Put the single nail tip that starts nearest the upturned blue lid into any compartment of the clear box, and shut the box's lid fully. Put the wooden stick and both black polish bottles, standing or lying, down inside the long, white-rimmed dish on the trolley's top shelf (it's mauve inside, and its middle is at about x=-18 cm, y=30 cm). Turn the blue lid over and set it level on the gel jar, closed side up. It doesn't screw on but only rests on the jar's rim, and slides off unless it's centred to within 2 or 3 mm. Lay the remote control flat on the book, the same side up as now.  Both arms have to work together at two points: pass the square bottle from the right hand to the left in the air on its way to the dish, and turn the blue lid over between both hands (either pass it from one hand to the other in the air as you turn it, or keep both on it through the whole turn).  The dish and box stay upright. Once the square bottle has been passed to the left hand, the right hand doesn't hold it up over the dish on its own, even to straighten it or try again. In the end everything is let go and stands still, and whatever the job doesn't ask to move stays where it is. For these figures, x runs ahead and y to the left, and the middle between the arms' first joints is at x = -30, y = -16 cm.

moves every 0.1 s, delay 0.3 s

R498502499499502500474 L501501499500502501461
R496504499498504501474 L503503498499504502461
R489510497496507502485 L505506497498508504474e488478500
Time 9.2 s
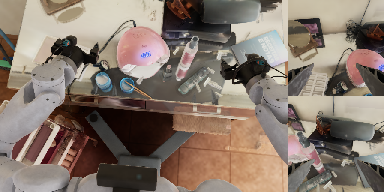C575 R574700337485559579598501518082e610650213 L450698349517558579597502477083e384691253

R485514496495510502500 L508509496497511506493e485471501
R478519494493512502500 L506510495497513509500
R476522493492514503500 L510512493497516509500
R472522493491515503500 L511512493497516508500e494481505
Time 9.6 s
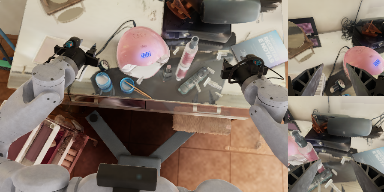C575 R573703336492562578600503508057e610651216 L453700348523561576595504468045e382688253

R472522493491515503500 L511513494496516508500e494479508
R470521494492514504500 L509512495497516510500
R472522494492514504500 L511512494497516509500
R472522494492514504500 L512511493496517508500
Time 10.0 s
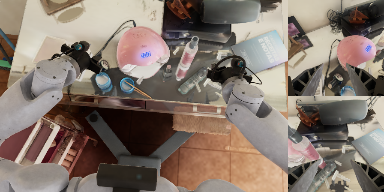C575 R567712333508571570598505483057e610659227 L459705344533567566583513446044e379680254

R474522494492515504500 L510511495496517509500e499474516
R474522494492515504500 L509510496497516510500
R474522495491515504500 L510510496498516509500
R474522495491515503500e481472550 L512510495497517508500
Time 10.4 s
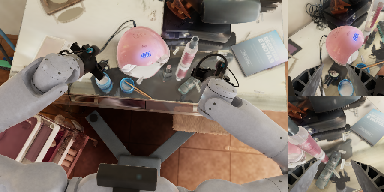C575 R558720330520579558591506460057e606669243 L464711340539575553565518426044e378673259

R479516498493516501500e479460550 L514511493496517508500
R483509503495514500500 L514511494497516508500
R484509503496511500500 L514511494497517508500e512484522
R488508500497508500500 L514511494497517508500e513481524
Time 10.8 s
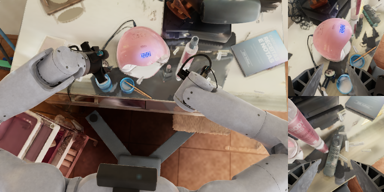C575 R549732326527588539578504438057e599669260 L469716337541583539542521412044e380667267

R492505500498505500500 L512510496497517509500
R497501501 L513511494497517509500
Re497484505 L514511494497517509500
Re497480505 L514512493497517508500
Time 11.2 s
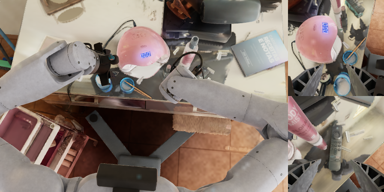C575 R544736326531590529568500426057e592661271 L474721334539589525517520403044e385662275

R501497504 L514512494497517508500
R500498503 L513512494496517509500e526485523
L514512494496518509500e529485523
Re496481504 L508506499499510506500
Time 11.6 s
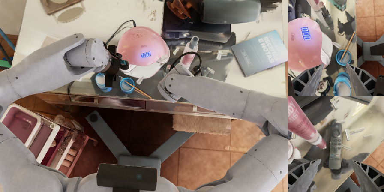C575 R543736325532591528567500426057e590657273 L479726331532594511490515402044e393658284

Re495478504 L507506498499508505500
R502495504 L507507497498510505500
L509507496498511505500
L505504499499506503500
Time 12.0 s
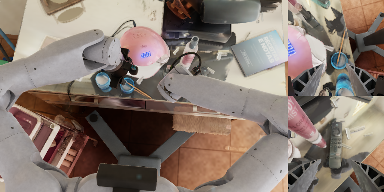C575 R543736325531591528567500426057e590654274 L484730328524597502469509405044e402653291

R501501499e496485502 L504503499499505503500
Re495484503 L503504499499505503500
R501498502 L504504498500506503500
L504504498499506503500
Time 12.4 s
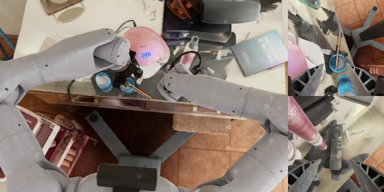C575 R543736325532591528567500426057e589652275 L486732327518598496458505409044e407652295

L504503499499505502500
L503503500500504502500
L502503499500504502500
Re498493501 L502501500
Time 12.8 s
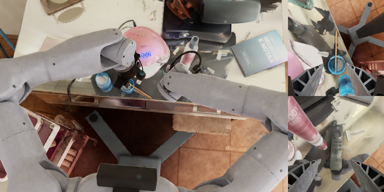C575 R543736326532590529567500426057e588649275 L488733325514599494451502413044e411652297

Re498494501
hold
hold
hold
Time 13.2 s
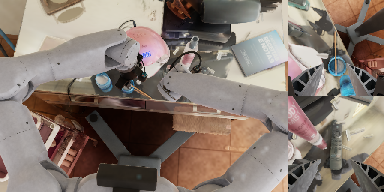C575 R543736326532591528567500425057e588648275 L489734325512599493447500415044e413652298

hold
R504506503500500500491 L502507499500499501483
R509512507501501499491 L503514497500499500483
R515520511501502498494 L505524494499499500490
R516524512 L505527493
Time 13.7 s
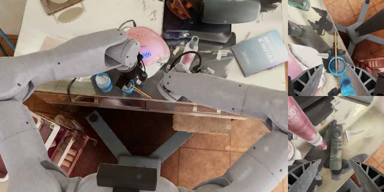C575 R543736326532590529567500426055e588648276 L489734325512599493447501415041e414652298

R515522511500502498500 L506525493
R512517507 L504518494
R508514506 L503514496
R507512505500500499500 L502512497500499500500
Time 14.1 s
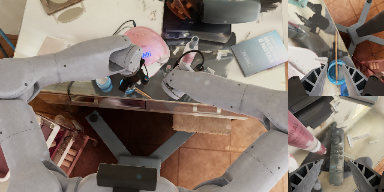C575 R548743331534589530566500424048e587650276 L491743324512599493448500414028e416656299

R507511504 L501511497
R505509503500501500500 L501509497
R505507503 L501507498
R504506502 L501506498
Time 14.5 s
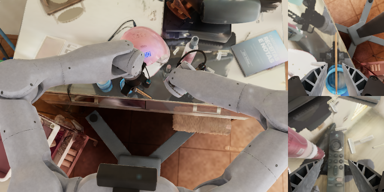C575 R552748333535589530565500424048e587653277 L492748323512599493449501414028e417659299

R503506502500500499500 L501506498
R503507501 L501506498
R502507501 L500506499
R502505501 L500505499
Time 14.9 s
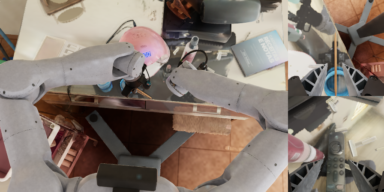C575 R553750335536589530564500423048e587654277 L492750322512599493449501414028e418660299

R502503501 L500504499
L500502499
hold
hold
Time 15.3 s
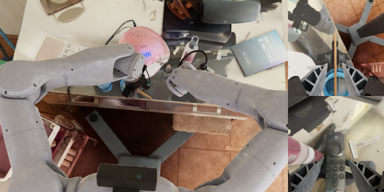C575 R554752335536588530564500423048e586655277 L492752322512599493449500414028e418661299

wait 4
R500500500500500500460 L500500500500499500472
R500500500500500500460 L500500500500499500472
R500500500500500500467 L500500500500500500485
R500500500500500500467
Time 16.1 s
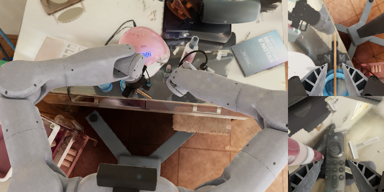C575 R554752335536588530564499423041e586655277 L492752322512599493449500414022e418661299

R500500500500500500467
hold
R500495500 L500495500
R500490500 L500490500
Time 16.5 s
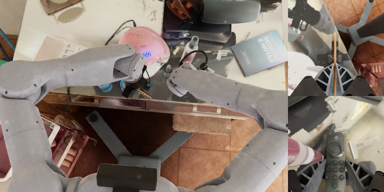C575 R554752335536588530564499423034e586655277 L492752322512599493449500414003e418661299

R501479498 L500478500
R503471497 L499470500500499500497
R515476493 L490467497500495499497
R526485489501501501490 L482469494501492498497
R522493490 L485480495501494499497
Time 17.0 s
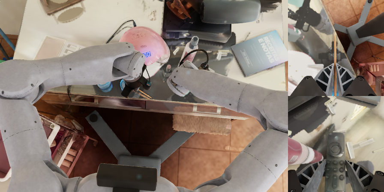C575 R555749334537588529564499423034e587654277 L492749321512599493449500414003e417659299

R524496500 L483486493501493499497
R530498507501501500490 L475487489500490498497
R537499509501503500490 L471487488501488498497
R536499512 L471488489501488498497
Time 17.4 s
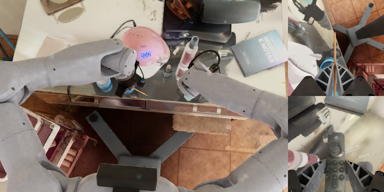C575 R562743331536589529564499423034e594650269 L486737319513599495458501409003e408654295

R536498516 L472488487500489498497
R536498517 L471488488501488498497
R525498512501502499490 L481492492501492499497e481492480
R525498512 L481492492501492499497e482492479
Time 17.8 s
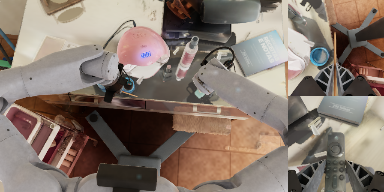C575 R575743335536589529563500423034e598650264 L475733315516599497473502404003e396653287

R528499515500501500490 L474490490501490499497
R535499517 L470489488500488498497
R524500510 L480493492500492499497
R524500510500502500490e502507498 L481492492501492499497
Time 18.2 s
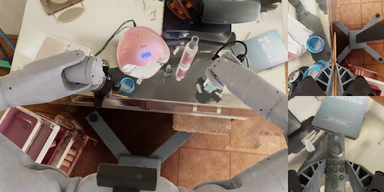C575 R586743340536588529563500422034e599650262 L466729311518598501486503401003e387652277

R529501514e501508500 L476491489501490498497
R535501517501503500490 L471489488501488498497
R524501510 L480492492500491499497
R522500512 L480493493501492499497
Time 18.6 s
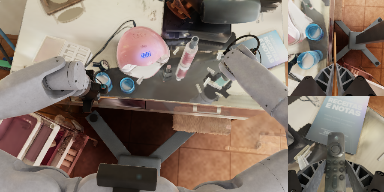C575 R597743345537589528562499422034e600651261 L456726307520598503500504400004e379652266

R526500516 L474493491501490498497
R533499519 L469492489501487498497
R521499513 L479495493501491499497
R521501513500502500490 L479495493501491499497
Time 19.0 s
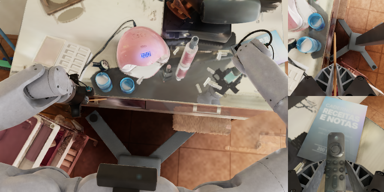C575 R608744351537589528561500421034e599653263 L447723303521598506513504401004e373653252

R525504517 L472494490501489499497
R530504518 L467493489502487498497
R520507512 L467494489502487498497
R512510508501501500490 L466494489501486498497
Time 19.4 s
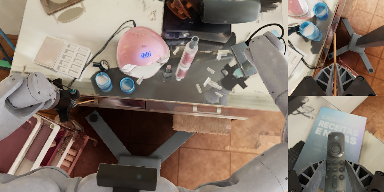C575 R617744355537589528560500420034e597654266 L438722299521597509525504403004e371656239

R508512506 L468495488500487498497
R504509503 L467497488501487498497
R500505501 L465499488501486499497
R498503501 L466501488501486499497e513489465
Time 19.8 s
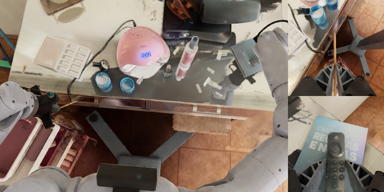C575 R627747361538588528559500419034e592658271 L423719294522596515544504411004e372659218

L466503488501487498497e514486467
L464506484499486499497
L466506485500486498497
L467506486500487498497
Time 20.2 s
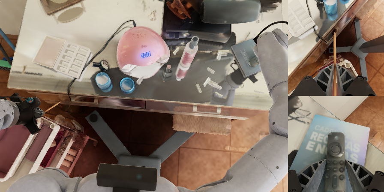C575 R627750361538588528559500419034e591660272 L410719290521596521560504420004e377659203

L466507486500486498497e514491479
L468507486500487498497e513489482
L466509484500487499497
L466510485500487498497
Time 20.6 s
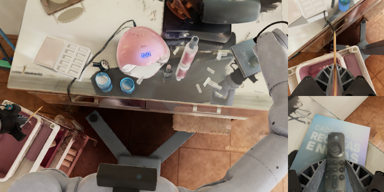C575 R627750361538588528559500419034e591660272 L397721285519595525574503432004e383657192

L470509486500487498497
L474515487501489498497e508496491
L479522487501492498497e506496494
L482523486499493499497
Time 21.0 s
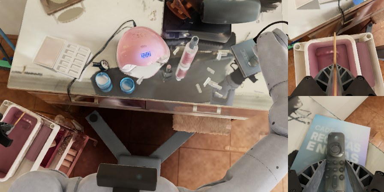C575 R627749361538588528559500419034e591660272 L385724280517595527583502444004e387655186

L490520491499496499497
L496518496
L498517497
L499514499
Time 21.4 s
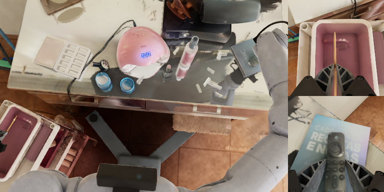C575 R627749361538588528559500419034e591660272 L376732274514594530590500456004e389655184

L498511499
L498508500
L499507500
L500507501
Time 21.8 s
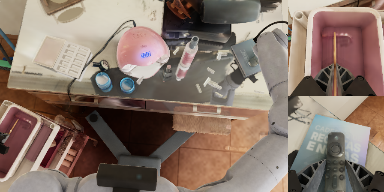C575 R627749361538588528559500419034e591660272 L375738273515594530590500456004e389656184

L500507501
L500506501e498497502
L499505501e498497502
L500504499
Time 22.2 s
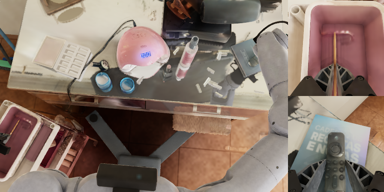C575 R627749361538588528559500419034e591660272 L374741273515594530590500456004e389657184

L500502499
hold
hold
R500500500500501500517 L500501500500499500516
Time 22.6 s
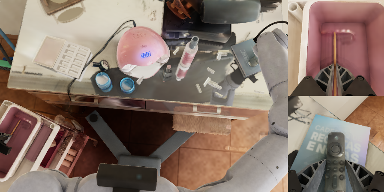C575 R627749361538588528559500419034e591660272 L374743273515594530590500456004e388656185

R500500500500501500517 L500501500500499500516
R501500500499500499515 L500500500500500500512
hold
hold
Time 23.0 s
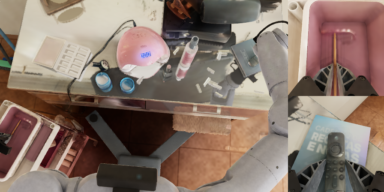C575 R627749362538588528559501419042e591660273 L374743273514594530590500457011e388656185

R500501498
hold
R500495500 L500494501
R500489500 L500489501
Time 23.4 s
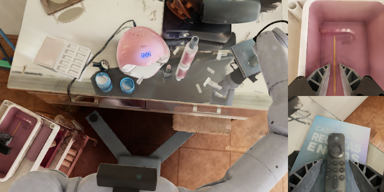C575 R627749362538588528559500419050e591660273 L374743273515594530590500457018e388656185

R493480497500498501500 L501476500
R486474493500496501500 L501465500
R479475489500494501500 L505466505500502501500
R474479485499492501500 L509473510500504501500
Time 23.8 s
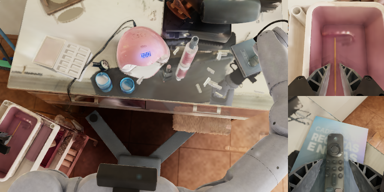C575 R627747361538588527559499419050e592659272 L374739273515594530590500457018e389655184

R476484486499493501500 L511479510500504501500e495486506
R475486486499493502500 L515487516499506501528e490487512
R472488483499492502500 L520493519498508501528
R470488482498491501500 L525495523499509501516
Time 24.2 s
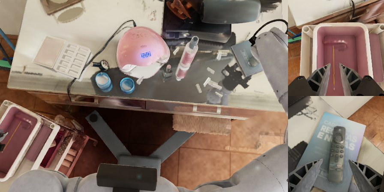C575 R618739356535589528566498425050e598652264 L377727276515594530589500454018e389652184

R469488482498492501500 L526497524499510501500
R468488484499491502500e509500483 L527498526499510501500e482493528
R469489484499491502500e508502484 L527498527499510501500e482492531
R468490485498492502500 L527500525499511501500
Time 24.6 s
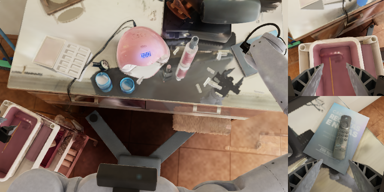C575 R608735350531591529573497432050e601649258 L383724282516595527585501447045e385650190

R466490486498491501500 L528501526499511501500
R465488489499491501500 L527501525499510501500
R466489490499491501500 L526501526499510501500
R465489492499491502500 L525502527499510502500e488498541
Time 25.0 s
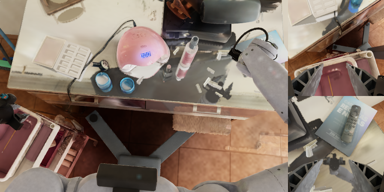C575 R596732343525592530581497441050e604649253 L393723293518595524577502436045e378648201

R464488493498491502500 L526502527499510501500e490498543
R464488493498491501500 L526504524498509501500
R463488493499491501500 L526504525498509501500
R463489493499490501500 L527503526499510501500
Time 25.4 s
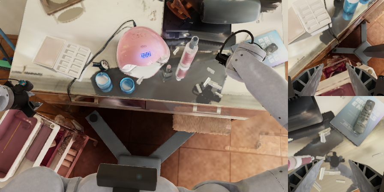C575 R580728338519593530588497453050e604648252 L405723305520596521566502425045e372650218

R463489493499490501500 L527503527499510501500
R463489493498491501500 L527503527499510501500
R463489493498491501500 L527503527499509501500
R463489495499490501500 L527503526499509501500
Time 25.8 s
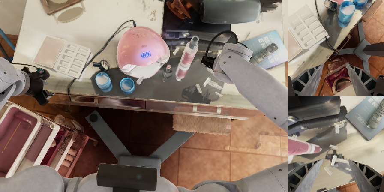C575 R568724335515594530593497463050e603646254 L414724313521596516557502418045e370652233

R463491495499490501500 L527502527500510501500
R463492496498491501500 L527501527500510500500
R463494500498491500500 L527502527499509500500
R463496505499490500500 L526502527499509501500
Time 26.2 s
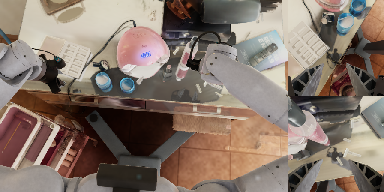C575 R552720332509596528597498476050e600643259 L426725325521597512544501410045e373658252

R466499506499491501500e485501520 L525502525499509501500
R477500503499495501500e490503513 L516502516500505501500
R482502503498496501500 L512502513500504501500
R483502505499496500500 L511502513499504501500
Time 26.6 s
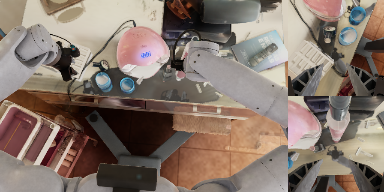C575 R538719333505596527599498488050e595641266 L436726335521597508532501405045e379661266

R482501505499496501500 L513501513499505501500
R484501504499496501500 L510501511500504501500
R488501504499497500500 L508501509
R490501503500498500500 L506501507500502500500e506491508
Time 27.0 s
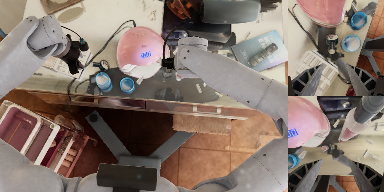C575 R531719334502597525600499494050e591642271 L442726341521598506525500403045e384661274

R493500501 L503501504e504490506
R494500501500499501500 L501500504
R494500502500498501500 L503500504500501501500
R493500502 L505501504499502501500
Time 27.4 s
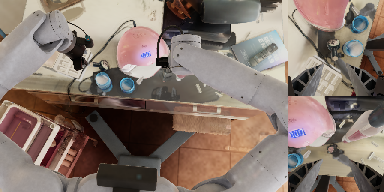C575 R527720336501597525600499498050e588642274 L445727344521598505522500402045e387660278

R493500502499498500500 L504501505
R494500502 L503501504500502500500
R496500501e499506502 L501501502
R498500500e501506500 Le501494501
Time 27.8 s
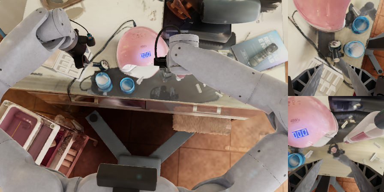C575 R525720336500597524600500500050e587642275 L446727345520598504520500402045e389658280

Le501494501
hold
hold
hold
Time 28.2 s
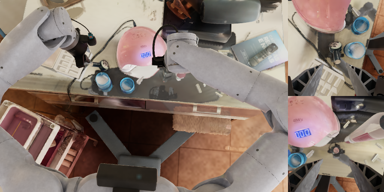C575 R523720336500597524600500501050e586643276 L447727346521598504519500402045e390658281

hold
hold
hold
hold
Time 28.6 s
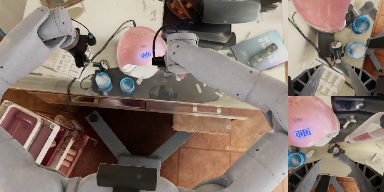C575 R523720336500597524600500501050e586643276 L447727346520598504518500402045e390657281

hold
R500504501502498500488 L502506500500498500487
R500508502503495501488 L503513499500496500487
R499516501503491501493 L505526496499494500492
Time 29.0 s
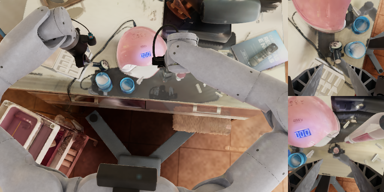C575 R523720336500597524600500501050e587643276 L447727346520598504518500402045e390657281

R500520502504489501500 L507531494499494500500
R500518499502492501500 L506525493499496500500
R500518499502492501500 L505518495499497500500
R499518501504490501500 L504516498
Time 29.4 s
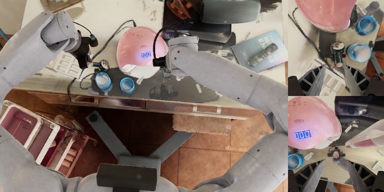C575 R523723339497595530599500510039e588645275 L448733346520598506525501403033e390660281

R500518499503491501500 L504515498
R500515499501494501500 L502509498e501498501
R499512499500497500500 L502505499e500496501
R499510500500498500500 L500502500
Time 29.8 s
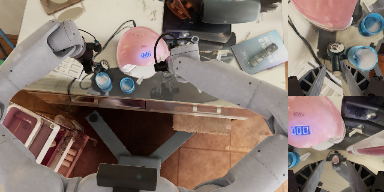C575 R523730340492593535597500523039e590649273 L449741345519598506529500404033e391664281

R498509501501498500500 L500502500
R499508501501498500500 L500502500
R499506499 L500502499
R499506500 L500502499
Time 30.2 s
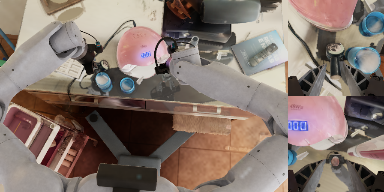C575 R523734341490593536596500528039e591652273 L450743345519598506529500404033e391664282

R499506501 L500502499
R498505500 L500502499
R498503499 L500501498e499494500
R499502499 Le499494500
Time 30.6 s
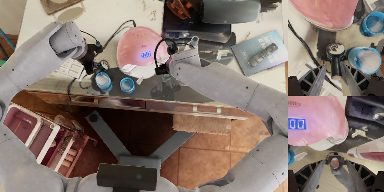C575 R523736342489593536596499529039e591653273 L450743345519598506529500404033e391663282

hold
hold
hold
hold
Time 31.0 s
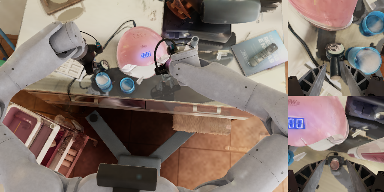C575 R523736342489593536596499529039e590653273 L450743345519598506529500404033e391663282

hold
hold
hold
hold
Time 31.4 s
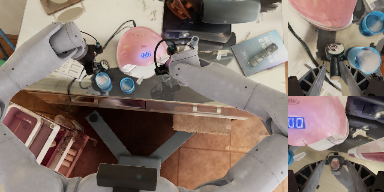C575 R523737341489593536596500529039e590653273 L450743345519598506529500404033e391662282

R500500500500500500462 L500500500500499500467
R500500500500500500462 L500500500500499500467
R500500500500500500476 L500500500500500500481
R500500500500500500485 L500500500500500500482
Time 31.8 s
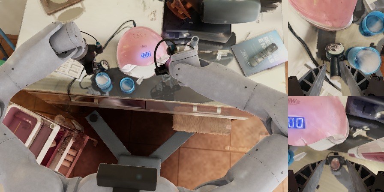C575 R523737341489593536596500529032e590653273 L450743345519598506529500404026e391662282

R500500500500500500485 L500501500500500500482
R500500500500500500485 L500501500500499500482
R500498500 L500496500
R500496500 L500491500
R500490500 L499478500
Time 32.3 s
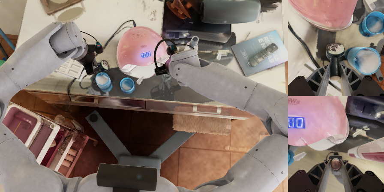C575 R523737341489593536596500529016e590653273 L450743345519598506529500404018e391662282

R500484501 L497468499
R499481502 L490466494
R500481501 L485469488
R500484501 L485478488
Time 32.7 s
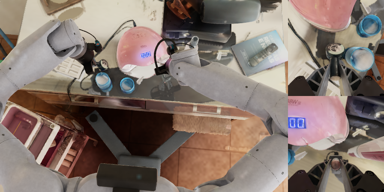C575 R523735341489593535596500529016e590652273 L450738344520598505530499405018e390660281

R500485501 L483483486
R499486500501499501490 L479485480e483487475
R499485500 L475484477e481487470
R500489500 L484489486
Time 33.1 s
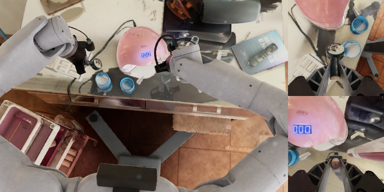C575 R523729341489593535596500529016e591650272 L445727339520598505530499405018e385655276

R499489498501497501490 L484490486
R497489495502495503490 L480488480
R496487494503495504490 L475485477
R499490495502497502490 L483489485
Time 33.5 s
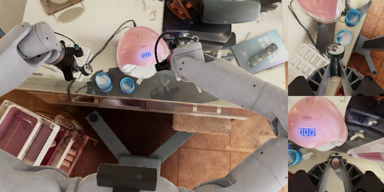C575 R523725341488593536595501530016e592648271 L438723332520598506530499405018e380652268

R497490494503495503490 L484490485
R495489491504492505490 L480488480
R495489488504492506490 L476485477
R498494492502495504490 L484489485
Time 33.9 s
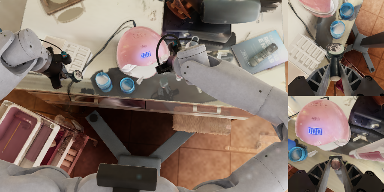C575 R521722339482591538593503537016e595648268 L429718324519598505530499405018e375652256

R496494492502494504490 L484489486
R493492490503492506490e508497486 L479487481
R493492488504491507490e510497484 L476485478
R498493493503494504490 L484489486
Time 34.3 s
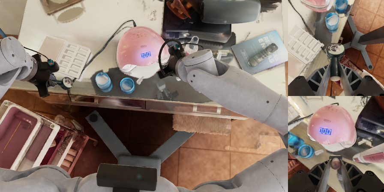C575 R519718336472587540588508547016e599649262 L422713316519598505530499405018e372654245

R495494495503494504490 L484491485
R490494494504492505490 L479492477
R487494492504491506490 L474492472
R492496495502495504490 L483496482
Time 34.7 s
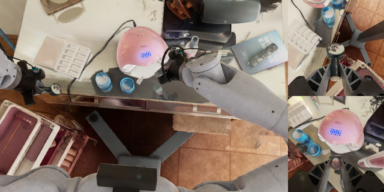C575 R516716332461583540582512557016e602649258 L414708309520598506530500405018e370655235

R491497496502495504490 L484500482
R486496496504492506490 L481502476
R484496495504490507490 L476502471e510481460
R491499497502494504490 L486501482e508479474
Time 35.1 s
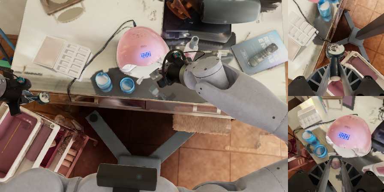C575 R512714330451578539574514565016e603650255 L406706300519598506530500405018e371651223

R493499498502495504490 L484505480
R488497497504493505490 L482508475
R486498496504492506490 L478510471
R490499497502494504490 L486506481e514476479
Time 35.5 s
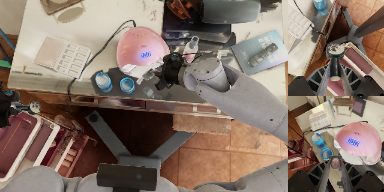C575 R507713329441572536565516574016e603651255 L399706291519598506530500405018e374645212

R491499497502494504490 L486506480e516470482
R487497497504492505490 L480509472
R485498496504491506490 L477510469
R490499497502494504490 L485507479e514482487
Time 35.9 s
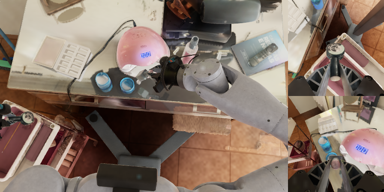C575 R502712327433566533556517581016e603652256 L392709283520598507529501404018e379640202

R490500497502494504490 L484506481e515479490
R486497497503492505490 L480509474
R485498496503491506490 L476511470
R490499498503494504490 L484507480
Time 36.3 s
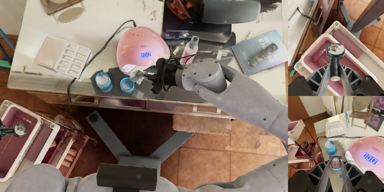C575 R497711326425559529546516587016e602653258 L385713273520598507529501404018e385633195

R489499497503494504490 L487512483e508488497
R484497495504491506490 L485520481e507488499
R484498495504491506490 L484522475
R482498495504489507490 L489526482
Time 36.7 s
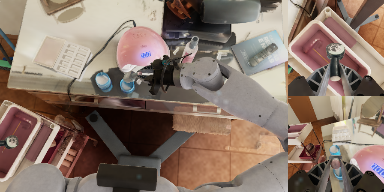C575 R492710325418553523535514593016e600654260 L378716265520598506529500404018e389629191

R481497495504488508490 L493529489
R485498497503491506490 L497524494
R484497497504492506490 L499517497
R483496496505491506490 L499512499
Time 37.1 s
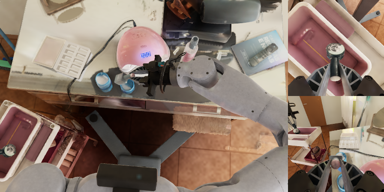C575 R485708322411543513519511598016e598656265 L373726257519598506530500405018e390627191

R484497495504491506490 L499510500
R490498498502495503490 L499506501
R492499499501496503490 L500502501
R492497498502495503490
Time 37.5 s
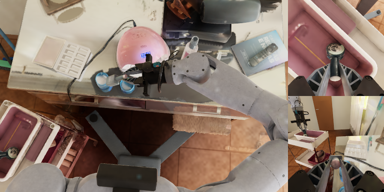C575 R479707321406534503506506600016e594659270 L373732256519598506530500405018e389629192

R492498499502496503490
R493497499502496503490
R494498499502496503490
R495498499501498502490
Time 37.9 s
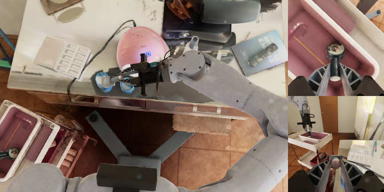C575 R476707320405530497498504600016e591660273 L373733256520598506530500405018e388629192

R495498499501498501490
R494498499502497502490
R495498500501498502490
R498499500
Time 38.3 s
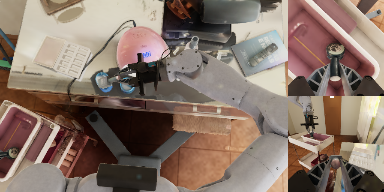C575 R474707319404528494494502600016e589661274 L373733256519598506530500405018e388629192

R500498500
R500498500
R500498501
R500498500
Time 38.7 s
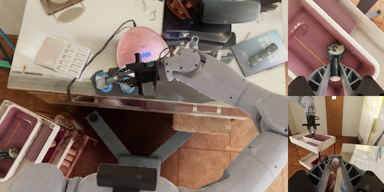C575 R472707319404526492492500600016e588662276 L373733256519598506530500405018e388629192

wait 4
L500500500501500500520
L500500500501500500520
L500500499500500500517
hold
hold
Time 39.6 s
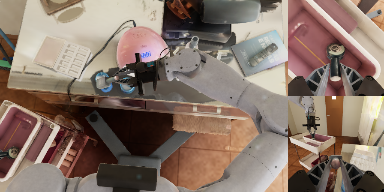C575 R472706319404526492492501600016e588662275 L373733256519598507530500405028e388629192

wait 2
L500494500
L500488500
L504477504500501499500
L507470506501501498500
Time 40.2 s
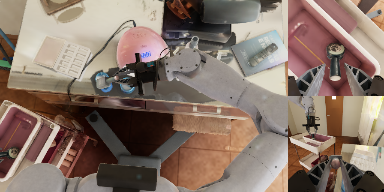C575 R472706319404526492492500600016e588662275 L372733256519598506530500405037e389629192

L517471515502502496523
L526475521502502495523
L531484524501503494513e495493511
L531492524501503494500e492494514
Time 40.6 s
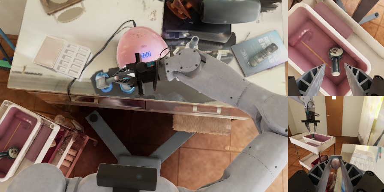C575 R472706319404526492492500600016e588662275 L375724258522597506529500404042e390627191

L530496522501503494500
L519497514501502496500
L520497515501502496500
L526496520501502495500
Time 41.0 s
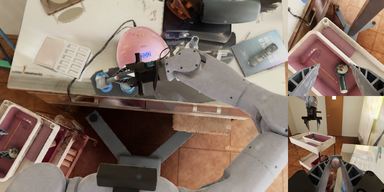C575 R472706319404526492492500600016e588662275 L387718267530595508527499404059e389626194

L532495523501503494500
L520497515501502496500
L520497515501502496500e493500512
L526495519501502494500e491501516
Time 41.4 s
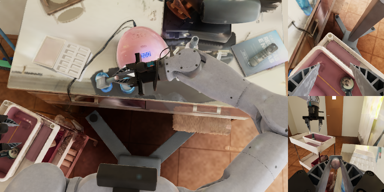C575 R472706319404526492492500600016e588662275 L396716273536593508525499403059e385628198

L531496521501503493500
L520498514501502496500
L521497515501502496500
L527495519501502495500
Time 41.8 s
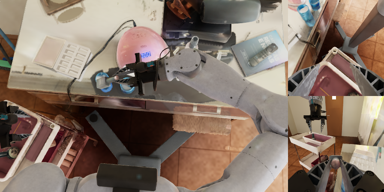C575 R472706319404526492492500600016e588662275 L405715280543590508522498403059e382629203

L532495523502503494500
L521497514501502496500
L521496514501502495500
L526495519501502494500
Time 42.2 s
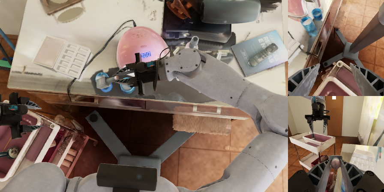C575 R472706319404526492492500600016e588662275 L414713287548587508520498402059e378632209

L530495524502503493500
L520496516502502496500
L520496516501501496500
L525494520501502494500
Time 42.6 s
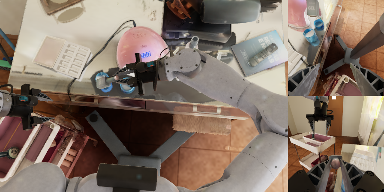C575 R472706319404526492492500600016e588662275 L424712294555583508517498401059e375637216

L531493523502503493500
L520495516501501496500
L520495515501502496500
L525495520502502494500
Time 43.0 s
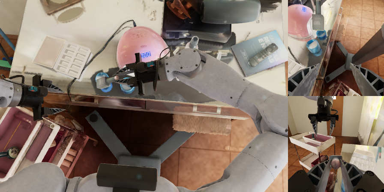C575 R472706319404526492492500600016e588662275 L432711300560580508515498401059e372642223

L529494522502502493500
L520495515501501496500
L516495513501501496500
L516496513501501496500
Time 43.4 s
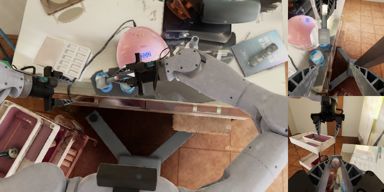C575 R472706319404526492492500600016e588662275 L442709308566575507512499401059e371648232

L515497512501501497500
L513496510501501497500
L510497509
L508497507
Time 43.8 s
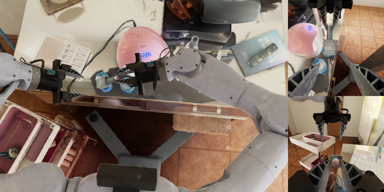C575 R472706319404526492492500600016e588662275 L449708312569572507510500401059e371653239

L505498505
L503498505501500499500
L504498505501500498500
L505498505
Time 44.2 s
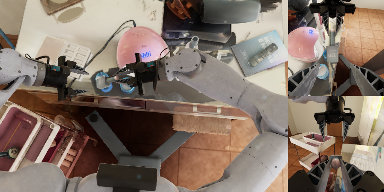C575 R472706319404526492492500600016e588662275 L453707315571570507510500400059e371655243

L506498504
L505498504500501499500
L503498504
L501499503
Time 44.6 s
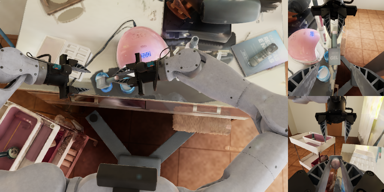C575 R472706319404526492492500600016e588662275 L454707316572569507509500400059e371656244

L500498501
hold
hold
hold
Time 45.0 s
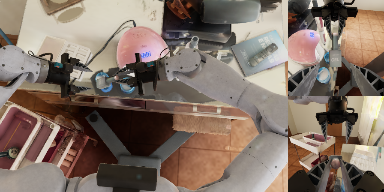C575 R472706319404526492492500600016e588662275 L455707317573569506508500400059e372657246

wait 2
L505505501500499500493
L510510501500499500493
L516516497499501499495
L516516497
L514514497
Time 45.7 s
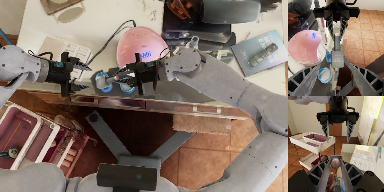C575 R472706319404526492492500600016e588662275 L456707318572568508510501400055e372657246

L511512497
L509510497
L507508497
L507507497
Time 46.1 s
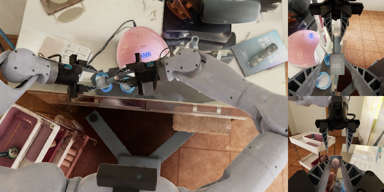C575 R472706319404526492492500600016e588662275 L461712318573568508509501400053e372660249

L506507497
L506507497
L506507498
L505506498
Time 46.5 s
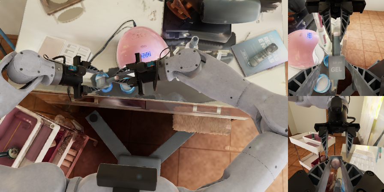C575 R472706319404526492492500600016e588662275 L463714318573568508509501400053e373661250

L503505497499500501460
L502503498499500501460
L502502498499501500460
L502502499500501500468
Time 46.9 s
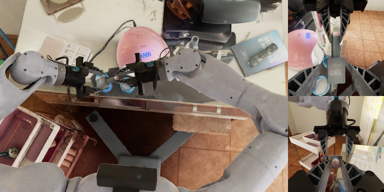C575 R472706319404526492492500600016e588662275 L465716318573568507509501400046e373662251

L501502499500500500468
L501501498500500500468
L501501498
L501501498
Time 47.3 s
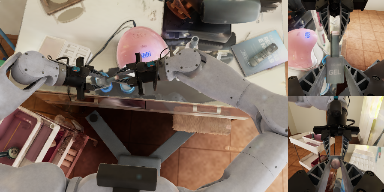C575 R473706319404526492492500600016e588662275 L465716318573568507509500400032e373662251

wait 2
R499499500500500500527
R499499500500500500527
R500500500501500500521
R501502502
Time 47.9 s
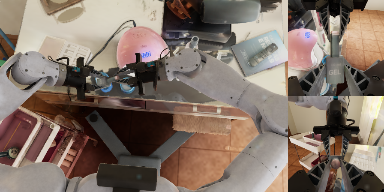C575 R473706319404526492492501600018e588662275 L465717318573568507509501400032e373662251

R501502502
R501502502
R501502501
R506500501
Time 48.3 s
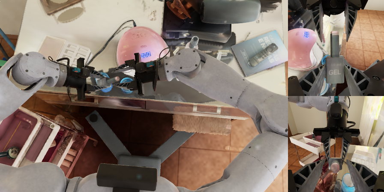C575 R472706319404526492491500600041e588662275 L465717317573568507509500400032e373662251

R511498501
R516499502501498497500 L496497500
R519500503502497494500 L492494499
R515503506505496490537 L480492495499496502490
R510507506507494487537 L471491491497492504490
R504508505507493487523 L465495487496490506490
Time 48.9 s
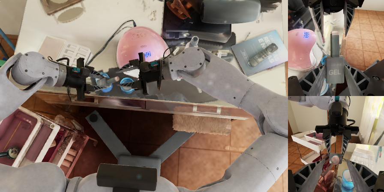C575 R477706319405529490490500599041e589660274 L465716317573568506509500400032e373661250

R501508505506494487505 L465498484496489507490
R499506503505495490500 L471500486497490506490
R499506502505494490500 L471502485496490506490
R500509503505494488500 L468504482495489507490
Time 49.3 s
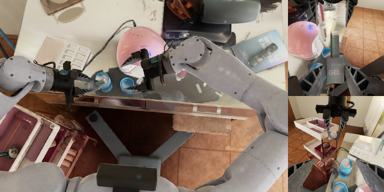C575 R481710321412546486482494598077e587655276 L454714313568572511519497402032e371654241

R499507503505495490500 L470503484496490506490
R499507503505495490500 L470503484496490506490
R500509503506494488500 L467503482495488507490
R499506503505494490500 L471502484495489506490
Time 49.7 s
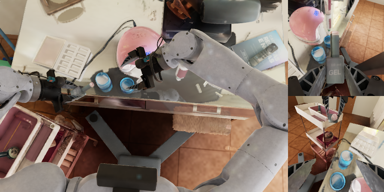C575 R481713322421559484474492596078e583652280 L444714308561578516532494405032e371646230

R499506502505494490500 L471502485496490506490
R501509503506494488500 L469504483496489507490
R499507502505495490500 L472504485496489506490
R499507503505495490500 L472504484496489505490e512480482
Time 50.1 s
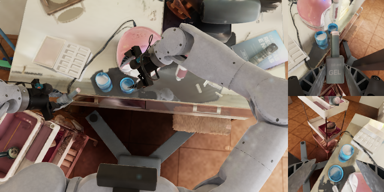C575 R481717324433572483465489593078e578647283 L431715301551584519547492412032e374638219

R501509503505494488500 L468506483495488506490e513479482
R500507502505494489500 L471507483495490506490
R499507502505494489500 L472507483496490506490
R500509503505494488500 L469508482495488507490
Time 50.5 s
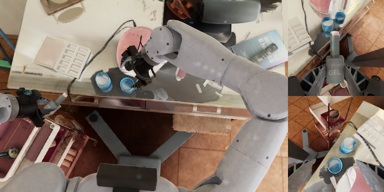C575 R482720325446583485457489589078e572643286 L420716295541589522561492421032e378632211

R499507503505495490500e483496506 L472508483495489506490
R499507502505495490500 L473508483495490505490
R499508502505494489500 L470509481495489506490
R499508502504494489500 L471507484496489506490
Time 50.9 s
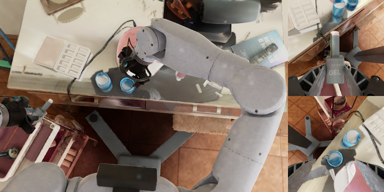C575 R483724326462591487448490585078e564639289 L408719289529593522573493432032e382627205

R499508503505494489500 L471508484496489506490
R500509503506494488500 L469510482495489506490
R500507501504495489500 L473509483496490505490
R499506502504495490500 L478516485497492504490
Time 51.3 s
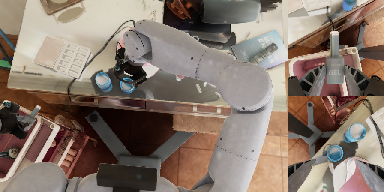C575 R483727328477597491441493580078e556638291 L397722283519596520582496443032e385624202

R500507503505495491500 L480523485497493503490e499497506
R500506501503496492500 L485521487497495502490e497497508
R500503501502498495500 L491520490498497501490
R499501501502499497500 L496519494
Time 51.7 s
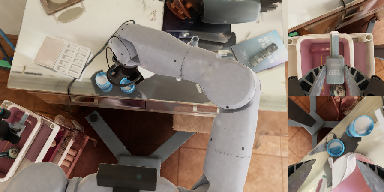C575 R483730329492600497435497576078e548636292 L387727278510598518588500453032e386623201

R500501501 L497517495
R500501500500498499500 L497514496
L497511496
R500501500500499499500 L497509497
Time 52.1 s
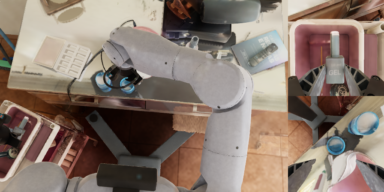C575 R484732329498600500433499574078e544635292 L385735275508598517590500456032e385623203

L497505498
L497505498
L497506498
L498507498
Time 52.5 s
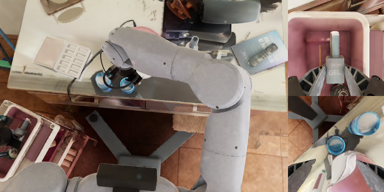C575 R484732330499600500432500573078e543635292 L384739274508598517590500457032e383624205

L498507499
L498506499
L498504498
L498502498
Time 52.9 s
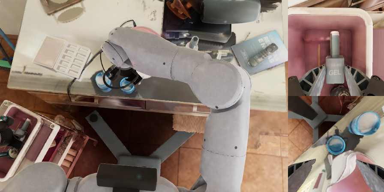C575 R484732330500600500432500573078e543635292 L384741274508598517590500457032e382625206

L498501499
L498500499
L497500499
L498500499
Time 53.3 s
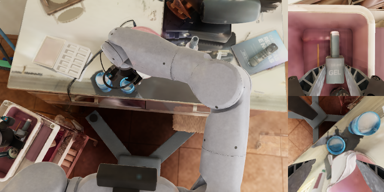C575 R484732330500600500432500573078e543635292 L384742274508598517590500457032e382626206

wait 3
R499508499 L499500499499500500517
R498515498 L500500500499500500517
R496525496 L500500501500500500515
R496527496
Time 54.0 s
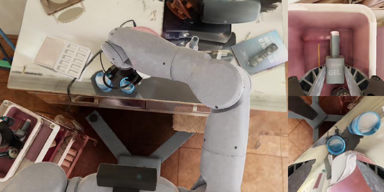C575 R484732330500600500432500573078e543636292 L384742273508598516590500457032e382626206

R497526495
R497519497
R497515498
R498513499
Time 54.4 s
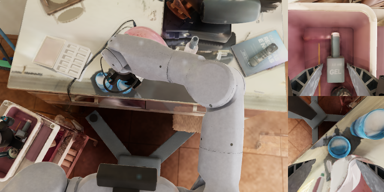C575 R482741328500600500431500573078e541640293 L384742273508598516590500457047e382626206

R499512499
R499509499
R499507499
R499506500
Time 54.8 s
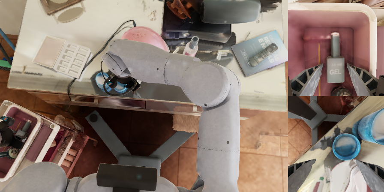C575 R482747328500600500431500573078e540644294 L384742273508598516590500457047e382626206

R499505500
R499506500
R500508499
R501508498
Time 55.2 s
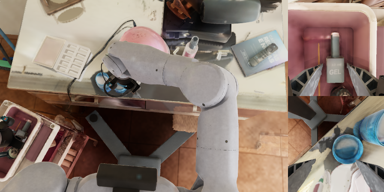C575 R481750327500600500432500573078e539646294 L384742273508598516590500457047e382626206

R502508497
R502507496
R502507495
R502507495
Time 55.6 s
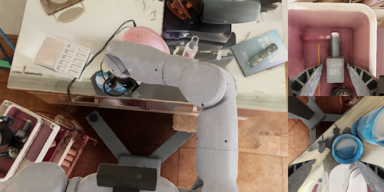C575 R481750329499600501432499573078e539646294 L384742273508598516590500457047e382626206

R503507495
R503507495
R503507495
R502507495
R502505495
R503503495
R503501494
R503499494
R502498495
R502496498
R501494499
R500492500
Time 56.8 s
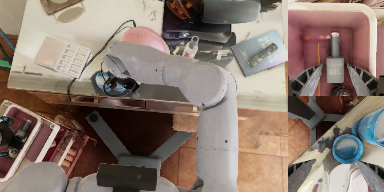C575 R481750328499600500432499573078e539646294 L384742273508598516590500457047e382626206

R499490500
R499489500
R497486501501505500500
R495485501501508500500
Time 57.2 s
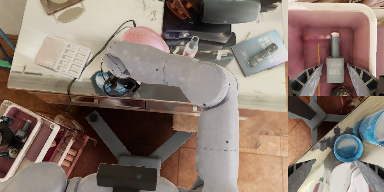C575 R481748327500600500431500573078e539644294 L384742273508598516590500457047e382626206

R492488501500512500500
R490493501500515500500
R488496502500516500500
R488497501500515501500
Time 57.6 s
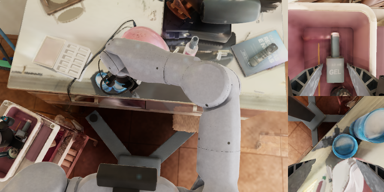C575 R480743327500600500438500579078e539642294 L384742273508598516590500457047e382626206

R491498501500510501500
R493498501500508501500
R492498501500510500500
R491498501501510500500
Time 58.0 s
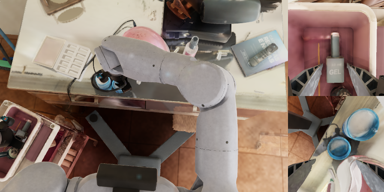C575 R477742328501600500455500589078e537643294 L384742273508598516590500457047e382626206

R493498500501507501500
R495498500500506501500
R496499500500506500500
R496499501500504500500
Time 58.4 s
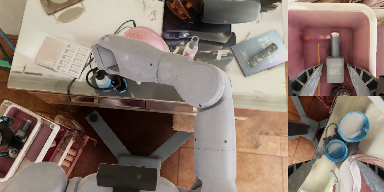C575 R474741328501600500468500595078e536645294 L384742273508598516590500457047e382626206

R497499500
hold
hold
hold
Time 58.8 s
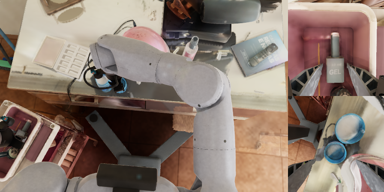C575 R473741329501600500474500597078e535645294 L384742273508598516590500457047e382626206

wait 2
R500508499
R500516499
R501513499
R501511499
R500511501
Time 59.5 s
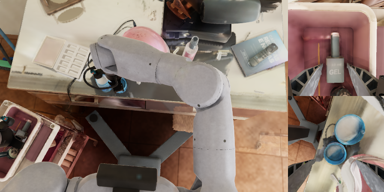C575 R473741329500600500474500597078e535646294 L384742273508598516590500457047e382626206

R501513500
R500511500
R500509500e496500500
R500508501e496498500
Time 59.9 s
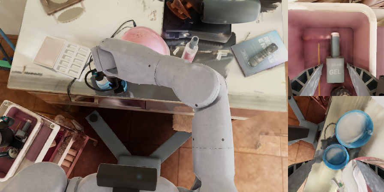C575 R473747328500600500475500597078e535649295 L384742273508598516590500457047e382626206

R502505502
R501504502
R500506501
R500505501
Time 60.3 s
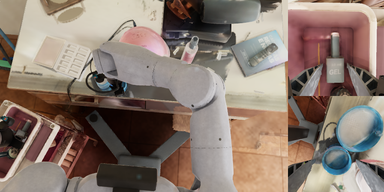C575 R473750327500600499475501597078e533650295 L384742273508598516590500457047e382626206

R500502501
hold
hold
hold
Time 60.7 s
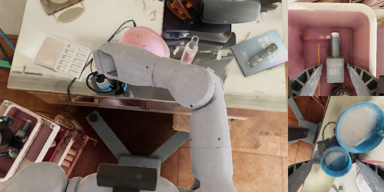C575 R473752328500600500475500597078e533651295 L384742273508598516590500457047e382626206

R501500501500500500460
R500500500500500500460
R500500500500500500460
R500500500500500500460
R500500500500500500460
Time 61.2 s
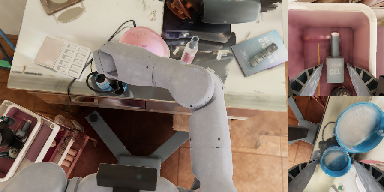C575 R473752328500600500475500597061e533651295 L384742273508598516590500457047e382626206

R500500500500500500460
hold
hold
hold
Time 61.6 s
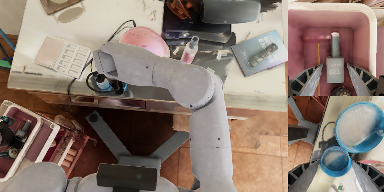C575 R473752328500600500475500597057e533651295 L384742273508598516590500457047e382625206

hold
R501496500 L500494500
R502491500 L500488500
R504479500 L500473501
R505469499500500502490 L502463502
R506466499500501506490 L510461507500500496535
R507468499499502509490 L518464511499500492535
R507476499499503512490 L523476516498501489522
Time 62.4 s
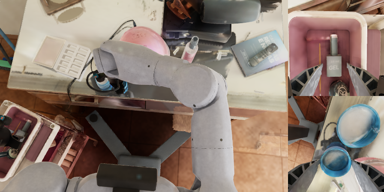C575 R474749328501600500474500597057e534649295 L384737273509598515590498457047e384624204

R505483498499503514490e537494495 L527486518498501487505
R505490497498503511490e529497495 L524493514498501489500e491500517
R506490498499503511490 L524494513497501489500e492499519
R504489497499503514490 L528494514496501487500
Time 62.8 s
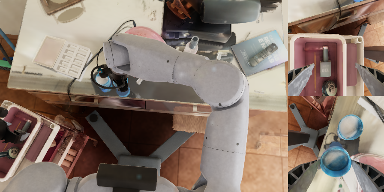C575 R475737327486599499477498597057e547643293 L393723277522597512589485457081e386621204

R504492496498503512490 L525495514497501488500
R504492497497503512490 L526495514498500488500
R503491496498502514490 L529494516497500486500
R505492497498503513490 L526495514497501488500e492505522
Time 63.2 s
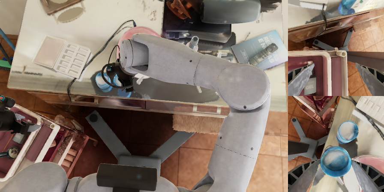C575 R477733326469595499481495598057e560643291 L404720283539592508584467457081e381623211

R505492496498503513490 L526495514497501488500e493505523
R504491496498503514490 L529495514496501487500
R504492496498503512490 L526496513497501488500
R504492497498503512490 L527496514498501488500
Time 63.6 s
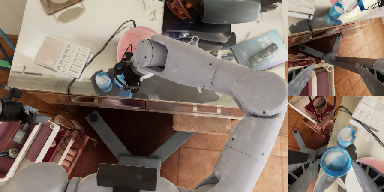C575 R478729325453588498484494599057e570647287 L415717289556583504577451459081e377628218

R504490496498503514490 L531496516497500486500
R505492497498503512490 L528497514497501487500e494515522
R505492497498503512490 L527497513497501487500e495517522
R503491496498503514490 L529498514497500487500
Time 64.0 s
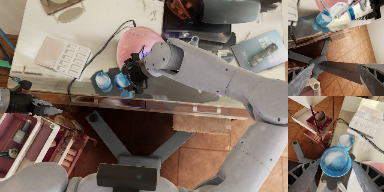C575 R479726323439579498488494599057e578650283 L425716294568573501568438461081e374633225

R504493496498503512490 L527498513497501488500
R504493496498503512490 L527497514497501487500
R504490496498503514490 L530496516497500486500
R505492497498503512490 L528497513497500488500
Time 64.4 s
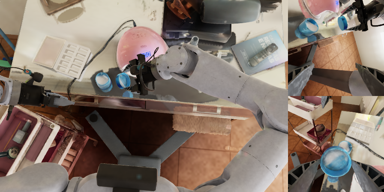C575 R480722322424565499493494600057e586655277 L438714300582557497552423464081e371643234

R505492497498503512490 L528496514497501487500
R503490497498503514490 L530495516497501485500
R504493497498503512490 L527496515498500487500
R504493497498502512490 L527496515498500488500
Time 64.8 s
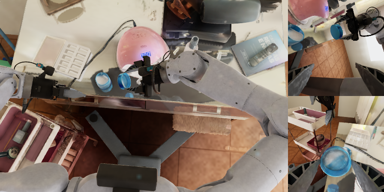C575 R481719321414551501498495600057e591659272 L449712306591541494537413467081e371655241

R504491497498502513490 L528495515497500487500
R505494497497503511490 L528495514497501487500
R504498498498502506490 L515498508499501493500
R502496498499501506490 L512499506499500495500
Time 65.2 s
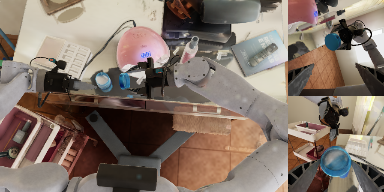C575 R482715320406534503502497600057e594663268 L461710311597523493520406471081e373667248

R502493498499501509490 L513498507499500494500
R503495499499502508490 L515498507499500493500
R503497499499502506490 L512499506499500495500
R502496499499501506490 L509499505499500496500e504501510
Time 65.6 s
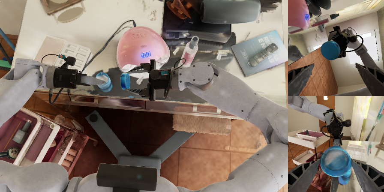C575 R483712319403523504504499600057e595666266 L468709315599512492509404474081e377675253

R501497499499501504490 L505499504e502497509
R502497499499501504490 L504499503500500498500
R502494499499502507490 L505498503
R502495498499501508490 L506500503499500497500
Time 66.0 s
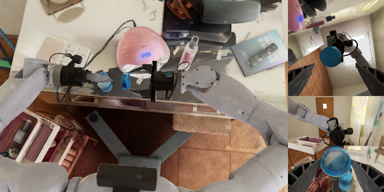C575 R484711318401514506506501600057e596668265 L472709317600504492502403475081e379679257

R503496499499501507490 L505500503
R502496499499501505490 L503500502
R502497499499501505490 Le500494505
R501498499500501503490 Le499493504
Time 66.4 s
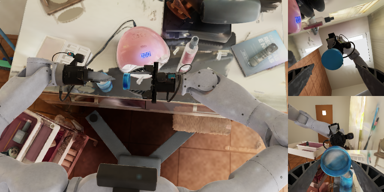C575 R485709318400505507508502600057e596670264 L474708318600501492499403476081e380679258

hold
hold
hold
hold
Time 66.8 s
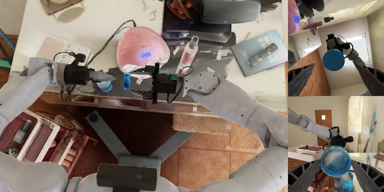C575 R485708318400500509509503600057e596671263 L475708318600500491498403476081e380679260

hold
hold
hold
hold
hold
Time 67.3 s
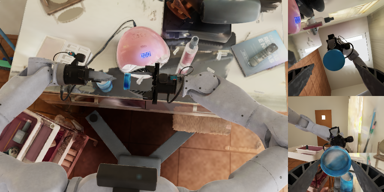C575 R485708317400500509509503600057e596671263 L475708318600501492499403476081e380679260

L506500499500500499494
L511501498500500499494
L517502495
L517502494
L516501494
L513501495
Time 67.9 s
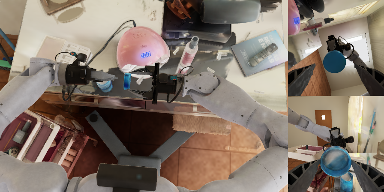C575 R485708317400500509509503600057e597671263 L477708319600500492499403476076e380679260

L511500495e501497505
L509501496e501496505
L507500497
L507500497
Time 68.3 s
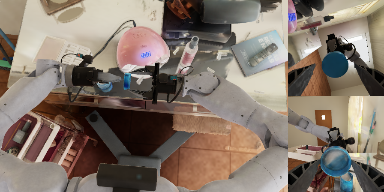C575 R485708317400500509509503600057e597671263 L482709318600500492498403476076e381680261

L508499497
L508500497
L505500497500501500460
L503499497500501500460
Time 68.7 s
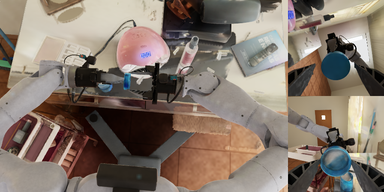C575 R485708317400500509509503600057e597671263 L484709317600500492498403476076e382679262

L502499498500501500460
L502500498500501500460
L502500498500501500460
L502500498500501500460
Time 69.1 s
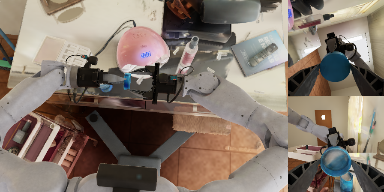C575 R485708317400500509509503600057e597671263 L485709317600500492498403476057e382680262

L502500498
L502500498
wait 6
R500499500500500500522
R500499500500500500522
R500500500500500500519
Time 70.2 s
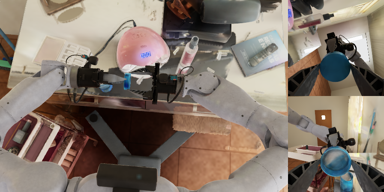C575 R485708317400500509509503600057e597671263 L485709317600500492498403476057e382680262

hold
hold
hold
hold
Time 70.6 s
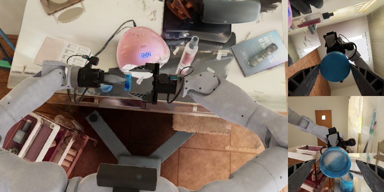C575 R485708317400500509509503600078e597671263 L486709316600500491498403476057e382680263

R505500500
R511500500
R517502500500498496500 L495501501
R520505501501497493500 L491501501500500501490
R516507503502496488460 L485504503501500506490
R512510503502495484460 L481505503502500509490
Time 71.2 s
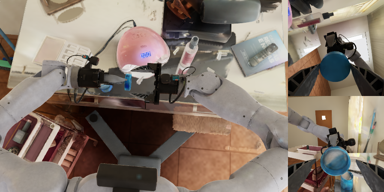C575 R488708317400501508508503600078e597670262 L486709316600500491498403476057e382680262

R507508504503493483470 L482506504503500513490
R505509505504493483489 L485507503503501516490
R502508504504492482500 L487505503504502517490
R502509503503492482500 L487505504505502518490e495481501
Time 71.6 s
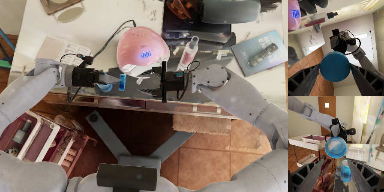C575 R493712317402519501501501600041e599666262 L480711316599510490507403475057e380677261

R502508504503492482500 L488505504505502518490e496481502
R502509504503492482500 L488506503504502518490
R502508504503492482500 L489506502504502517490
R502509503503492482500 L489505502504502517490
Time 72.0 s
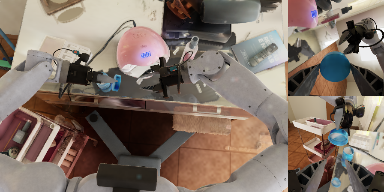C575 R495717318411544492490499600035e596660266 L475716317593535489531410470057e378671260

R502509504504491483500 L489505503504502518490
R502509505505491483500 L488505503504502518490
R502510506506489485500 L488505503504502518490
R501509506507487487500 L489505503504503518490
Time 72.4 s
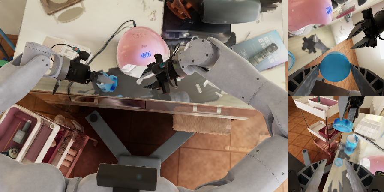C575 R496720319424564486481499598035e592655272 L470719318582556489550421465057e377666261

R502510507508487487500 L490505503504503518490
R502510508509487488500 L489505503504503518490
R502510508509486488500 L489506502504503518490
R502510507509486488500 L489506502504503518490
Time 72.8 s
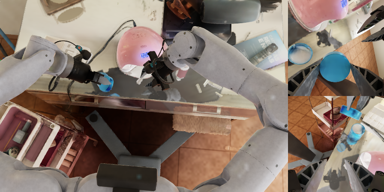C575 R498725322445581481463496593035e583649280 L464724319561578491570441460057e379653266

R501510507509486488500 L490506501503503518490
R502510507508486488500 L490506502503502518490
R502510507508486488500 L490507502504503518490e519472518
R503510508508486488500 L490507502503503518490e523470518
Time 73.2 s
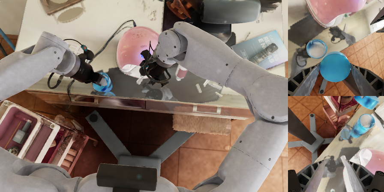C575 R499729325461590483448493585035e576646284 L459727320541591493580460456057e382646270

R501506504505492493500e489500505 L493503501502502511490
R501506504504493494500e491501504 L496502501502502508490
R502508503505491493500 L494504501502501509490
R502508503505491492500 L496503501502501509490e518481510
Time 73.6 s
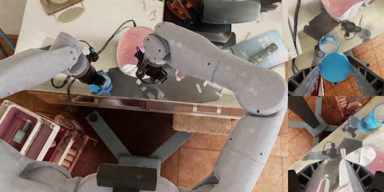C575 R500733328481598489430494571035e567643288 L454730321515599497586485452057e390636277

R500503501503495496500 L498501501501501505490e514482506
R500503501502496496500 L498499501500501503490
R502504503503494495500 L498500501501500503490
R502505504504493494500 L498501502
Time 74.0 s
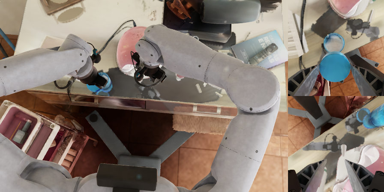C575 R501736330490599494423496563035e563642290 L453732321504600499587496451057e394631280

R502503503503496496500 L500500500500501502490
R501503502502497497500 Le510487502
R501503502502496497500 Le511486501
R500502501501497498500 L497499504
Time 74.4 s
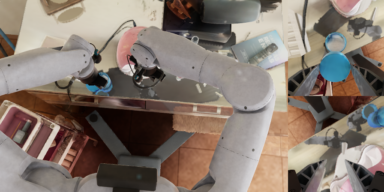C575 R501737331497600498418499557035e560642291 L452732321501600500587499450057e397629281

L499499503
hold
hold
hold
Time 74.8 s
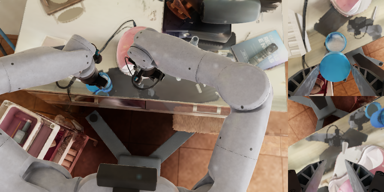C575 R501738332500600500416500554035e558641291 L452732321500600500586500450057e399626282

hold
hold
hold
hold
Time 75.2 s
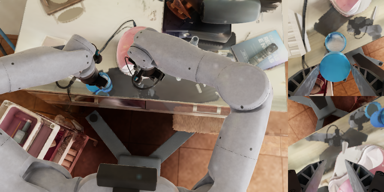C575 R501738332500600500416500554035e558641291 L452732321500600500586500450057e399626282

L502501504
L504502507
L509504512
L511505515
L510505514e519496512
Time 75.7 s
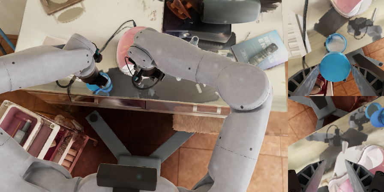C575 R502738332500600500416500554035e558641291 L452732322500600500587500450057e400625282

L508506510e518495509
L503507508
L502507506
L502507503
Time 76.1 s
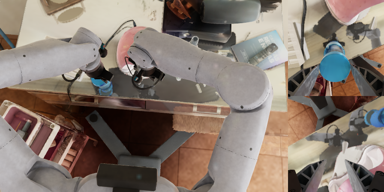C575 R502738332500600500416500554035e558641291 L456734328501600500587499450057e406626287

L502504502e510495503
L502504501e510493502
L498505502
L499506501
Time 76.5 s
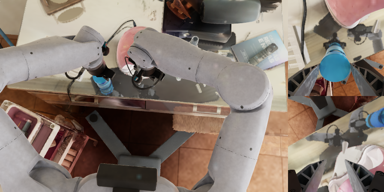C575 R502738332500600500416500554035e558641291 L458736330500600500587500450057e409626289

L499505499
L499504499
L499504499e508494501
L499503499e508493501
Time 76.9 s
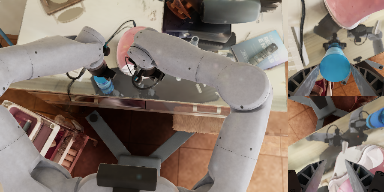C575 R502738332500600500416500554035e558641291 L458737330500600500587500450057e412624290

L498500501
hold
hold
hold
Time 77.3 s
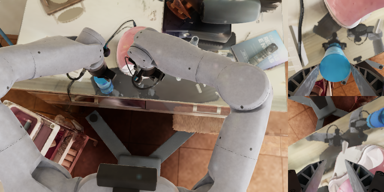C575 R502738332500600500416500554035e558641291 L458738330500600500587500450057e414623290

hold
L500501500
hold
L500502499
L500502499
L500503499e507495500
L500503499e509494501
L498501501
L499501501
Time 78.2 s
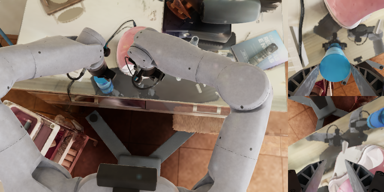C575 R502738332500600500416500554035e558641291 L458739330500600500586500450057e414623290

hold
L500502500
L500502500e507496500
L500502499e508495500
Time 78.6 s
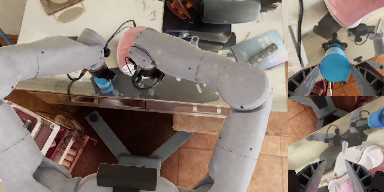C575 R502738332500600500416500554035e558641291 L458740330500600500586500450057e417622290

L500500500
hold
hold
hold
hold
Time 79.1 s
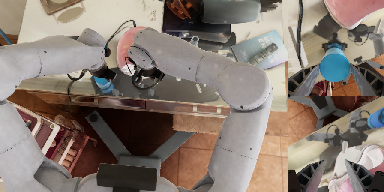C575 R502738332500600500416500554035e558641291 L458740330500600500586500449057e419621291

L500498499
L500497500
L500497499
L500499498
hold
L500501499e506495499
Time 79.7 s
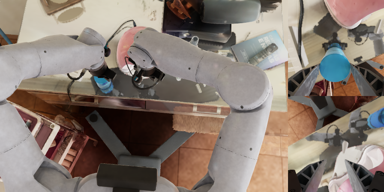C575 R502738332500600500416500554035e558641291 L458739330500600500586500450057e419620290

L500501500e507495500
L499501500
L500502500
L501502499
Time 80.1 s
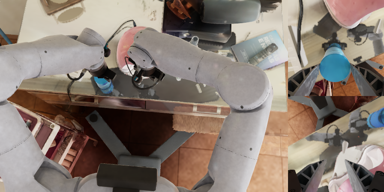C575 R502738332500600500416500554035e558641291 L458739330500600500586500450057e420620290

L501503499
L501503499
L501503499e508496500
L500503499e509496500
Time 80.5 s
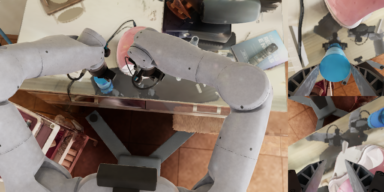C575 R502738332500600500416500554035e558641291 L458739330499600500586500450057e420619290

L500500500
hold
hold
hold
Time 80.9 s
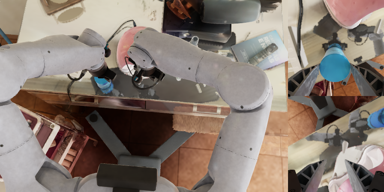C575 R502738332500600500416500554035e558641291 L458740330500600500586500450057e422619290

hold
hold
hold
hold
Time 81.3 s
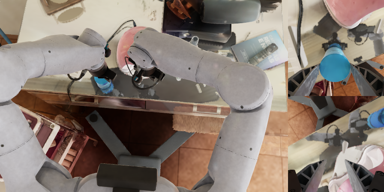C575 R502738332500600500416500554035e558641291 L458740330500600500586500450057e422618290

R500500500500500500493 L500500500500500500520
R500500500500500500493 L500500500500500500520
L500500500500500500517
hold
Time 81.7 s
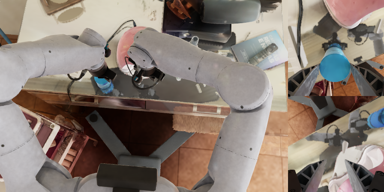C575 R502738332500600500416500554033e558641291 L458740330500600500586500450058e423618290

hold
hold
hold
L500495500
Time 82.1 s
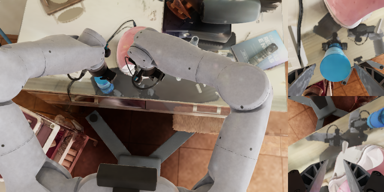C575 R502738332500600500416500554028e558641291 L458740330500600500586500450075e423618290

L500491500
R495503500503501499500 L495481500
R489505499505501497500 L489475500
R484512497506500496500 L479476503
R483516498506500496500 L475482502
R486517497505500496500 L477487501
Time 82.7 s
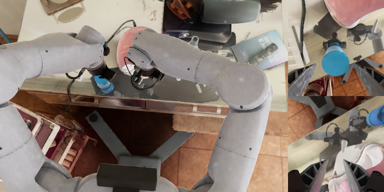C575 R501738332501600502417500555028e558641291 L457736330500600499586500450075e422616289

R490512497503500498500 L485491501e498491491
R495512499 L490495500e505490494
R499513501 L490496501
R500513501 L492497500
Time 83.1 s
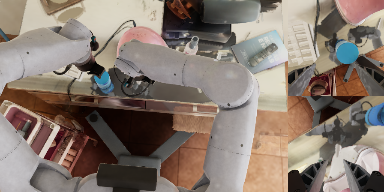C575 R495744332507599511417500556028e551643293 L449728331500600500586500450075e415613283

R500511500500500499500 L494497500
R499509500 L495498499e508493497
R499508500 L496498500e511491498
R500507500 L494498500
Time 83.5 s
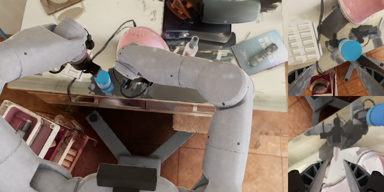C575 R495748333507599511417500556028e549645294 L446727331500600500586500450075e416610282

R500507500 L497499500
R500507500
R500506500 Le511494500
R500503500 Le511494500
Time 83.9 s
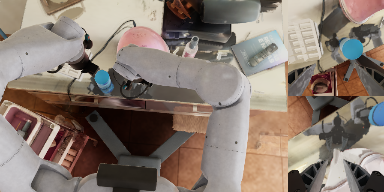C575 R495750333508599511417500556028e548647294 L445726331500600500587500450075e418608281

L497500500
hold
hold
hold
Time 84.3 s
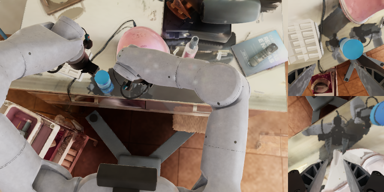C575 R495752333508599511417500556028e548648294 L444726332500600500586500450075e421607281

hold
hold
hold
hold
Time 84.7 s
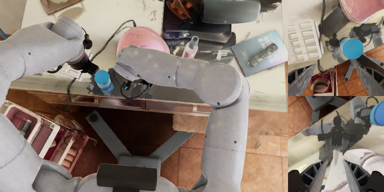C575 R495752333508599511417500556028e548648294 L444726331500600500586500450075e421607281

hold
R500502500
R500503500
R500504499
R500504499
R500504500
R500504500
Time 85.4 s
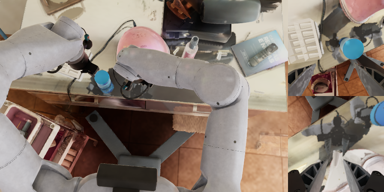C575 R495753333508599511417500556028e547648294 L444726331500600500586500450075e421607281

R500504500
R500504500
R500500500
R500500500
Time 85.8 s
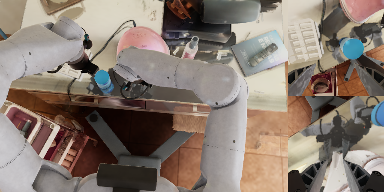C575 R495754333508599511417500556028e547649294 L444726331500600500586500450075e421607281

hold
hold
hold
hold
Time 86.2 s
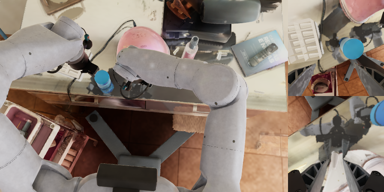C575 R494754333508599512417500556027e547649294 L444726331500600500586500450075e421607281

R501500499500500500473
R501500499500500500473
R500500499500500500486
R500500500500500500491
R500500500500500500491
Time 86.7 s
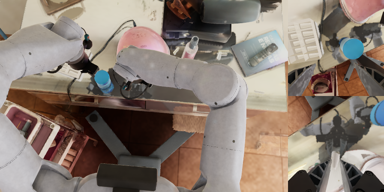C575 R494754333508599512417500556013e547649294 L444726331500600500586500450075e421607281

R500500500500500500491
R500494500
R500488500
R500476501
R499469502
R499472503
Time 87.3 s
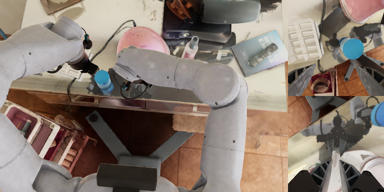C575 R495753333508599511417501556011e547648294 L444726331500600500586500450075e421607281

R499478503
R500488502
R499494502
R500498501
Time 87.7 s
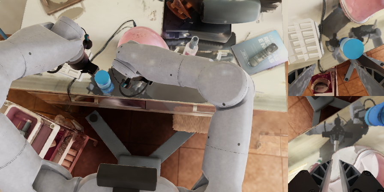C575 R495744333508599511417501556011e549643293 L444726331500600500586500450075e421607281

R499498501
R499498501
R499498501
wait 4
R497498501500502501491 L498500500502502500507
R494497502500503502491 L496501501503503501507
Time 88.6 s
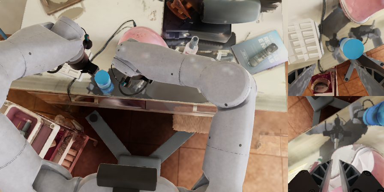C575 R494742333508599511417500556011e549642293 L444726331500600500586500450075e421607281

R488493503499507504491 L490502500505506502505
R482490504498511505491 L485502501507510503500
R476486506498514507491 L481502501508512503500e489495489
R473485506498515508491 L480503502510513503500e487496488
R472484507497516508491 L478503501510513503500
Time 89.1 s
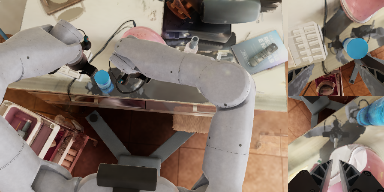C575 R491739334505599510422498562011e548642293 L441726333497600507582506443081e419606279

R472485507497516508491 L479504500510513503500
R472485507498516508491 L479503501511513504500
R472485506498516508491 L479504500510514504500
R471484507497515508491 L478504500510514503500
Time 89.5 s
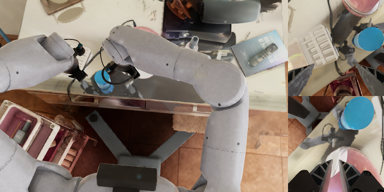C575 R482733336497600506436493577011e546643294 L434727334495598520570518431081e415605275

R471485507497515508491 L478504500510513503500
R471489506498516508491 L478504500510513504500
R470492506498516509491 L478504500510513504500e484505490
R469498505497516509491 L478504500510513503500e483506491
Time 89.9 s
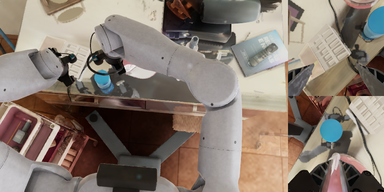C575 R469726340485599505459490591011e541645294 L424728337497592540550536421081e408604270

R468503505497516508491 L478504500511513503500
R468509502497515508491 L477505500511513504500
R467512501497515508491 L477506499510512503500
R469516499496516508491 L476506500509512503500
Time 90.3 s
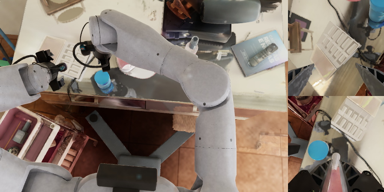C575 R457722343475597507483489598011e537649295 L416729339502584555530552420081e403606267

R469518497496516508491 L475505501510513504500
R470519496496515508491e488524497 L475505502510513504500
R472518495496513508491e488520496 L477506501509511504500
R483513497498509504491 L483505500506506503500
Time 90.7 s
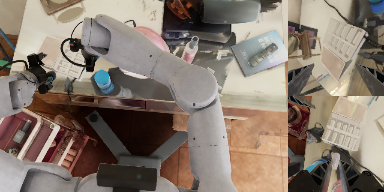C575 R445726345466593511508491599010e531658294 L408729340510574567511566425081e399609266

R487511497498508503491 L485505499505506502500
R486509498498508504491 L486504501507509502500
R487510497498506504491 L484505501506507502500
R492507497499504502491e496500499 L489504500503504501500
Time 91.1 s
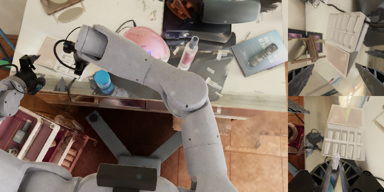C575 R436731344460591514523496597010e527665293 L401730341517567573498574433081e395613267

R495505498499503501491e497495501 L491503500503504501500
R499503502 L491502500504504502500
R498502501500501500491 L491503500503503502500
R498502501500502501491 L492503500503503501500
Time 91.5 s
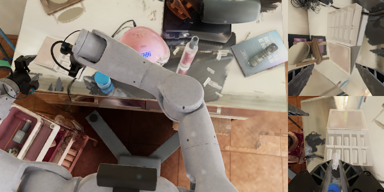C575 R431734343456589515533500594010e525669292 L396731342524561576488579440081e392617267

R497503500 L493503500503503501500
R499503498e499492501 L493503500502503501500
R500502499e499488502 L493502500502503501500
R503500503 L495502500
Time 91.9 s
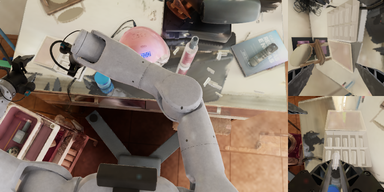C575 R430734344456588517535499594010e524669292 L394731342527557577483582445081e390620267

L497503499
hold
R500502499
hold
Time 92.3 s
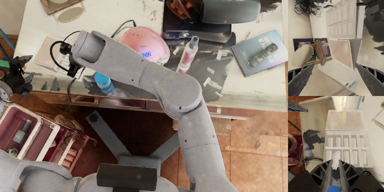C575 R430735344456588517535500594010e524666293 L392731342529556578480583448081e389622267

hold
hold
hold
hold
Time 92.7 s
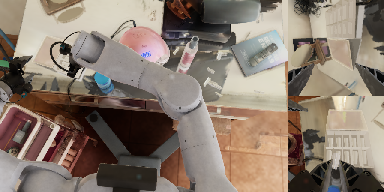C575 R430735344456588517535500594010e524666292 L391732342529556578480583448081e389622267

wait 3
R497506502 L500501501
R494513505 L501502502
R493522505 L501506504
R492526505 L501510506
R494521501 L501513508
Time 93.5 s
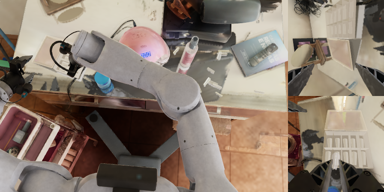C575 R429736345456588517535500594010e522667292 L392732342529556578480583448081e388623267

R497514498 L501514509
R499507498499500500537 L501514510
R500503499499500500537 L502514510500498500500
R500501499500500500528 L501509506
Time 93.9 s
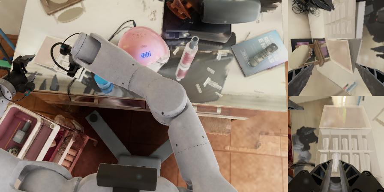C575 R427744347456588517535499594010e516669290 L392736345529556578480583448081e387626268

R500504499500500500508 L501507504
R501505498e499497500 L500507505
R501505498e499497500 L500507504
R502505501 L500505503
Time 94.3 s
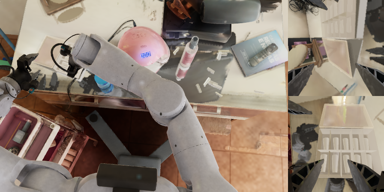C575 R427745347456588517535500594046e515670289 L393740348528556578481583448081e386631270

R501506500 L499503502
R501507499 L499502502
R501507498 L499502501
R501507498
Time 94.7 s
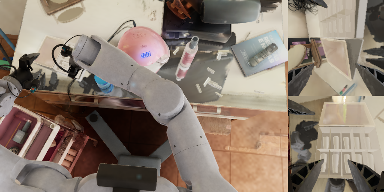C575 R427747347456588517535500594046e515670289 L394742350528556578481583448081e386633271

R501507499
R501505500500500499460
R501503499500499500460
R500502498500499500469
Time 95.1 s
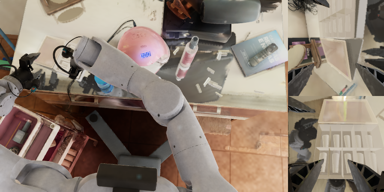C575 R427749347456588517535500594046e514671289 L394743350528556578481583448081e386634271

R501502498499500500474
R500502498499500500474
R500502498500500500473
R500502498
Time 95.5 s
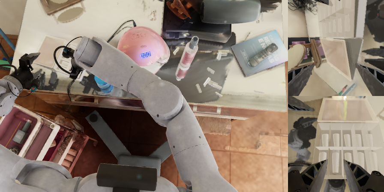C575 R427749347456588517535500594028e514671289 L393743350528556578481583448081e386634271

R500501498
hold
hold
hold
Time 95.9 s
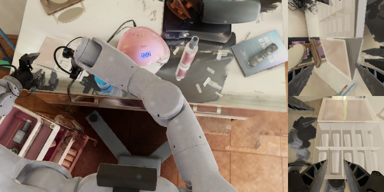C575 R427749347456588517535499594028e515671289 L393743350528556578481583448081e386634271

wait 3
L501501502
L501502503
L503503506500499500500
L504505509
L505503510
L503500510
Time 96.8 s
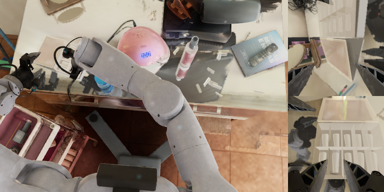C575 R427749347456588517535499594028e515671289 L394743351528556578481583448081e386634271

L501494509
L500490506
L499483505
L499479504
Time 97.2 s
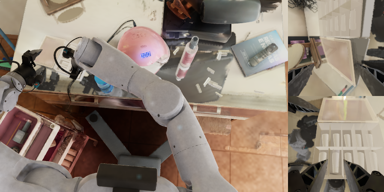C575 R427749347456588517535499594028e515671289 L395744354527556578482583447081e386635273

L502476502
L505474501
L510475499
L513476498
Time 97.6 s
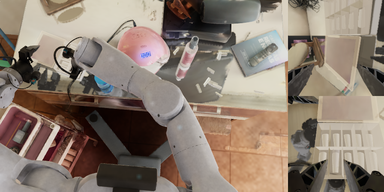C575 R427749347456588517535499594028e515671289 L394739356527556578482583447081e387632272

L515480496
L517482495
R500501499499500499515 L514488495
R500501499499500499515 L510492497
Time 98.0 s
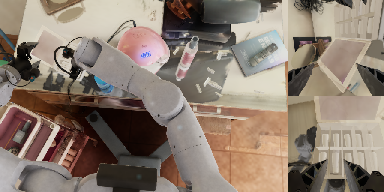C575 R427749347455588517535499594028e514671289 L397729355527556578482583447081e389623269

R500501499500500500513 L505496498
R500499502 L503498499
R501492501 L503499499
R501486500 L504499498
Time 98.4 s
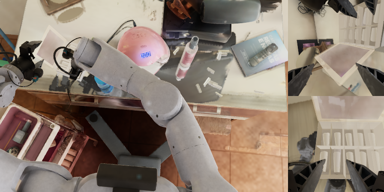C575 R427750346456588516535500594041e514671289 L402725354527556579482583447081e391619268

R503474501 L504498498
R505465502 L504498499
R504469503 L503498499
R507470502 L504498499
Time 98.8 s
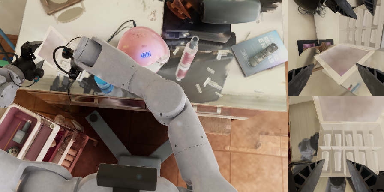C575 R428747345456588516535501594041e516670290 L403725354527556578482583447081e391618268

R511467498 L504498499
R510472500e516475506 L503498499
R517477498e523474506 L505498498
R528478496502500498500 L506498498
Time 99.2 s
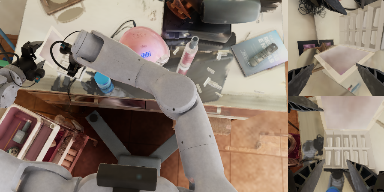C575 R430735344456588516535501594041e523664292 L404725353527556578482583447081e392618267

R525481497 L506498498
R525482496 L508498498
R528481492e532474500 L510498497
R524484495e525471498 L510498497
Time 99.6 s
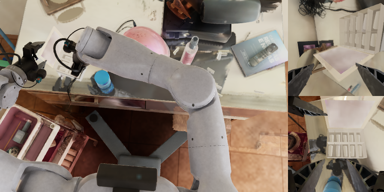C575 R437726342456589516535501594041e533655295 L405724353527556578482583447081e392617267

R520488501 L512499497
R515490499 L515500496
R509493499 L517501495
R504496501e500482497 L516502494
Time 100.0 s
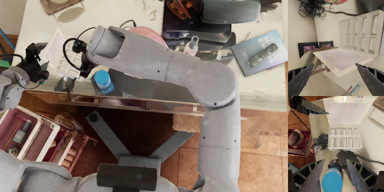C575 R445721339456588515535501594041e542649295 L407724352527556578481583447081e393617267

R501498501e495480497 L509498492
R502498502 L502493491
R500498501 L493484490
L491481489
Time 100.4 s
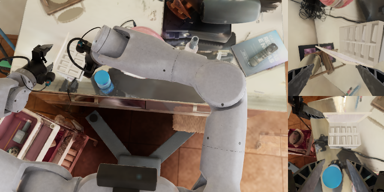C575 R448719338456588516536501593041e545644294 L413725350527556579482583447081e393616267

Re495487498 L492485493
Re494485497 L493490493
R501499502 L494491491
L494492491
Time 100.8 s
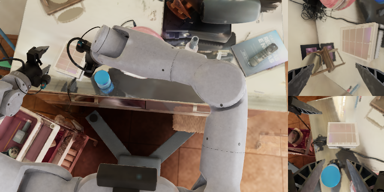C575 R448719338456588516535501594041e544641294 L410720346527556578482583447081e395611264

L495493493
L496495494
Re495488497 L498496496
Re495488497 L498496496e505495500
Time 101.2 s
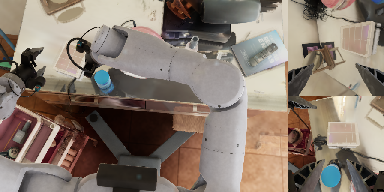C575 R448719338456588516535500594041e543639293 L407717343527556579482583447081e396608261

R501499501 L498496495e505495500
L497498494
L498498495
L500498497
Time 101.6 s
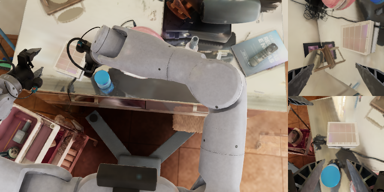C575 R448719338456588517535500594041e542636292 L406715342527556579482583448081e397607260

L501498498
L501499499
hold
hold
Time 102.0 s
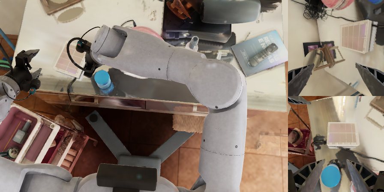C575 R448719338456588516535500594041e542636292 L405715341527556579482583447081e397606260

hold
hold
hold
hold
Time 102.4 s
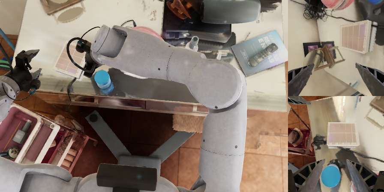C575 R448718338456588516535500594041e541636292 L405715340527556578482583447081e397606259

hold
hold
hold
hold
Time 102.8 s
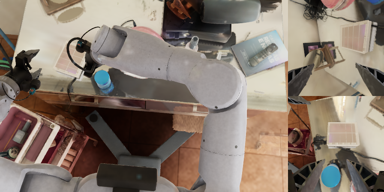C575 R448718338456588516535500594041e541636292 L405714340527556578481583447081e397606259

hold
hold
hold
hold
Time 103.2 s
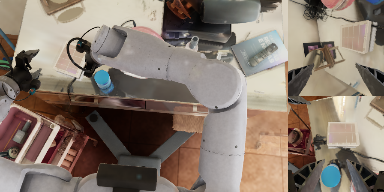C575 R448719338456588516535500594041e541636292 L405714340527556578481583447081e397606259

done
